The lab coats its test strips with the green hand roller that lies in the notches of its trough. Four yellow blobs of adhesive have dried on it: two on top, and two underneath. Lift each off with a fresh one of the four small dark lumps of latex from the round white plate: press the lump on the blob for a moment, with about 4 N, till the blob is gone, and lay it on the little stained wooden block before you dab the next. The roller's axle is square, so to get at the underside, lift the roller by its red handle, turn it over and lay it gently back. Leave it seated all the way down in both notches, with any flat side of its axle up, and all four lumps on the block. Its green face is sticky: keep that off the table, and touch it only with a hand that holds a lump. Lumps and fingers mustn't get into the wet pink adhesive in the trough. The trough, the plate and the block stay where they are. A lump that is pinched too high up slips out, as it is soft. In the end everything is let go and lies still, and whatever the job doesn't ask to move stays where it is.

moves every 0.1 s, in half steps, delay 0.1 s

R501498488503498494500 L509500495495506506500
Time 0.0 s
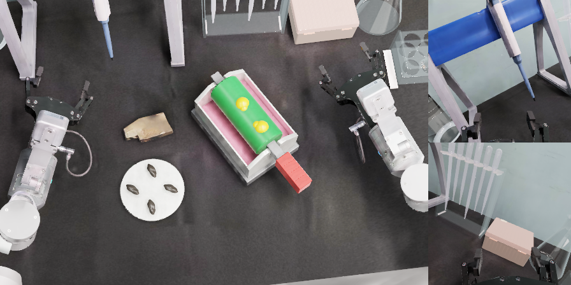C569 R553739380461511592586468540070e609712248 L436736368514510598593533483070e414710226

R504496478507498491500 L516498488491510511500
R506496468510496487500 L524494481486516519500
R504498462510496485500 L533494474483522522500
R507496457512496481500 L535492472483524524493
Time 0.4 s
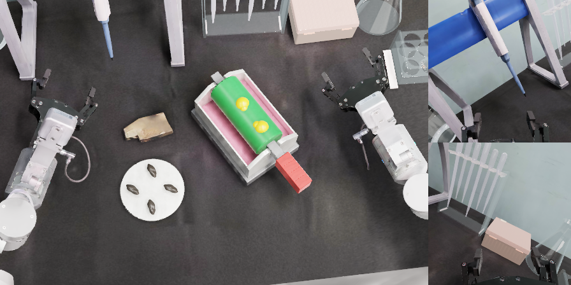C569 R554738375461509592582459539070e613711245 L441736364523521595586540470070e410706225

R505494452512494479500 L535492472481524524493
R508494449512494479494 L537490474481524524492
R508494449512494479494 L535488474483524526500
R506498448512494479494 L535488474483524526495
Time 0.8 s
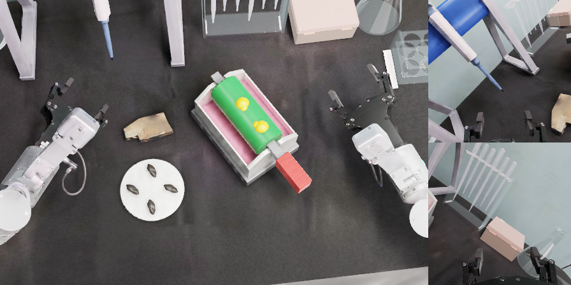C569 R556736365459506591573443537066e619707239 L449736358533540585572548450061e403700226

R506496448512494479500 L535488474481524524500
R504496446513494477500 L537488474481524524495
R504496446515494478500 L535488476483524524500
R500500448512494479500 L537492476483524524495
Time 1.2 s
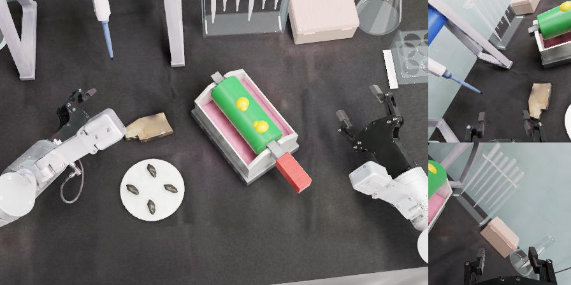C569 R557735355456503590562428532064e625701234 L456736352539558572552550431056e399694231

R496504447512494479500 L535494476483522524500
R494502447512494479495 L537496476483524524494
R494506447512494479495 L535498476483524524500
R490506447513494477494 L537502476483524524494
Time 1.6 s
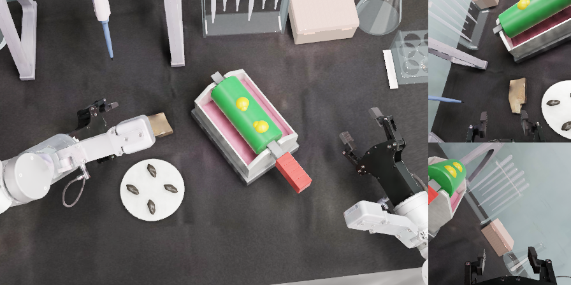C569 R557734345453501588549417527060e629697230 L462737346537574556531547417050e398690240

R488508448513494477500 L541504477481524524500
R484508450512494479500 L539508478481524524495
R482510450512494479500 L537508480483524524500
R477512451512494479500 L535514480483524524495
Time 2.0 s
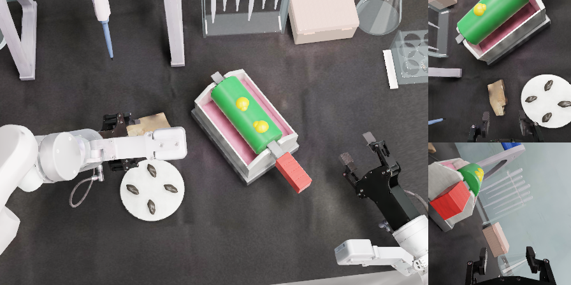C569 R554736335450500586533408519057e631693228 L470739340531587538508538408044e401686251

R477512453512494479500 L537516480481524524500
R477512455512494481495 L535520480481524524495
R475514455512494481495 L532520482481524524500e532458570
R475514457512494481495 L530524481481524524495e534452570
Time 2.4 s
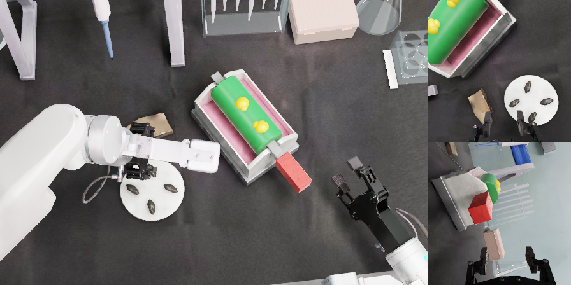C569 R549738326446499584518402511053e631692226 L477744334521596520487523404039e407682263

R476512463510496483500 L521520488485522524500
R483508476507498489500 L517514494490514515500
R486506482505498493500 L513514493491510511500
R490506485505498493500 L509516491490510513500e524464535
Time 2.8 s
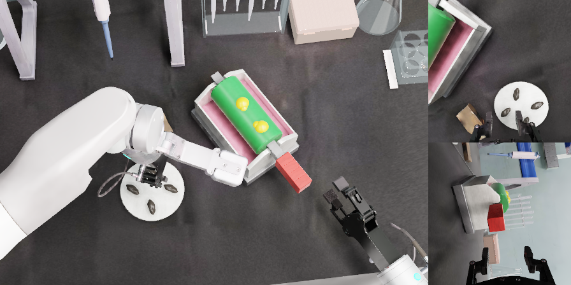C569 R546740321444499583508400505051e631693225 L479748332511599509474512404036e413676273

R490506485505498494500 L513514493493512511500e524456537
R490504485504498496500 L506508501495510511500
R495504491 L504504500497506508500
R495506491500500496500 L506506497497506506495
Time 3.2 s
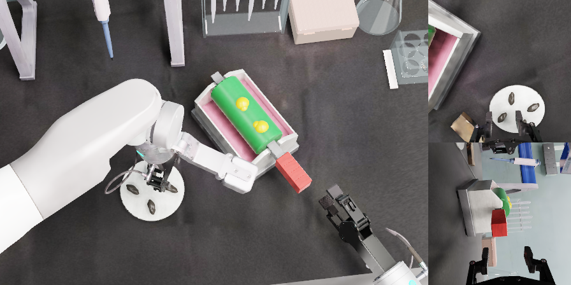C569 R544741319443499582505400502051e631693225 L482750330504600504467505406036e418671278

R493504489503498492500 L504508496495506507495e518468522
R490504485503498492500 L509510495493506507500e525460527
R493504489 L502504504497506508500
R497502494
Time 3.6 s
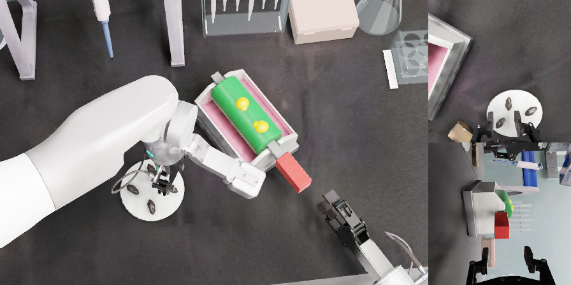C569 R543742317443500582500400500051e631693224 L483752329500600500463500407032e421667281

hold
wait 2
L498504498
L494510495500498500500
L494512495
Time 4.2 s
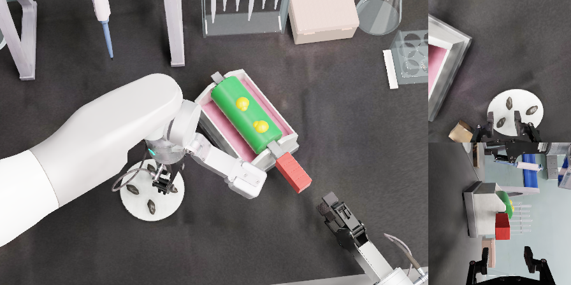C569 R543741316443500582500400500051e631693224 L483753329500600500463500407032e421666282

L493514493500496500500e498476504
L493514495e499470506
L488508501502498504500
L494508497
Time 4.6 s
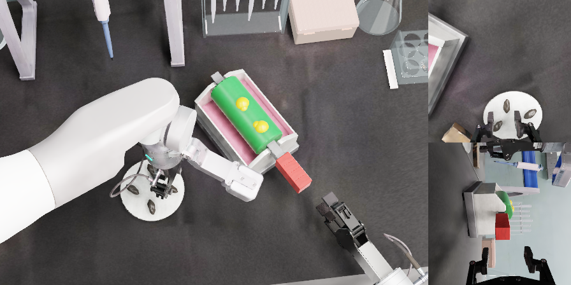C569 R543741316443500582500400500051e631693224 L481755328500600500465500406032e421663282

L496512496500496500500
L497514494e500484502
L495514493e500480504
L490510499502500502500
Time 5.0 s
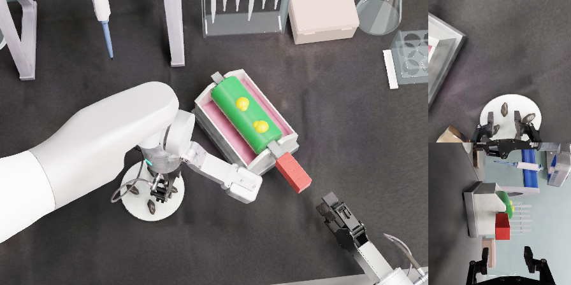C569 R543741316443500582500400500051e631693224 L480758328500600500467500406032e421663283

L496510496
L498512496
L496516496
L496516498e506492505
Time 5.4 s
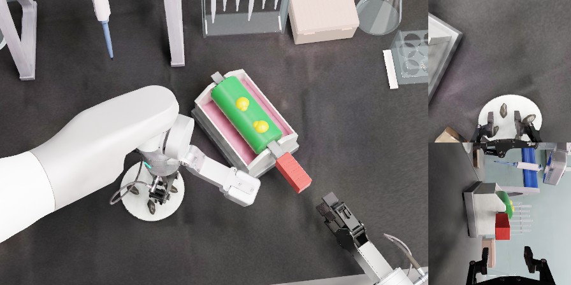C569 R543741316443500582500400500051e631693224 L480760327500600500467500406032e422662283

L498514500e506490505
L498510504
L500508502
L500510498
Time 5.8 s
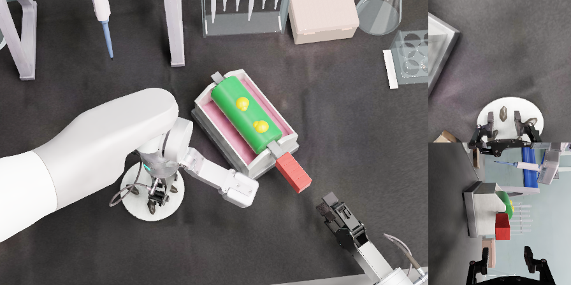C569 R543741316443500582500400500051e631693224 L480762327500600500467500406032e422661283

L500510498
L500510500
L500510500
L500510500e506494505
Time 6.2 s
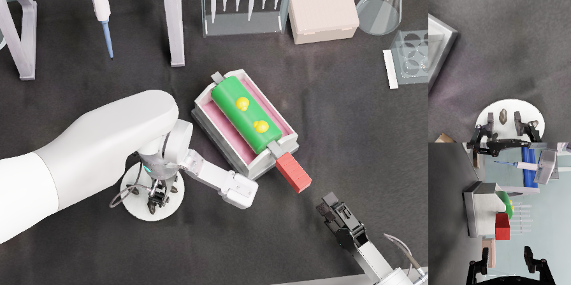C569 R543741316443500582500400500051e631693224 L480763327500600500467500406032e423662284

L500500500
L500500500
L500500498
hold
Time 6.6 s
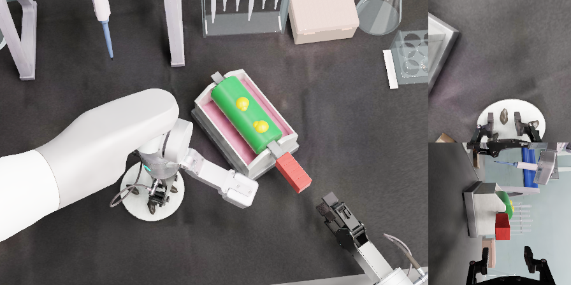C569 R543741316443500582500400500051e631693224 L480763327500600500467500406032e423661284

L500500498500498500468
L500500500500498500468
L502500500500500498481
L502500500500500498495
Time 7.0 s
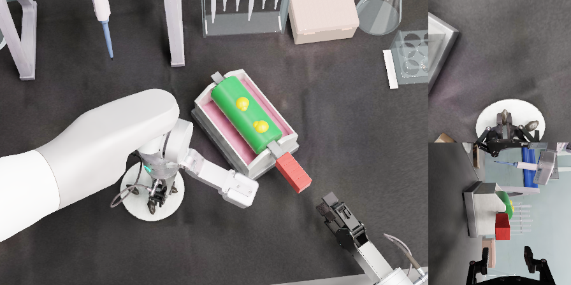C569 R543741316443500582500400500051e631693224 L480763327500600500467500405006e423661284

L500500498500500500495
L498500500500500500495
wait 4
L504476502
L510454503
L526430515502492498495
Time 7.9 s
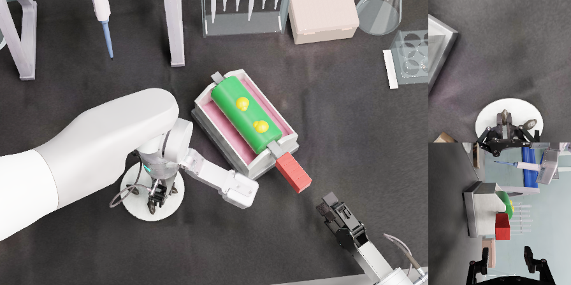C569 R543742316443500582500400500051e631693224 L481759327500600500467500405006e423659284

L538418522504486496495
L549410528506486497495
L553408526506488497495
L563414529506488497495e540448517
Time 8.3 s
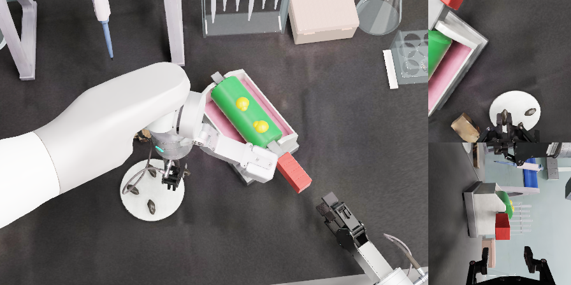C569 R543742316443500582500400500051e631693224 L488743331502600502478502402006e426652286

L569420534506486497495e550448518
L566444540508488499495
L566466536506490499495
L561480529502492498495
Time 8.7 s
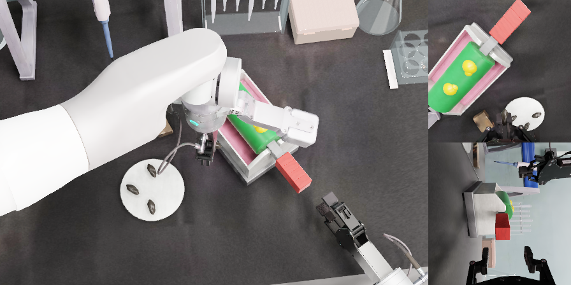C569 R543742316443500582500400500051e631693224 L501731338503600506488507401006e435646289

L556492524502492496495
L548500522502492498495
L542504517502494498495e547494507
L537502512e542490505
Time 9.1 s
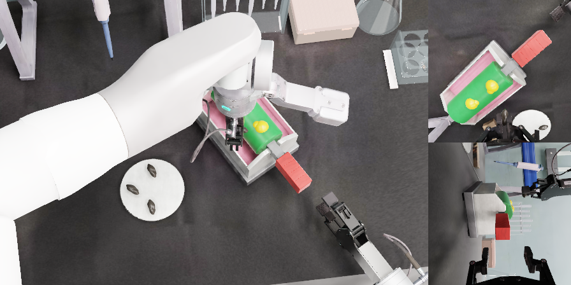C569 R543742316443500582500400500051e631693224 L511730342505600507493508401006e444646291

L519500514502498502495
L517504510500496500495
L515508506
L516510504
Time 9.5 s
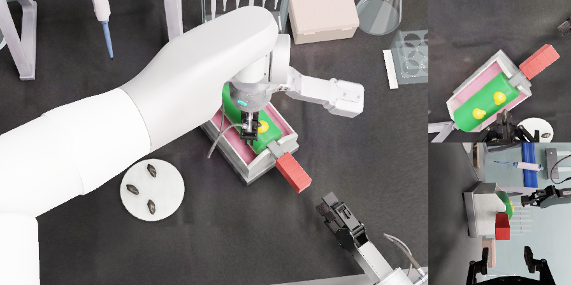C569 R543742316443500582500400500051e631693224 L514731345505600508495508400006e450646292

L516510504502498500495
L516510504
L514508504
L512504503500498500495
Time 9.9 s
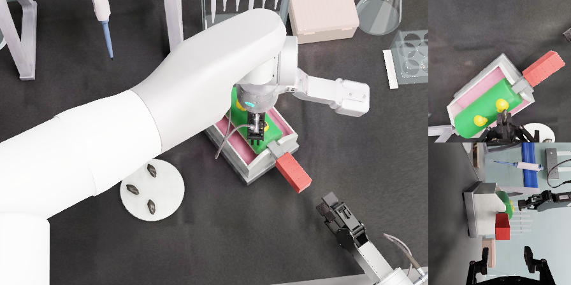C569 R543742316443500582500400500051e631693224 L517733346505599509496509401006e452648292

L506502501
L504502498
hold
hold
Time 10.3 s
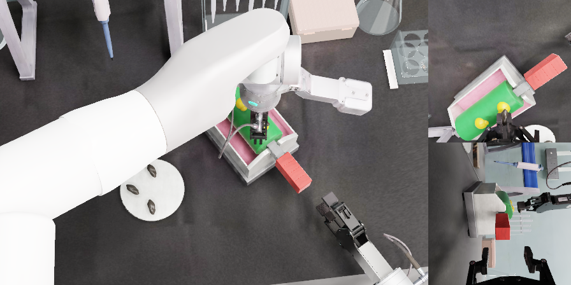C569 R543742316443500582500400500051e631693224 L517733346504599509497509400006e453648292

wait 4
L502506500
L504514500
L504518500
L502516500
L500512502
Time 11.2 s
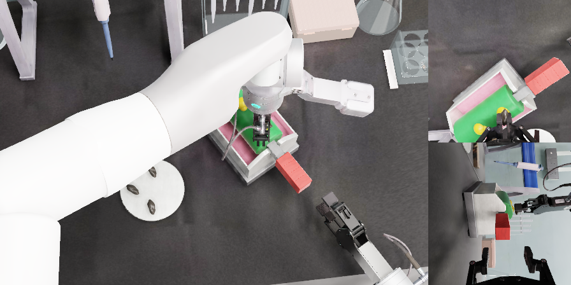C569 R543742316443500582500400500051e631693224 L518736346505599509497509400006e454650292

L498510502
L498510502
L498512502
L498508500
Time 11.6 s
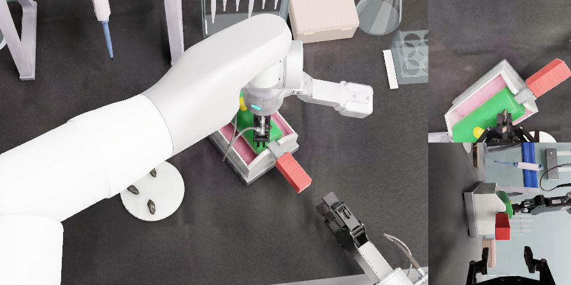C569 R543742316443500582500400500051e631693224 L518737346505599509498509400006e455651292

L498506500
L498504500
L496502500
L500500500
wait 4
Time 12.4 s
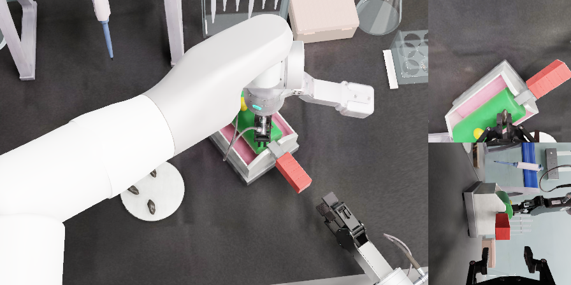C569 R543742316443500582500400500051e631693224 L519737346505599509497509400006e455650292

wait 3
L488478501498496500495
L477458503498494500495
L452462513498492500495
L434478513498490500495
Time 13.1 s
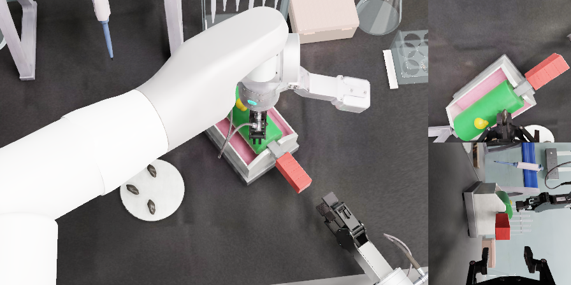C569 R543742316443500582500400500051e631693224 L514732347504600508500508400006e452648292

L432490512498490500495
L432496510498490500495
L430500510498490502495
L428502510496490502495
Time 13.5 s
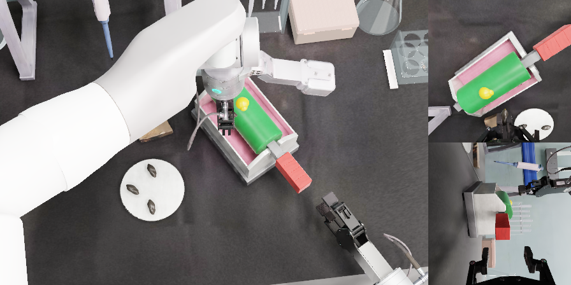C569 R543742316443500582500400500051e631693224 L500731349503600506507506400006e443646291

L430506510496492500495
L426510512498490500495e465490492
L426514512498490502495e469490490
L430522512498490502495
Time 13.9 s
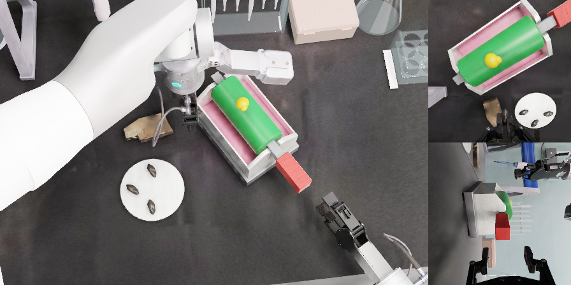C569 R543742316443500582500400500051e631693224 L486734351502600504513504401006e436646290

L434532511498490500495
L437538509496490502495
L441544509496490502495
L445550510496490500495
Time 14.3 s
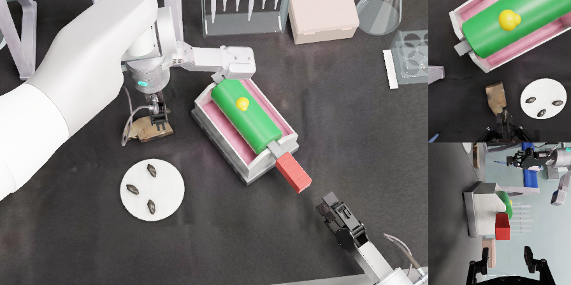C569 R543742316443500582500400500051e631693224 L475740353501600502519502402006e433648289

L445552508498490500495
L453550505498492502495
L466546502498494502495
L473540503
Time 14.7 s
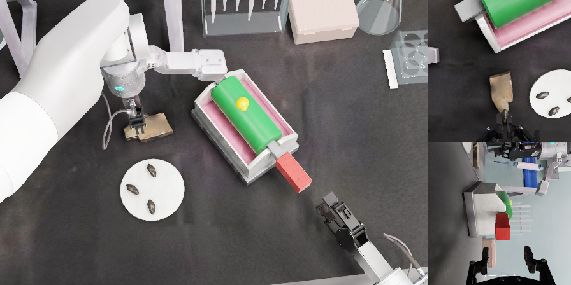C569 R543742316443500582500400500051e631693224 L465750354500600500524500403006e431654288

L482534502498496500495
L488524503
L496520502
L500518500
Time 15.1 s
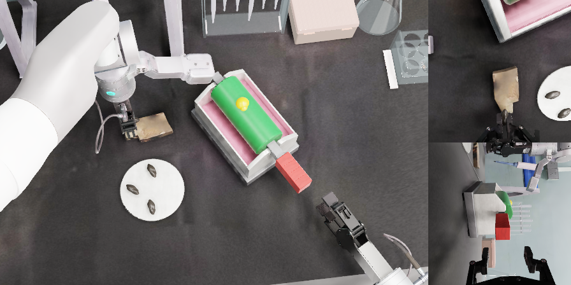C569 R543742316443500582500400500051e631693224 L462755355500600500526500403006e432657288

L500518498
L500516500
L502516500e508500503
L502516500e508500503
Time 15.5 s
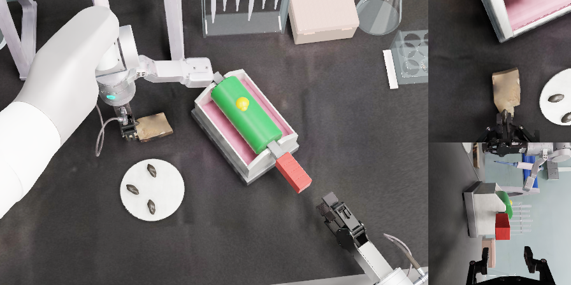C569 R543742316443500582500400500051e631693224 L462759354500600499526499403006e433659288

L498510502
L500504502502500500514
L502502500500500498512
L502500498500500498509
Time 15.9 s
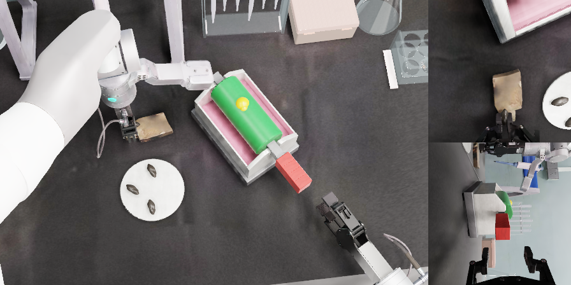C569 R543742316443500582500400500051e631693224 L462760355500600500525500403015e434659289

hold
hold
hold
hold
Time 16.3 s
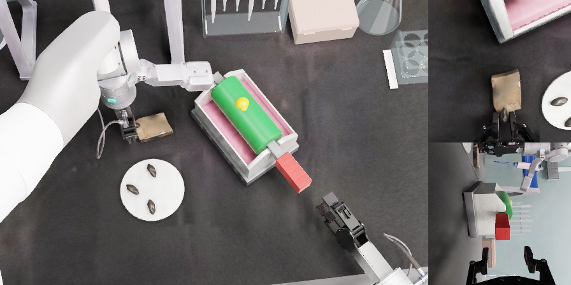C569 R543742316443500582500400500051e631693224 L462760355500600500526500403016e433658288

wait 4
L500484500
L500468500
L501458494500510500500
L502458486500520500500
L499470470500530500515
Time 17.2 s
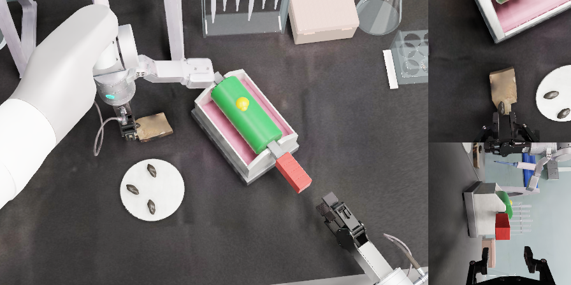C569 R543742316443500582500400500051e631693224 L463753353501600500519500402016e430654287

L499480458500534502515
L498492449500536502510
L500498450500538500500
L498504447500538500500
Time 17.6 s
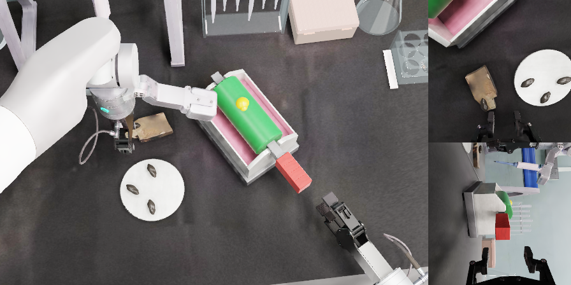C569 R543742316443500582500400500051e631693224 L463751344500600500493500400030e423648285

L498506447500536500500
L500510450500536500500
L499512456500532502500
L499510470498522502500
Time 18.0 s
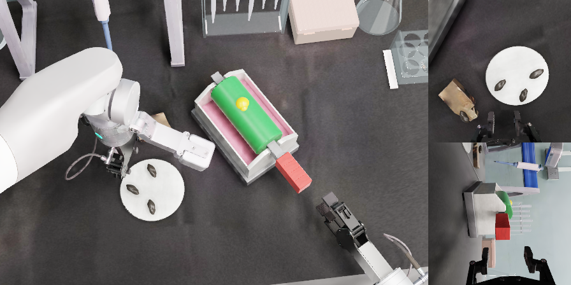C569 R543742316443500582500400500051e631693224 L464753334500600500469500405030e418646282

L499508476500518500500
L498510480500516500500
L499510478498514500500
L498508484500514500500
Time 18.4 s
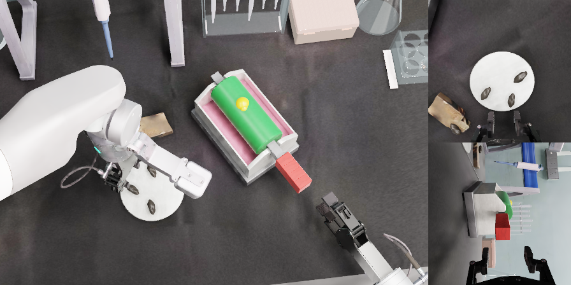C569 R543742316443500582500400500051e631693224 L464755330501600500458500409030e417645281

L497506490500510502500e489510495
L497506490500508502500e491514495
L502510486500508500500
L502510484500512500500
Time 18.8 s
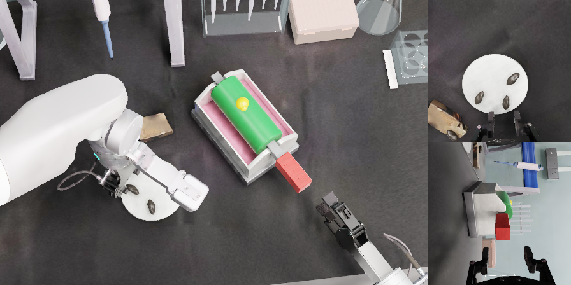C569 R543742316443500582500400500051e631693224 L464756328500600500452500412030e416646280

L501508488498508500500
L499504494
L496502498
L496502500
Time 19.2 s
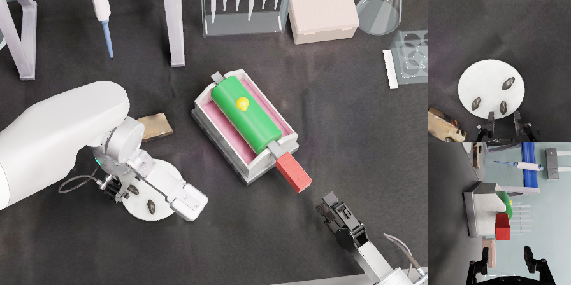C569 R543742316443500582500400500051e631693224 L464756326500600500449500414030e415647280

L496502500
hold
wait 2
L498510502500498500490
L498518502500496500490
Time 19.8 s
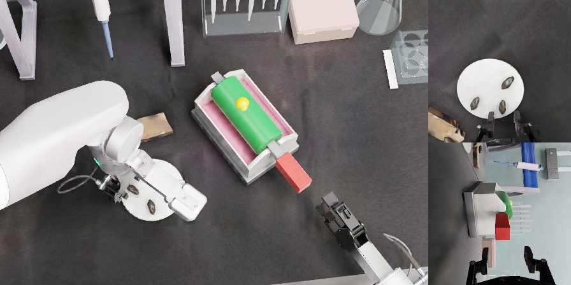C569 R543742316443500582500400500051e631693224 L463757327500600500449500414028e415647280

L498520502500496500493
L502514500
L502514500
L502514500
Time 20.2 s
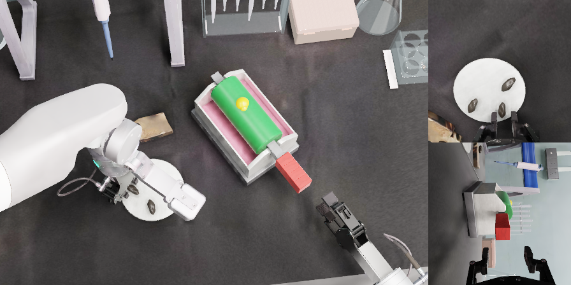C569 R543742316443500582500400500051e631693224 L463760327500600499451500413021e416649280

L502516500
L504514500e498518498
L504508500e496514498
L504502500
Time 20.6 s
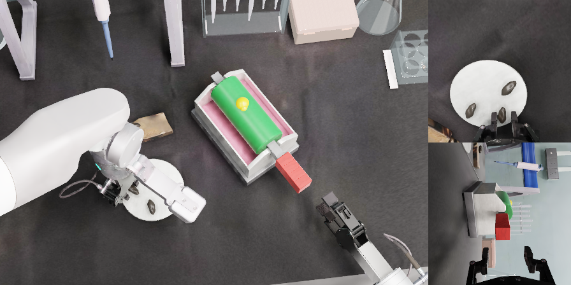C569 R543742316443500582500400500051e631693224 L463763326500600499450499413021e416651281

L500498502502498500479
L500498502502498500479
L502500500500500498489
L502500502500500498495
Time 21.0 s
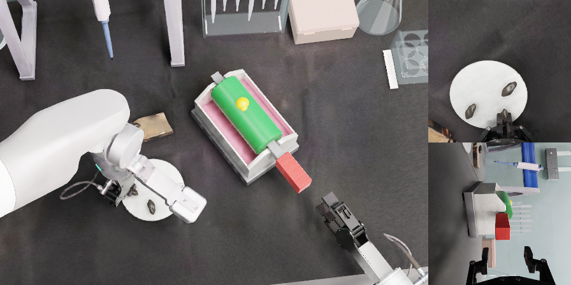C569 R543742316443500582500400500051e631693224 L463763326500600500451500413006e416652280

L500500502500500500495
L500500500500500500495
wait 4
L507474505500498500495
L515446510
L537420526504490498495
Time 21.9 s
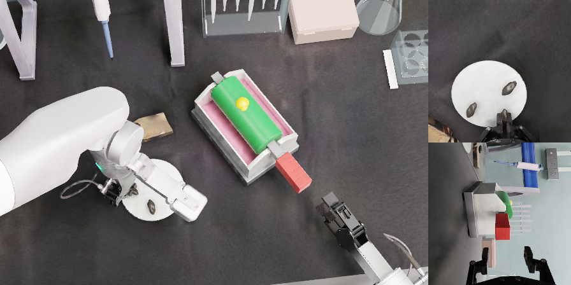C569 R543742316443500582500400500051e631693224 L464759327500600499452499412006e416650281

L554410536508484497495
L568404542509484495495
L570404542507484495495
L577416551508484497495
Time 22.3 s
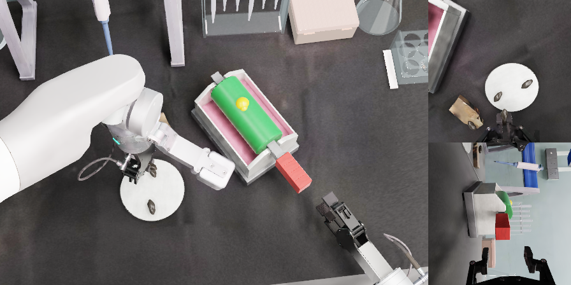C569 R543742316443500582500400500051e631693224 L475741334502600503464504407006e420644283

L584428556508482497495
L581456550506486497495
L571478544504490496495
L566490538502488496495
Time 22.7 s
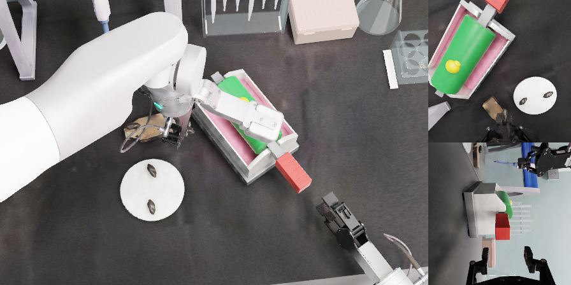C569 R543742316443500582500400500051e631693224 L490731345504600508475509404006e431641287

L546494523502492498495e547492513
L544498523502494498495e549494512
L541500531504492500495
L545502529504492500495
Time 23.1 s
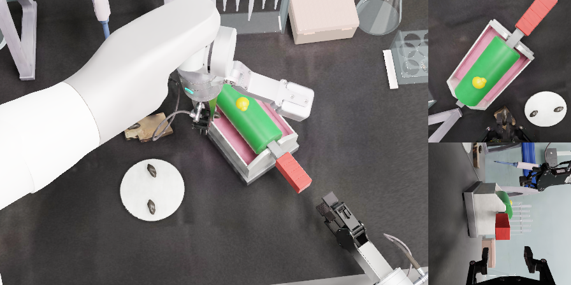C569 R543742316443500582500400500051e631693224 L500730350505599510481511402006e441641290

L540504521502494500495
L529502513
L523506511500496498495
L519508510
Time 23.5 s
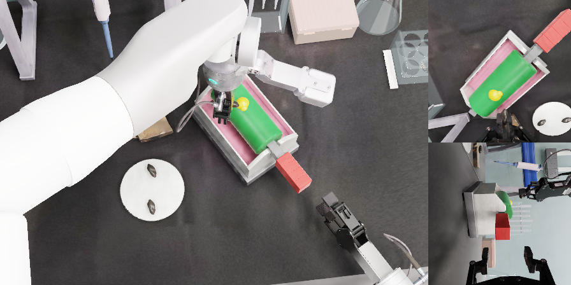C569 R543742316443500582500400500051e631693224 L506730354505599512485512402006e448643292

L517510508500498498495
L515510506502498500495
L513508506
L514508504500498500495
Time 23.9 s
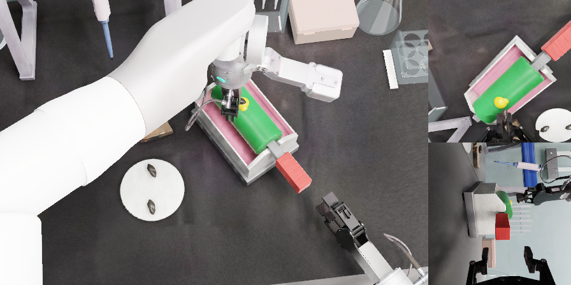C569 R543742316443500582500400500051e631693224 L508732355505599513487513402006e451645292

L511508505
L510506503
L506504501
hold
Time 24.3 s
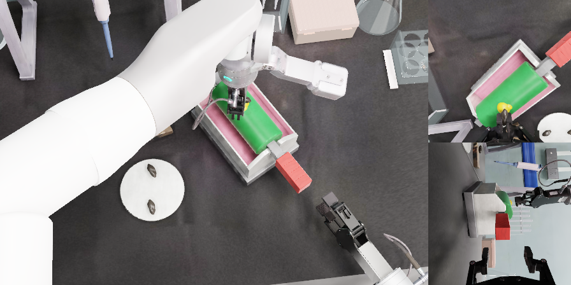C569 R543742316443500582500400500051e631693224 L510733356505599513488513402006e453646292

hold
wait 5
L500506498
L502514498
L502518500
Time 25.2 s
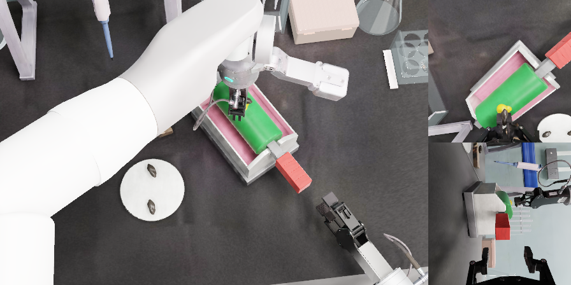C569 R543742316443500582500400500051e631693224 L510734356505599512487513402006e454647292

L500516502
L500512504
L500510502
L500506502
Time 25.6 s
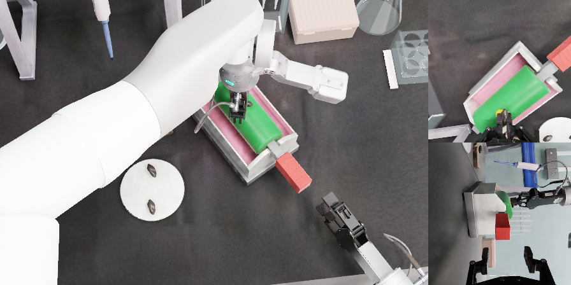C569 R543742316443500582500400500051e631693224 L511737356505599512487513402006e454648292

L500506502
L500504502
L498504502
L498504500
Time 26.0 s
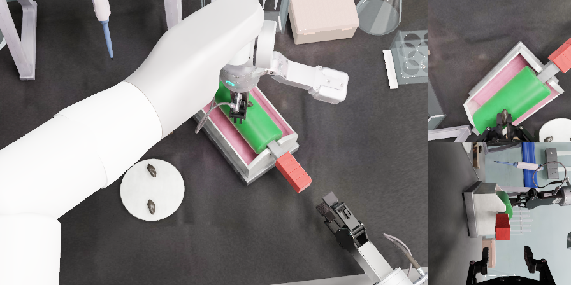C569 R543742316443500582500400500051e631693224 L511737356505599512488513402006e454648292

L498502500
L500500500
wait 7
L488478501498496500495
L478458501496490500495
L451462506496486502495
L433478506496484502495
L431490504496486502495
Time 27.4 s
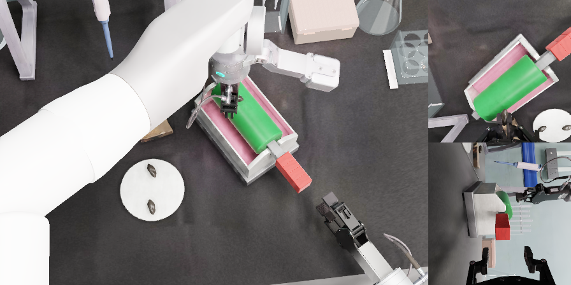C569 R543742316443500582500400500051e631693224 L503732356504600509495509401006e450645292

L429498504496486500495
L427502504496486500495
L423504503496484502495
L427514502496484502495
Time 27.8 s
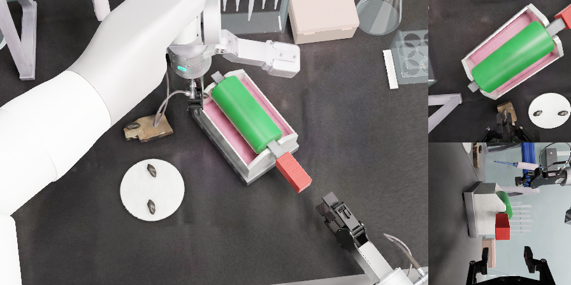C569 R543742316443500582500400500051e631693224 L489732357502600507505506400006e442645291

L431526502496484502495
L433532502494486501495
L443546502494486501495
L451558502496484502495
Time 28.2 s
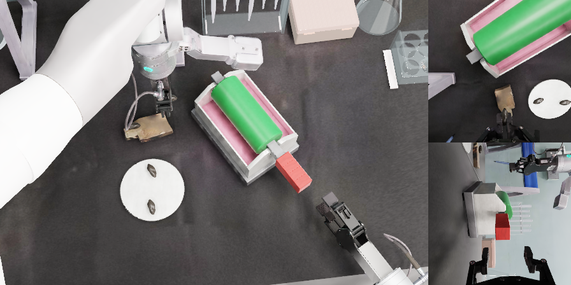C569 R543742316443500582500400500051e631693224 L477738358501600503514503401006e438648290

L458562499494484501495
L466560498496486500495
L478554499498492500495
L484546496496494500495e512520501
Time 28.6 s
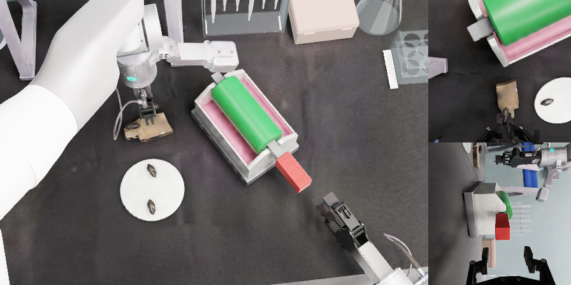C569 R543742316443500582500400500051e631693224 L470750357500600501523501403006e438654290

L488534501e514514502
L488524503
L494522501
L498518502
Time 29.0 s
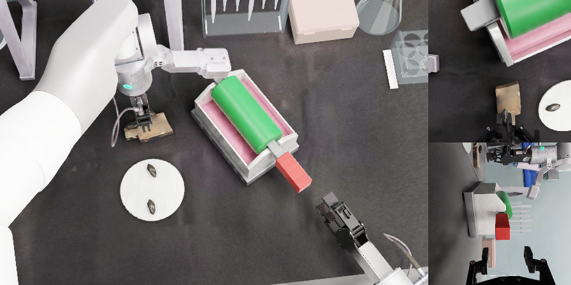C569 R543742316443500582500400500051e631693224 L468755358500600500524500403006e439658290

L500518500
L498516500
L498516500
L498514502
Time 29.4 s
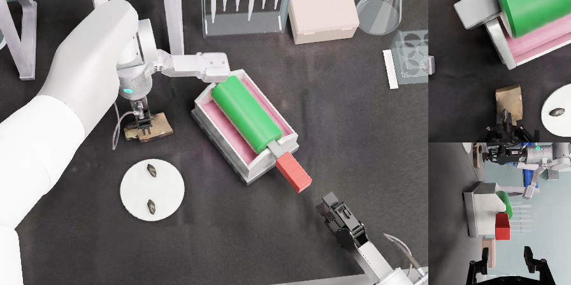C569 R543742316443500582500400500051e631693224 L468759357500600500525500403006e440660290

L500512502
L500506500500498502514
L500502500500498500512
L500500502500500500509
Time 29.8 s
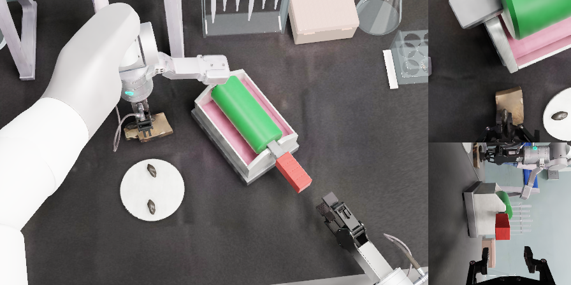C569 R543742316443500582500400500051e631693224 L469760357500600500525500403015e441661290

hold
hold
hold
hold
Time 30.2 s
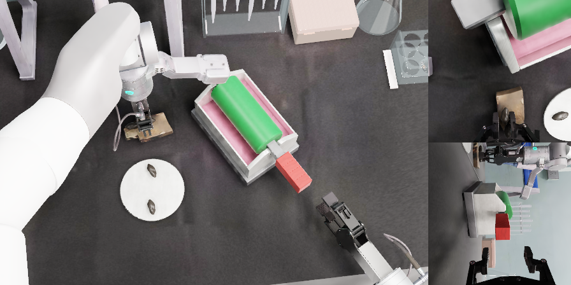C569 R543742316443500582500400500051e630694224 L468760358500600500525500403016e441660290

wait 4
R493502507 L498484500
R484504514502498500500 L500468500
R480504518 L498456502502508500500
R482504520 L498452502502518500500
R479502522 L497458490500528500515
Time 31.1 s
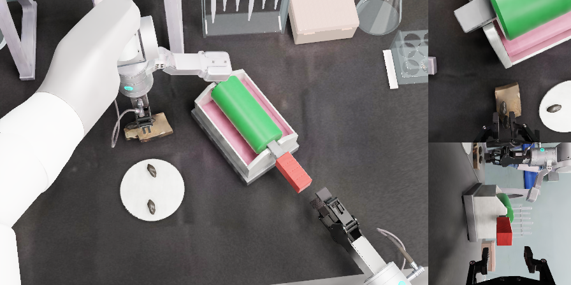C569 R539742319442499581500400499051e628696225 L469753357500600500518500402016e438656290

R479502524 L498462480500534500515
R477500526500498500493 L500474468500536500510
R477500528500498500493 L503482460500536500500
R477500528500498500493 L503490456500536500500
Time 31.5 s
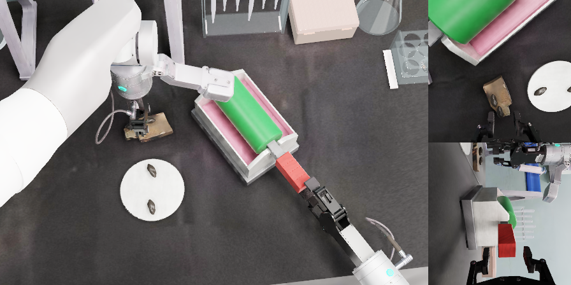C569 R535743324441500581500400500046e626700227 L470748351500600499493499400030e433649289

R479500526 L503490456500534500500
R483500524 L501492456500534500500
R486500519 L502492462500530498500
R491500511 L501494472500520498500
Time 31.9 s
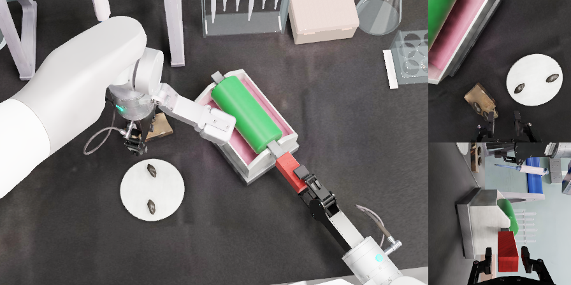C569 R532743329441500581500400500043e623703230 L471747342500600499469499405030e428644287

R493500509500500500495 L500494480502518500500e491480493
R493502509500500500495 L500496482502516500500e493482495
R493500509 L500496482500514500500
R493500507 L500496484500512500500
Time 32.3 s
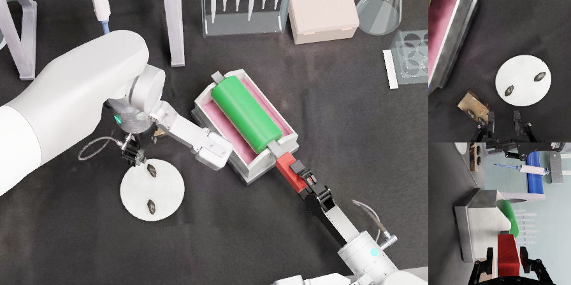C569 R530743330441500581500400500039e622705231 L471747338500600500458500409030e426642285

R495500506 L499496490500508500500
R498502502500500500462 L499496490500508500500
R498502500500500500462 L499498488500510500500
R498502500500500500474 L499498488500510500500
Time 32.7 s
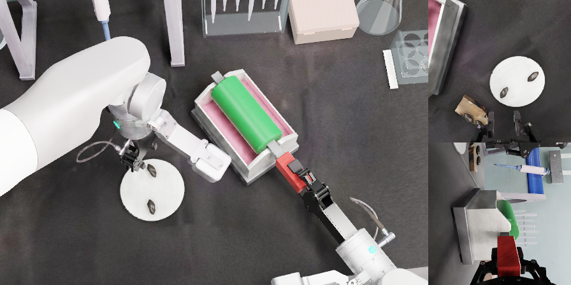C569 R530743331441500581500400500026e621705231 L471746336499600499451499413030e425640285

R498502500500500500475 L499498494
R498502500500500500475
hold
hold
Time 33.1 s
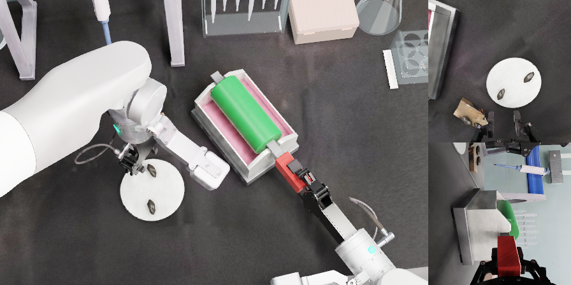C569 R530743331441499581501400500026e621705231 L471746335500600500450499414030e424640284

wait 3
R500492500
R500482500
R500468500
R500456500
R500452502
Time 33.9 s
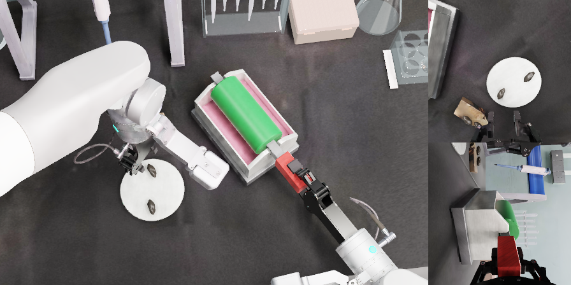C569 R530740331441502581499400501026e623704231 L471746335500600500450499414030e424640284

R500454502
R500470502480500534490
R500480502456500563490
R502486504445502580490
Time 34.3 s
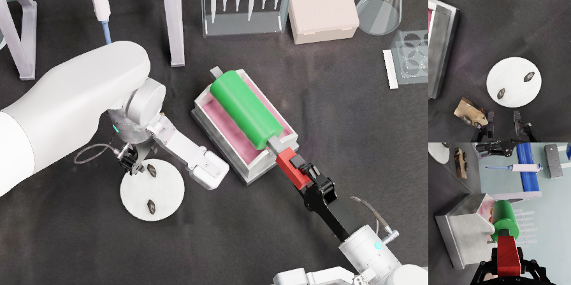C569 R530736330440502580522404518026e624703230 L471746335500600500450499414030e424640284

R502486504440502588490
R502488504437502591490
R504490504437504589490
R504490504438504587490
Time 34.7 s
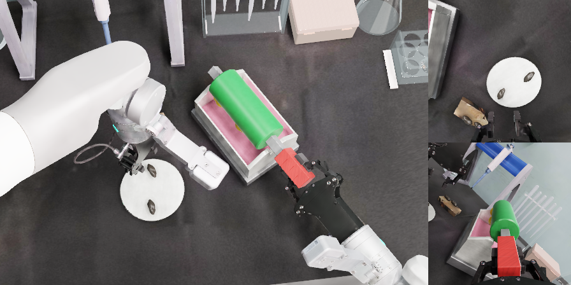C569 R530735331441502581571455554026e621705226 L471746335500600500450499414030e424640284

R502488502437502589490
R502486504437502591490
R500486504437502591490
R500484502439502590490
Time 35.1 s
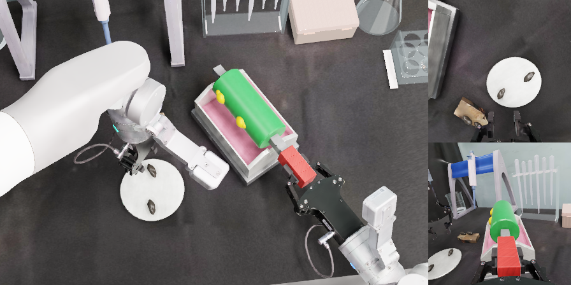C569 R530736331441503580576536555026e619707222 L471746335500600500450499414030e424640284

R500484502439502590490
R500484504437502591490
R500484504437502589490
R502484504447502580490
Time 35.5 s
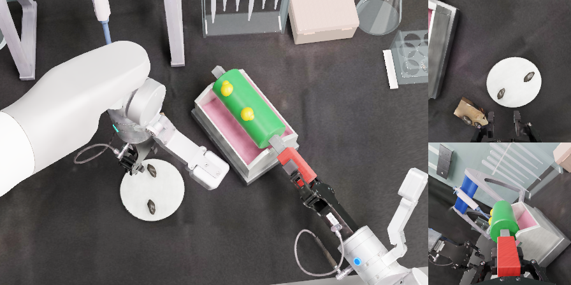C569 R530736331440503580532593520026e615709218 L471746335500600500450499414030e424640284

R502484504451502573490
R504492504475502541490
R504498504497502512490
R504504502
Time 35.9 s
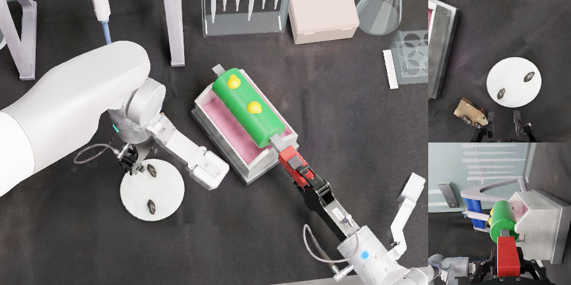C569 R530737331440502580501600498026e612711215 L471746335500600500450499414030e424640284

R500500502
R500494504
R500490504
R500488504
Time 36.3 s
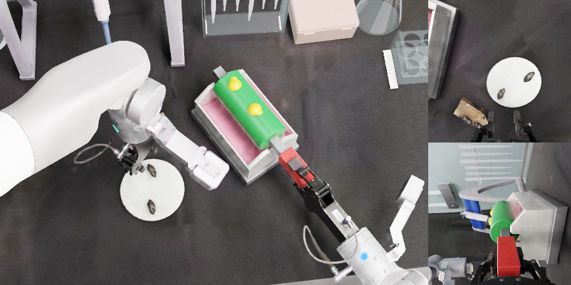C569 R530738331440502580501600498026e611711215 L471746335500600500450499414030e424640284

R500488504
R500488502
R500490502
R502494502
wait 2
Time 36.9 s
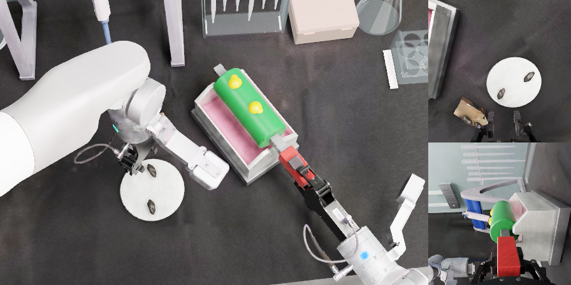C569 R530737331440501580500600499026e611711216 L471746335500600500450499414030e424640284

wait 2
R496500498498498498490
R493502495
R494508497498498498490
R498514498
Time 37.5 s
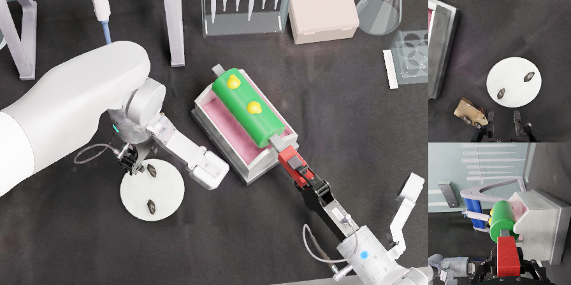C569 R529737331440502580501600499026e611711216 L471746335500600500450499414030e424640284

R500518500
R500518498
R500516500
R500518500
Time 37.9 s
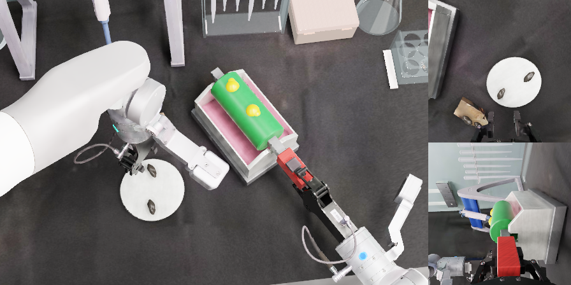C569 R529739331439502579501600499026e611712216 L471746335500600500450499414030e424640284

R500518500
R500520498500500500490
R500516500
R500518500
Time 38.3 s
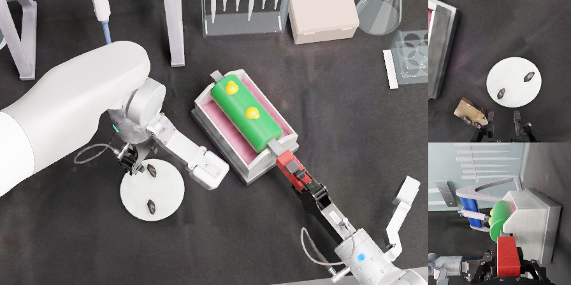C569 R529742331439501579501600499026e610712216 L471746335500600500450499414030e424640284

R500512500
R500506500
R500506498
R500506498
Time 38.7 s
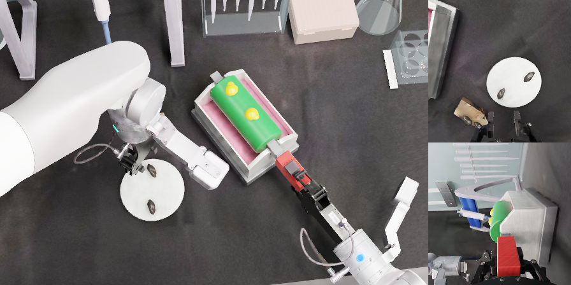C569 R529743331439501579501600499026e610713217 L471746335500600500450499414030e424640284

R500506498
R500506498
R500506498
R500504500
R502504500
R502504500
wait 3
R500502500500500500519 L500504500500506500500
R500500500500500500519 L502508500500510500500
R500500500500500500517 L502516500500518500500
R500498500500500502505 L502522500500524500500
R510496487 L502528498500530500500
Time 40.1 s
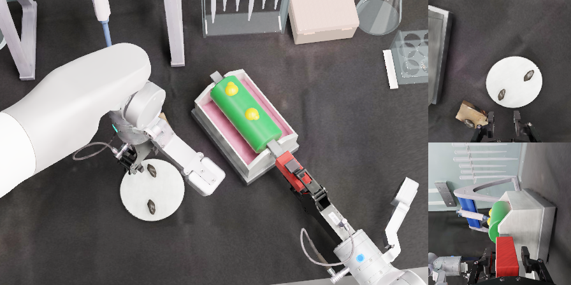C569 R529743331439501579501600499043e610712216 L471748335500600500439500421030e425641285

R519498472 L502532498500534500500
R527500461 L502528496498528500500e502528504
R529500461 L502522498498520500500e498528502
R526500467 L504516498498514498500
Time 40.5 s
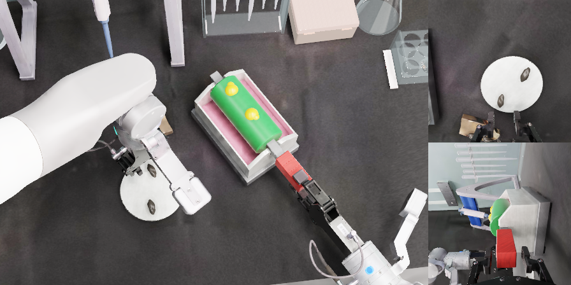C569 R534743324439501579500600499043e613709212 L471754335500600500424500435030e425644286

R521498474 L502512500500512500500
R512498483 L502508500500506500500
R510498487 L502508498500506500500
R510496487 L502506498500506500500
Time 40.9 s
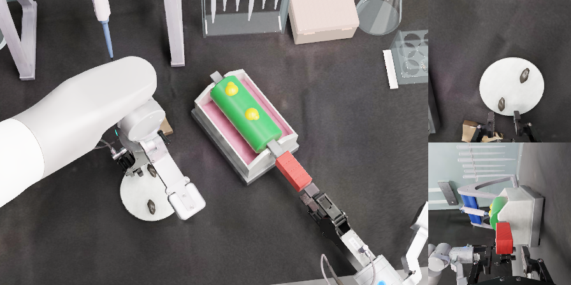C569 R537743320439501579500600499043e616706209 L471755335500600500420500439030e425646286

R510498487 L502506498500506500500
R510498487 L502506500500506500500e498516500
R510498487 L502508498e498516500
R509496489 L504506498498504500500
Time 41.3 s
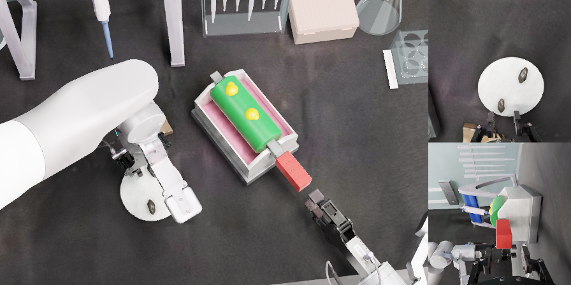C569 R539743318439501579500600499043e617704208 L471756335500600500418500443030e425647286

R507496491
R504498496
hold
hold
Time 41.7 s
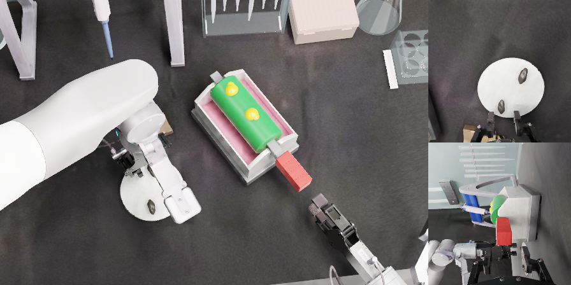C569 R540743317439501579500600499043e618703207 L471757335500600500417499444030e425648286

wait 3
L500510502500500500490
L500518504500500500490
L500522504500498500493
L500516502
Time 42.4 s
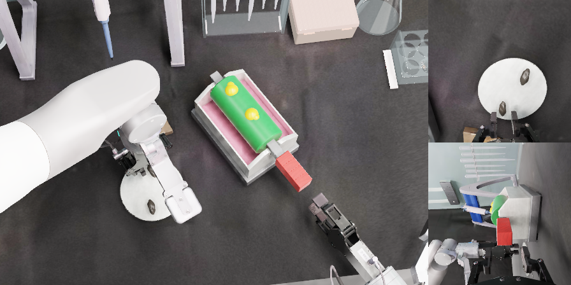C569 R540743317439501579500600499043e618703207 L472759336500600500418500443021e426649286

L498514500
L500514500
L498516500
L498516500e496520498
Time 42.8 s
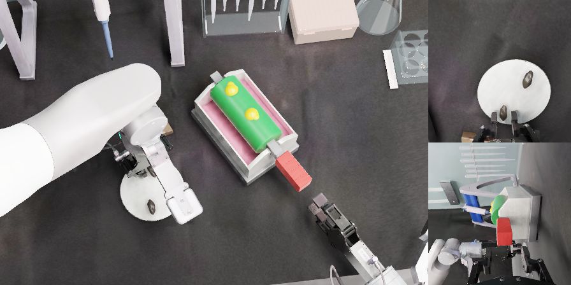C569 R540743317439501579500600499043e618703207 L472762336500600500418500443021e427651286

L498510500e494516497
L502504498
L498500502500500498479
L496500502500500500479
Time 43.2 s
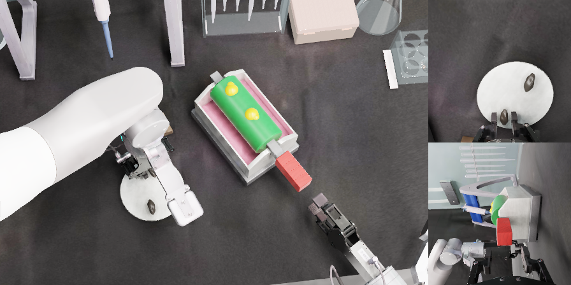C569 R540743317439501579500600499043e618703207 L472763335500600500417500444012e427653286

L496500502500498500489
L498500500500498500495
L500500500500500500495
L500500500500500500495
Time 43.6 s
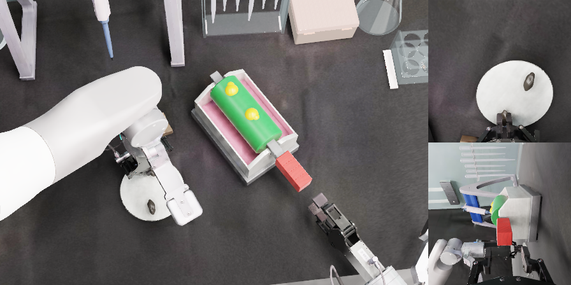C569 R540743317439501579500600499043e618703207 L472763336500600500418499443006e427652286

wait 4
L506476503500498500495
L510452503
L529426513504486496495
L544416519507474495495
L554410522507472495495
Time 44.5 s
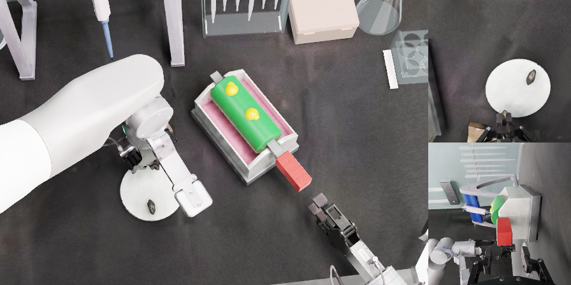C569 R540743317439501579500600499044e618703207 L476751337501600501424502435006e427648286

L558408523507472495495
L569414526509472495495
L577422527509472495495e547458511
L580448525506478497495e558470517
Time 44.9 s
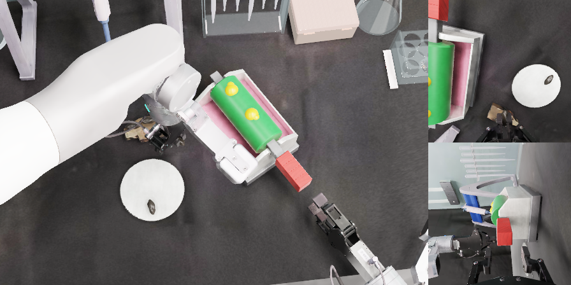C569 R540743317439501579500600499044e618703207 L489734341505600505441507419006e431642287

L571468530506480499495
L566482524504482498495
L562492521502484496495
L554500516502486496495
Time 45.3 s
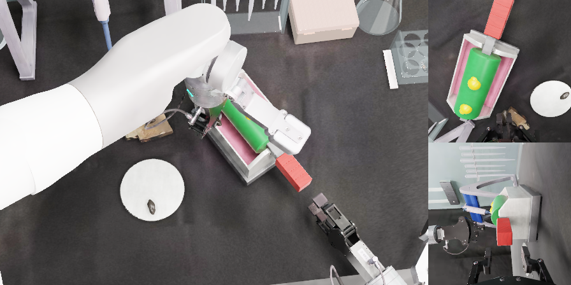C569 R540743317439501579500600499044e618703207 L502730347505599510453511412006e441640290

L545504513502488498495
L539504511502490498495
L529502507502492498495
L522506504e526500503
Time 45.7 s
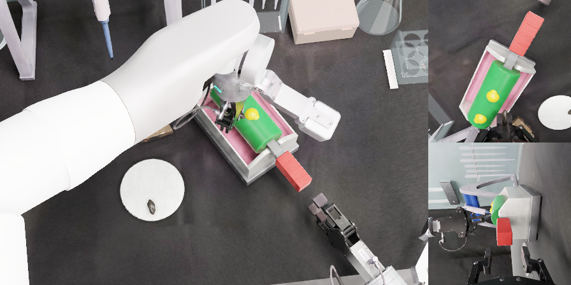C569 R540743317439501579500600499044e618703207 L509730349505599511460513409006e448642291

L520508504500496500495e524500503
L513508508502496502495
L513508506502496500495
L514510504500496500495
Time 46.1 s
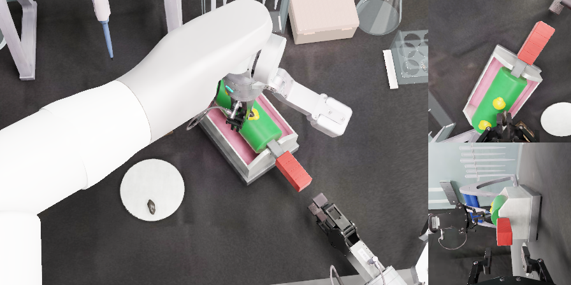C569 R540743317439501579500600499044e618703207 L512732350505599512463513408006e451643292

L514510504500496500495
L512506501
L506504501
hold
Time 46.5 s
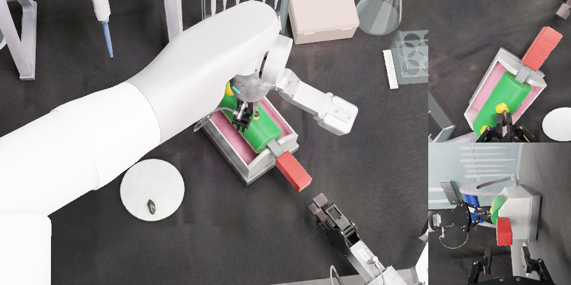C569 R540743317439501579500600499044e618703207 L514733351505599512465513407006e453644292

hold
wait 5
L500506502
L498514504
L498514504
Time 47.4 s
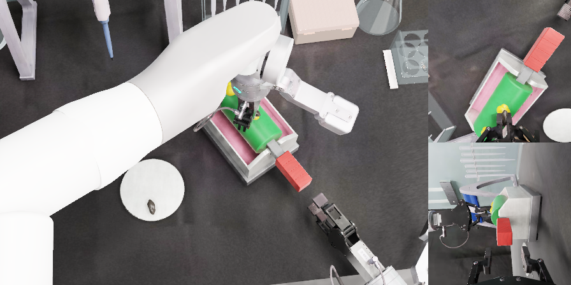C569 R540743317439501579500600499044e618703207 L514734351506599512465514407006e454644292

L498514502
L500514502
L500512502
L500508502
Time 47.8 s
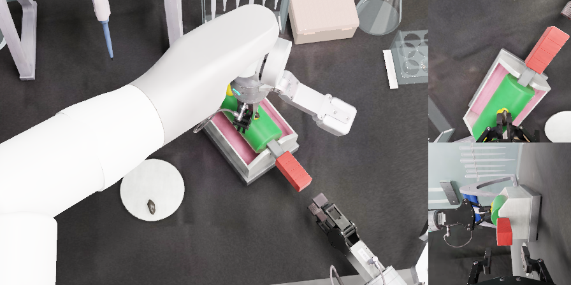C569 R540743317439501579500600499044e618703207 L514737352505599512465513407006e454646292

L500508502
L500508502
L498506500
L498504498
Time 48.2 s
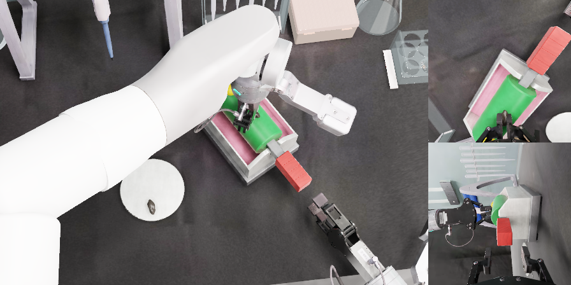C569 R540743317439501579500600499044e618703207 L515737352506599512465513407006e455647292

L498502498
L498498498
L500500500
hold
hold
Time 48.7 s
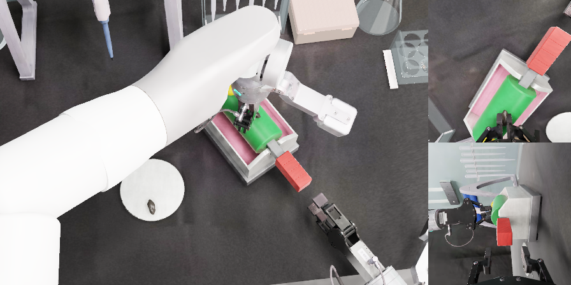C569 R540743317439501579500600499044e618703207 L515737352505599513465514407006e455646292

hold
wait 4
L488478499498492500495
L476456499496484500495
L451460504498478500495
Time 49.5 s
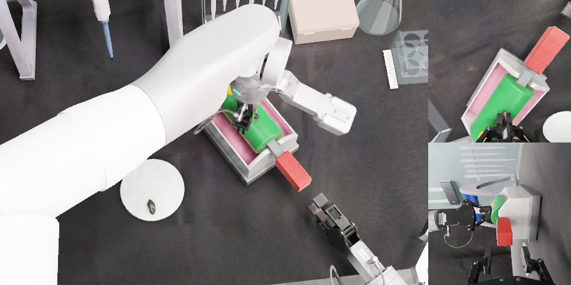C569 R540743317439501579500600499044e618703207 L512734351504599511470511405006e453645292

L435478505498476500495
L431492502496478500495
L431496502496480500495
L427502502496478500495
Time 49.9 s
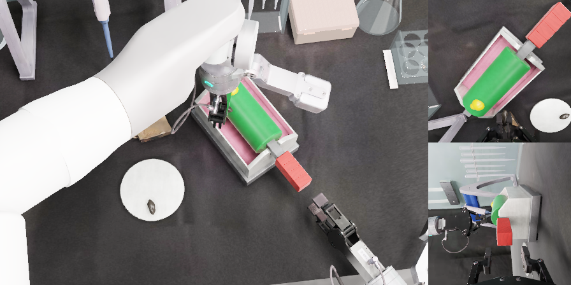C569 R540743317439501579500600499044e618703207 L500731352503600509484509402006e445643291

L425504502496476502495
L427516502496476502495
L432526500494476499495
L434532500494476499495
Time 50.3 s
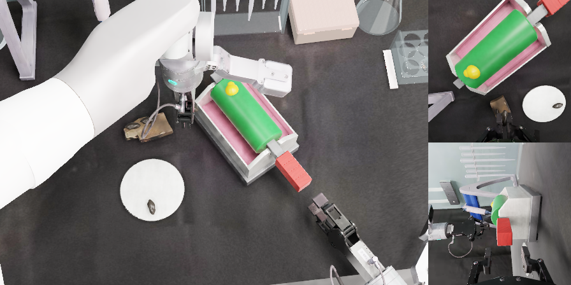C569 R540743317439501579500600499044e618703207 L486734352501600505500505400006e437644290

L441544501496476502495
L450554500496476502495
L454560497494478499495
L460558499496482500495
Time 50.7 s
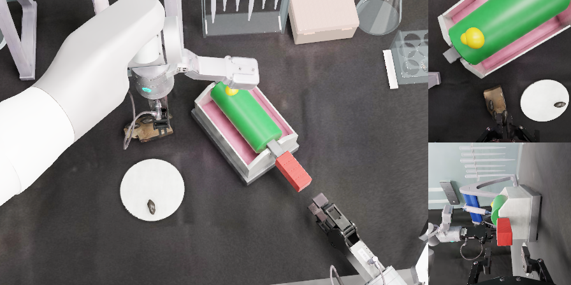C569 R540743317439501579500600499044e618703207 L476744352500600502516502401006e434649289

L470552501496486500495
L480544500498488500495
L484534500498492500495
L490524499498494500495
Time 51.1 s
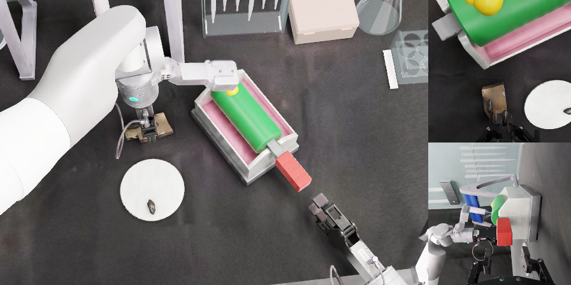C569 R540743317439501579500600499044e618703207 L471753351500600500524500403006e433655289

L494518501
L500518502
L500516502
L502514500
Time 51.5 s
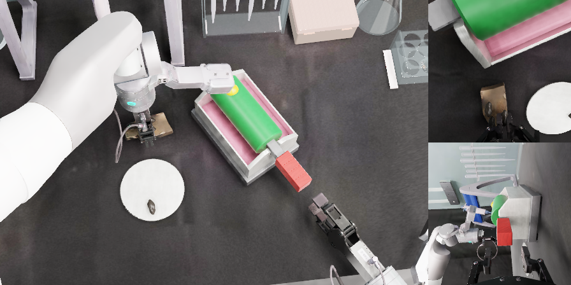C569 R540743317439501579500600499044e618703207 L470757351500600499525500403006e434658289

L500514502
L500514502
L500512502
L500506502500500500514
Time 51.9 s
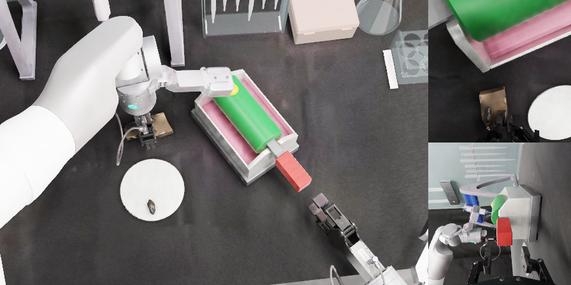C569 R540743317439501579500600499044e618703207 L470760351500600499526499403006e435659289

L500502502502500500512
L500498502502500500509
hold
hold
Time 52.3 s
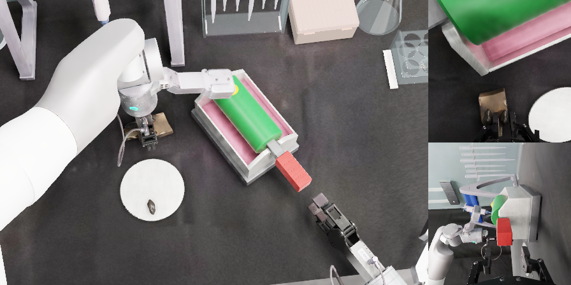C569 R540743317439501579500600499044e618703207 L470760351500600500525500403016e435660289

hold
hold
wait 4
L500482500
L500464500
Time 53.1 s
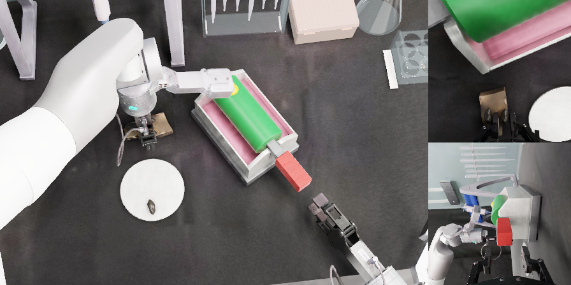C569 R540743317439501579500600499044e618703207 L470759351500600500525500403016e434658289

L501460494500514500500
L502466486500526500500
L501478476500534500515
L499484472500538500515
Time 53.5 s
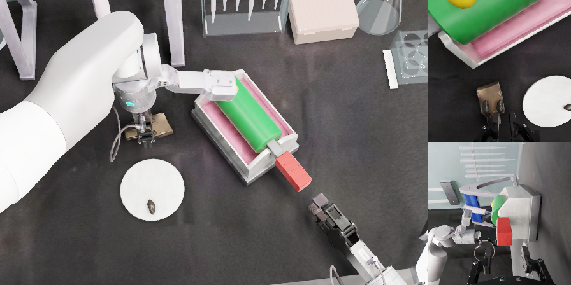C569 R540743317439501579500600499044e618703207 L471752349500600500510500400021e431653288

L498490466500540502510
L498494466500540502500
L500498464498540500500
L500500464498538500500
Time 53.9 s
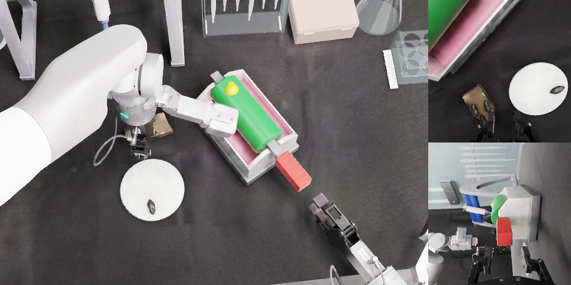C569 R540743317439501579500600499044e618703207 L471751342500600500481500402030e426649286

L500502464500538500500
L500504464500540500500
L500504464500540500500
L500504464500540502500
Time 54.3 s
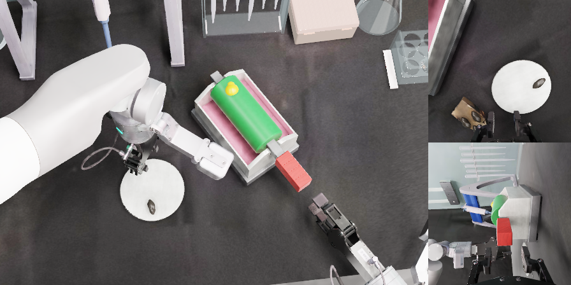C569 R540743317439501579500600499044e618703207 L472751335500600501453501411030e423646285

L500506464498540502500
L500508464498540500500
L500508466500538500500
L500510464500538500500
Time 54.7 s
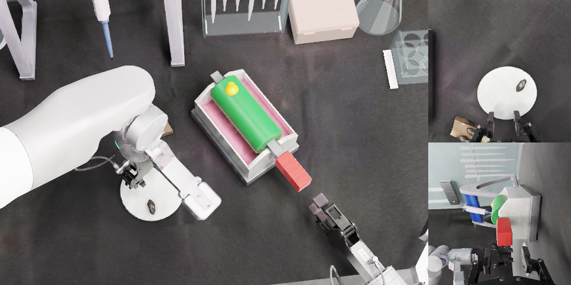C569 R540743317439501579500600499044e618703207 L472752329500600500430500428030e421644283

L500512466500538500500
L500512468498534500500
L499508478498524502500e489512495
L500508484500520502500e487518494
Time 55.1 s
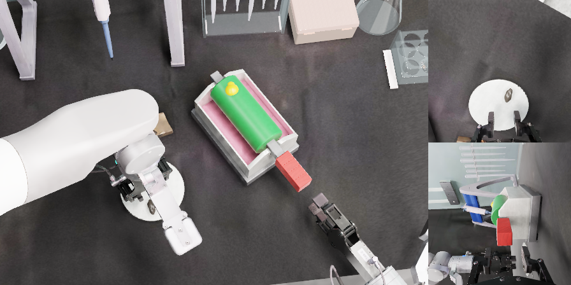C569 R540743317439501579500600499044e618703207 L472754323499600501415499447030e420643282

L504510482498518498500
L504510480498518498500
L500508484500516500500
L500510484498516500500
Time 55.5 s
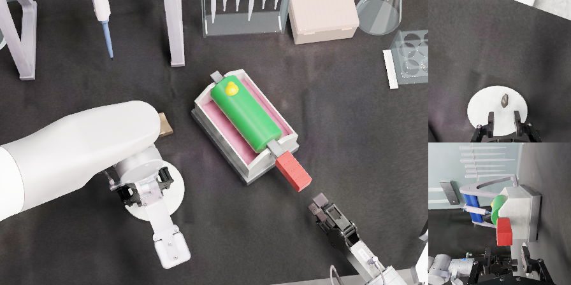C569 R540743317439501579500600499044e618703207 L472756320500600501409500458030e418645282

L500510486498516500500
L499508490500510500500e491514495
L499504492e491514495
L501502494
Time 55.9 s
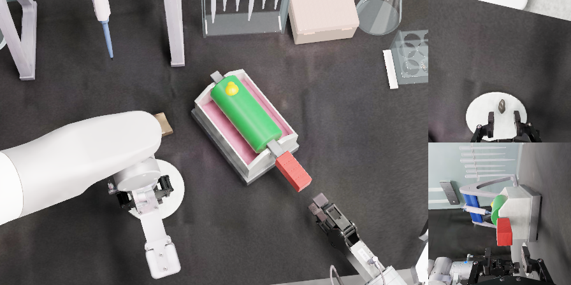C569 R540743317439501579500600499044e618703207 L472757319500600501406500465030e417646281

hold
hold
hold
L500512500498502500490
L502518504500502500490
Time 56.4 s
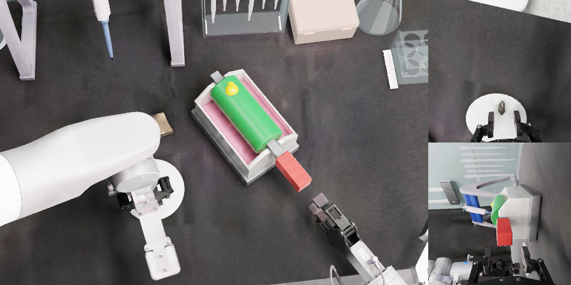C569 R540743317439501579500600499044e618703207 L472757318500600500406500466028e417647281

L501520506500500502493
L502516504
L500514502
L500516500e498518500
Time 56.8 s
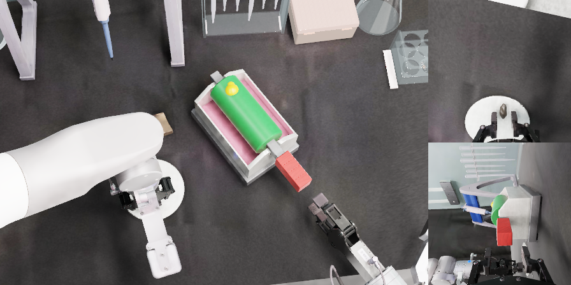C569 R540743317439501579500600499044e618703207 L472760319500600500406500466021e418649282

L500518500e496520498
L500516500
L498508500
hold
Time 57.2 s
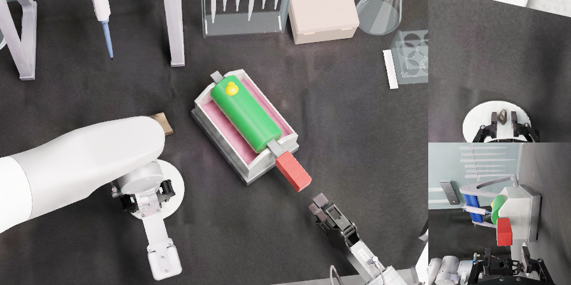C569 R540743317439501579500600499044e618703207 L472763319499600500406499466021e418651282

L500500502500500500479
L500500502500500500479
L500500502500500500489
L500500502500500498495
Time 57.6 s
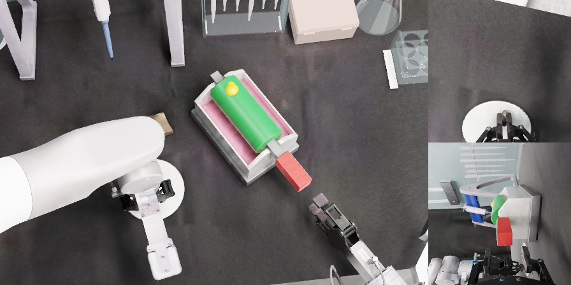C569 R540743317439501579500600499044e618703207 L472763319499600500406499466006e418651282

L500500500500500498495
L498500500500500500495
hold
hold
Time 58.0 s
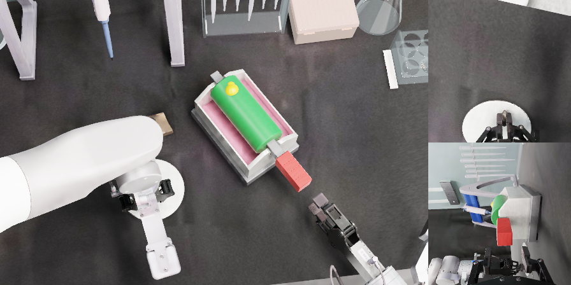C569 R540743317439501579500600499044e618703207 L472763319500600500406500466006e418651282

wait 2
L505474507502498500495
L511448513502494500495
L528422535504482496495
L538410551507470495495
L545404564509466493495
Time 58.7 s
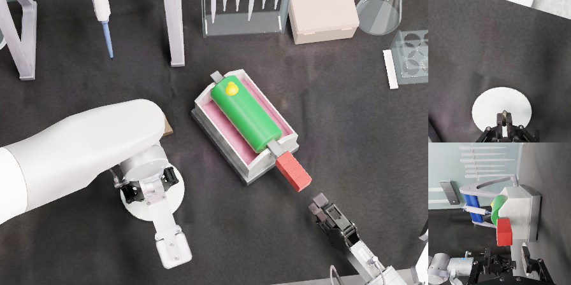C569 R540743317439501579500600499044e618703207 L476750324501600501411501454006e419646282

L549404566509464493495
L554418573509464493495
L562428578511466493495
L558454571509470495495e566476526
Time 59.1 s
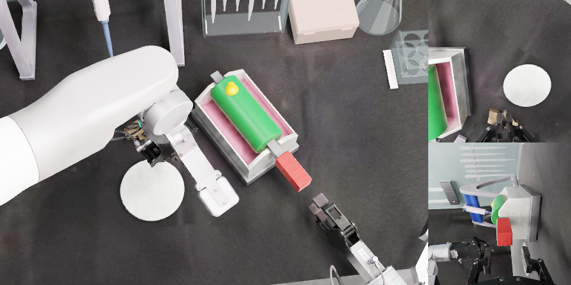C569 R540743317439501579500600499044e618703207 L486734338505600508426509433006e425642285

L553476564506476497495e568480524
L543486563506478499495
L528492539502486498495
L530498536502486498495
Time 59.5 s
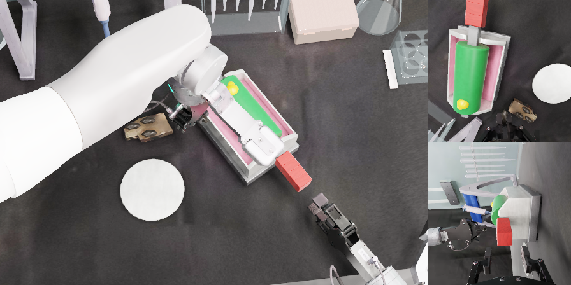C569 R540743317439501579500600499044e618703207 L495730349505599512438513423006e437640289

L534502540502484498495
L538502539502486496495
L529504531502486496495e543504507
L520502522502490498495e536500506
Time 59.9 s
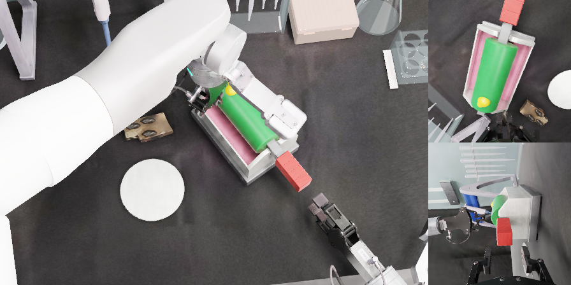C569 R540743317439501579500600499044e618703207 L502730357507599514447515417006e444643291

L512504519502494502495
L512508517502494500495
L511512511500494498495
L509510509500494498495
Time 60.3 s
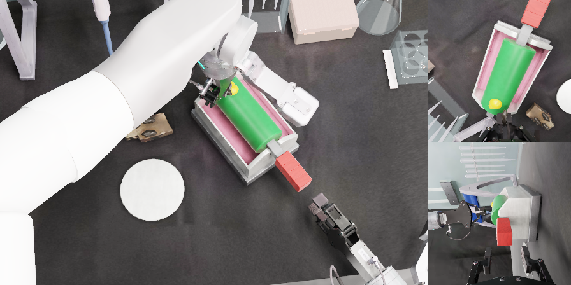C569 R540743317439501579500600499044e618703207 L504731360506599515450516415006e449644292

L509508511
L511508509500496500495
L511508509500494500495
L507506505
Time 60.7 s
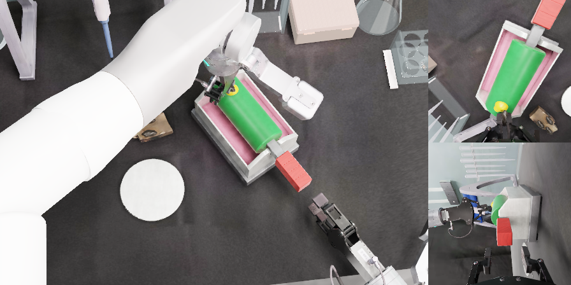C569 R540743317439501579500600499044e618703207 L505733362505599516453517413006e452645292

L504504500
hold
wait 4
L502504500
L502514502
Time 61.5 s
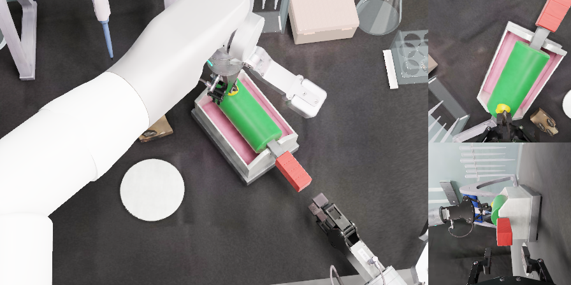C569 R540743317439501579500600499044e618703207 L506733362505599516454517413006e453647292

L502518502
L500518502
L500512502
L500510502
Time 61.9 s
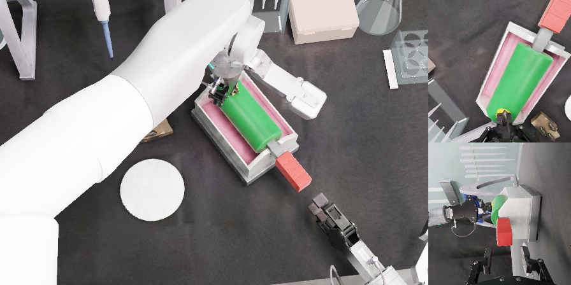C569 R540743317439501579500600499044e618703207 L506736363506599516454517413006e454648292

L500508502
L500506502
L500504502
L500504500
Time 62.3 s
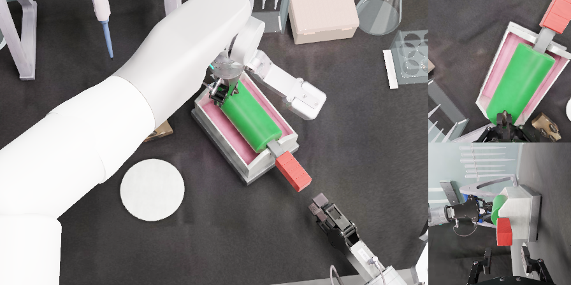C569 R540743317439501579500600499044e618703207 L506737363506599516454517413006e455649292

L498504500
L498504500
L500500500
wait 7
L490482499498490500495
L482462496496480500495
L457462493494472499495
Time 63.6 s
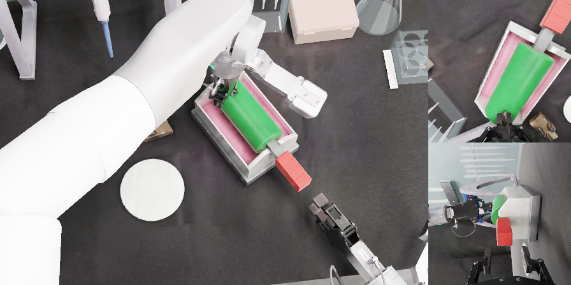C569 R540743317439501579500600499044e618703207 L505734362504599514460515409006e453648292

L437474491494468499495
L447488492494476499495
L447496490494478497495
L439502487494472497495
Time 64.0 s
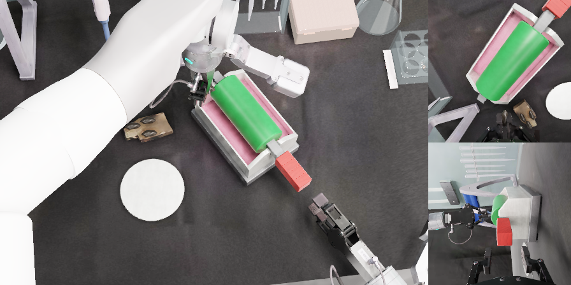C569 R540743317439501579500600499044e618703207 L494732360502599511477511403006e446645291

L439502491496474500495
L447514492494476499495
L445528488492470499495
L451528490494474499495
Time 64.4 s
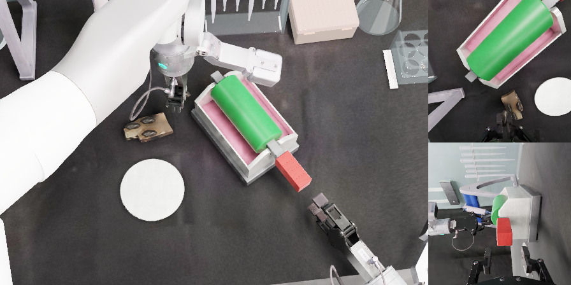C569 R540743317439501579500600499044e618703207 L483735358500600507497507400006e440646290

L466542494494476499495
L477560493492470499495e508528503
L483556494494474499495e512526503
L486550498496482502495
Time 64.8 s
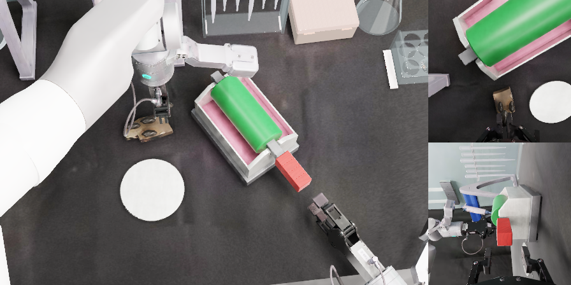C569 R540743317439501579500600499044e618703207 L477745357500600502516502401006e439651290

L492548499496486500495
L494548495496488500495
L496538498498488500495
L498522500498492500495
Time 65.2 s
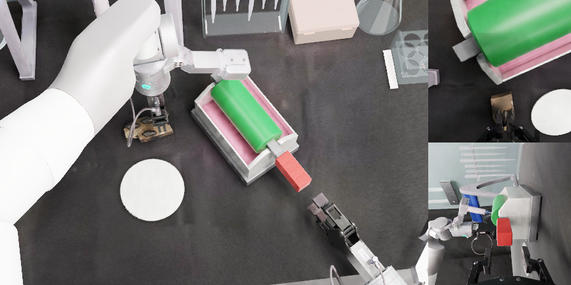C569 R540743317439501579500600499044e618703207 L475753356499600500524501403006e441656291

L502518500
L502518500
L500518498
L500516500
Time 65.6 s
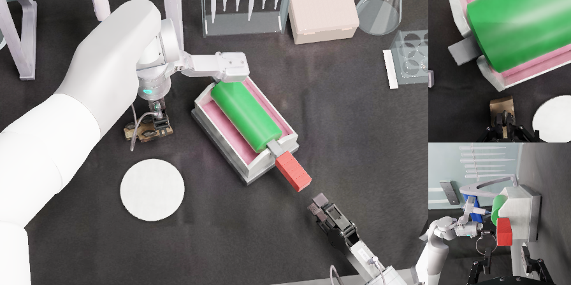C569 R540743317439501579500600499044e618703207 L475757356499600500526500403006e443659291

L500514502
L500514500
L500514500
L500510500
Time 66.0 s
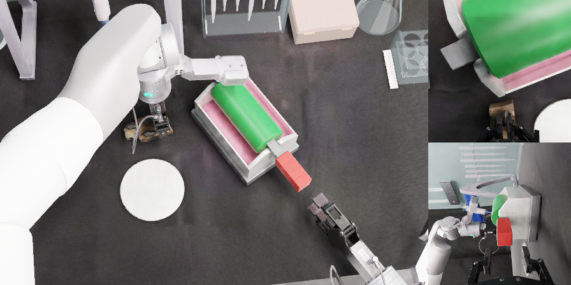C569 R540743317439501579500600499044e618703207 L476760356500600500526500403006e444661291

L500504502500500500514
L498500502502500500512
L498500500500500500509
hold
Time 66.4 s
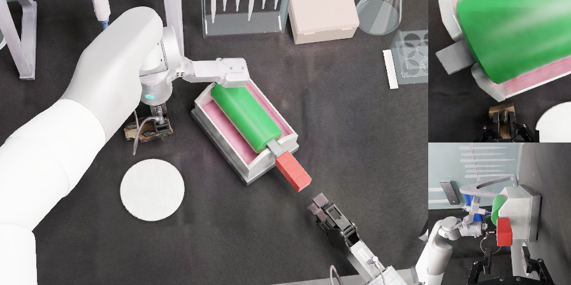C569 R540743317439501579500600499044e618703207 L476760356500600500525500403016e444662291

L498498504
hold
hold
hold
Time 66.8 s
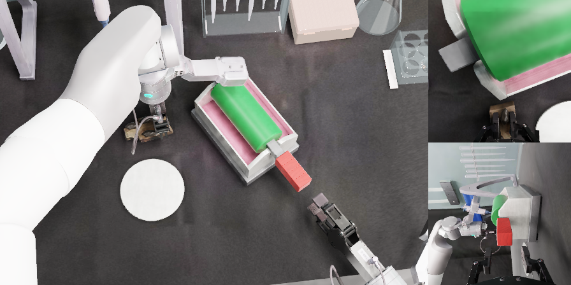C569 R540743317439501579500600499044e618703207 L476760356500600500526500403016e443660291

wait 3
L498472498
L498444498
L482416480502500500514
L473406459502500498514
L462410443502500498529
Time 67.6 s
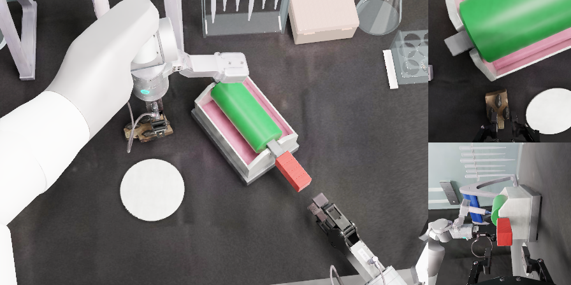C569 R540743317439501579500600499044e618703207 L473747351499600499525499403028e435652289

L461416439502500498521
L468436448500500498524
L474448461502500498513
L488472479500500500508
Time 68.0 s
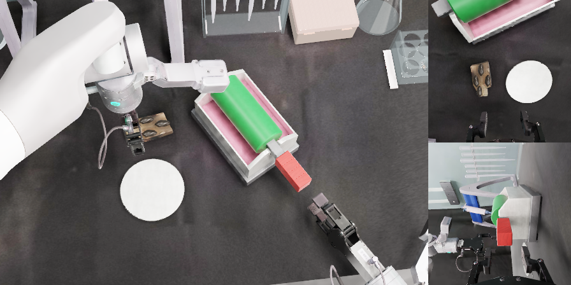C569 R540743317439501579500600499044e618703207 L467734340500600500525500403058e421642283

L496488496
hold
hold
hold
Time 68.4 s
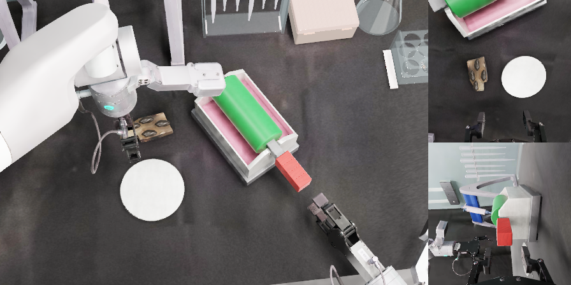C569 R540743317439501579500600499044e618703207 L466733340500600500525500403060e419641282

hold
hold
hold
hold
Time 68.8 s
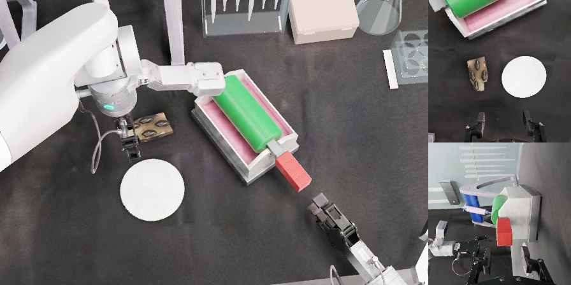C569 R540743317439501579500600499044e618703207 L466733340500600500525500403060e419640282

hold
hold
hold
hold
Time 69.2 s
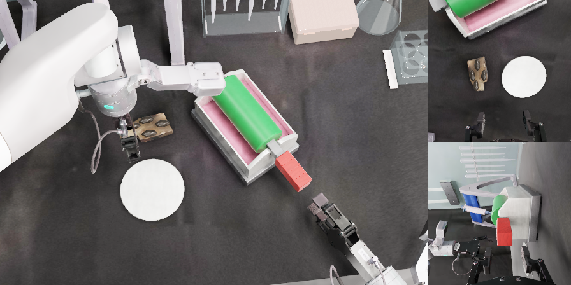C569 R540743317439501579500600499044e618703207 L466733340500600500525500403060e419640282

hold
hold
hold
hold
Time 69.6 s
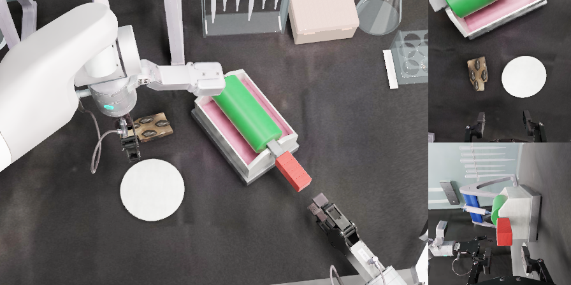C569 R540743317439501579500600499044e618703207 L466733340500600500525500403060e419640282

done
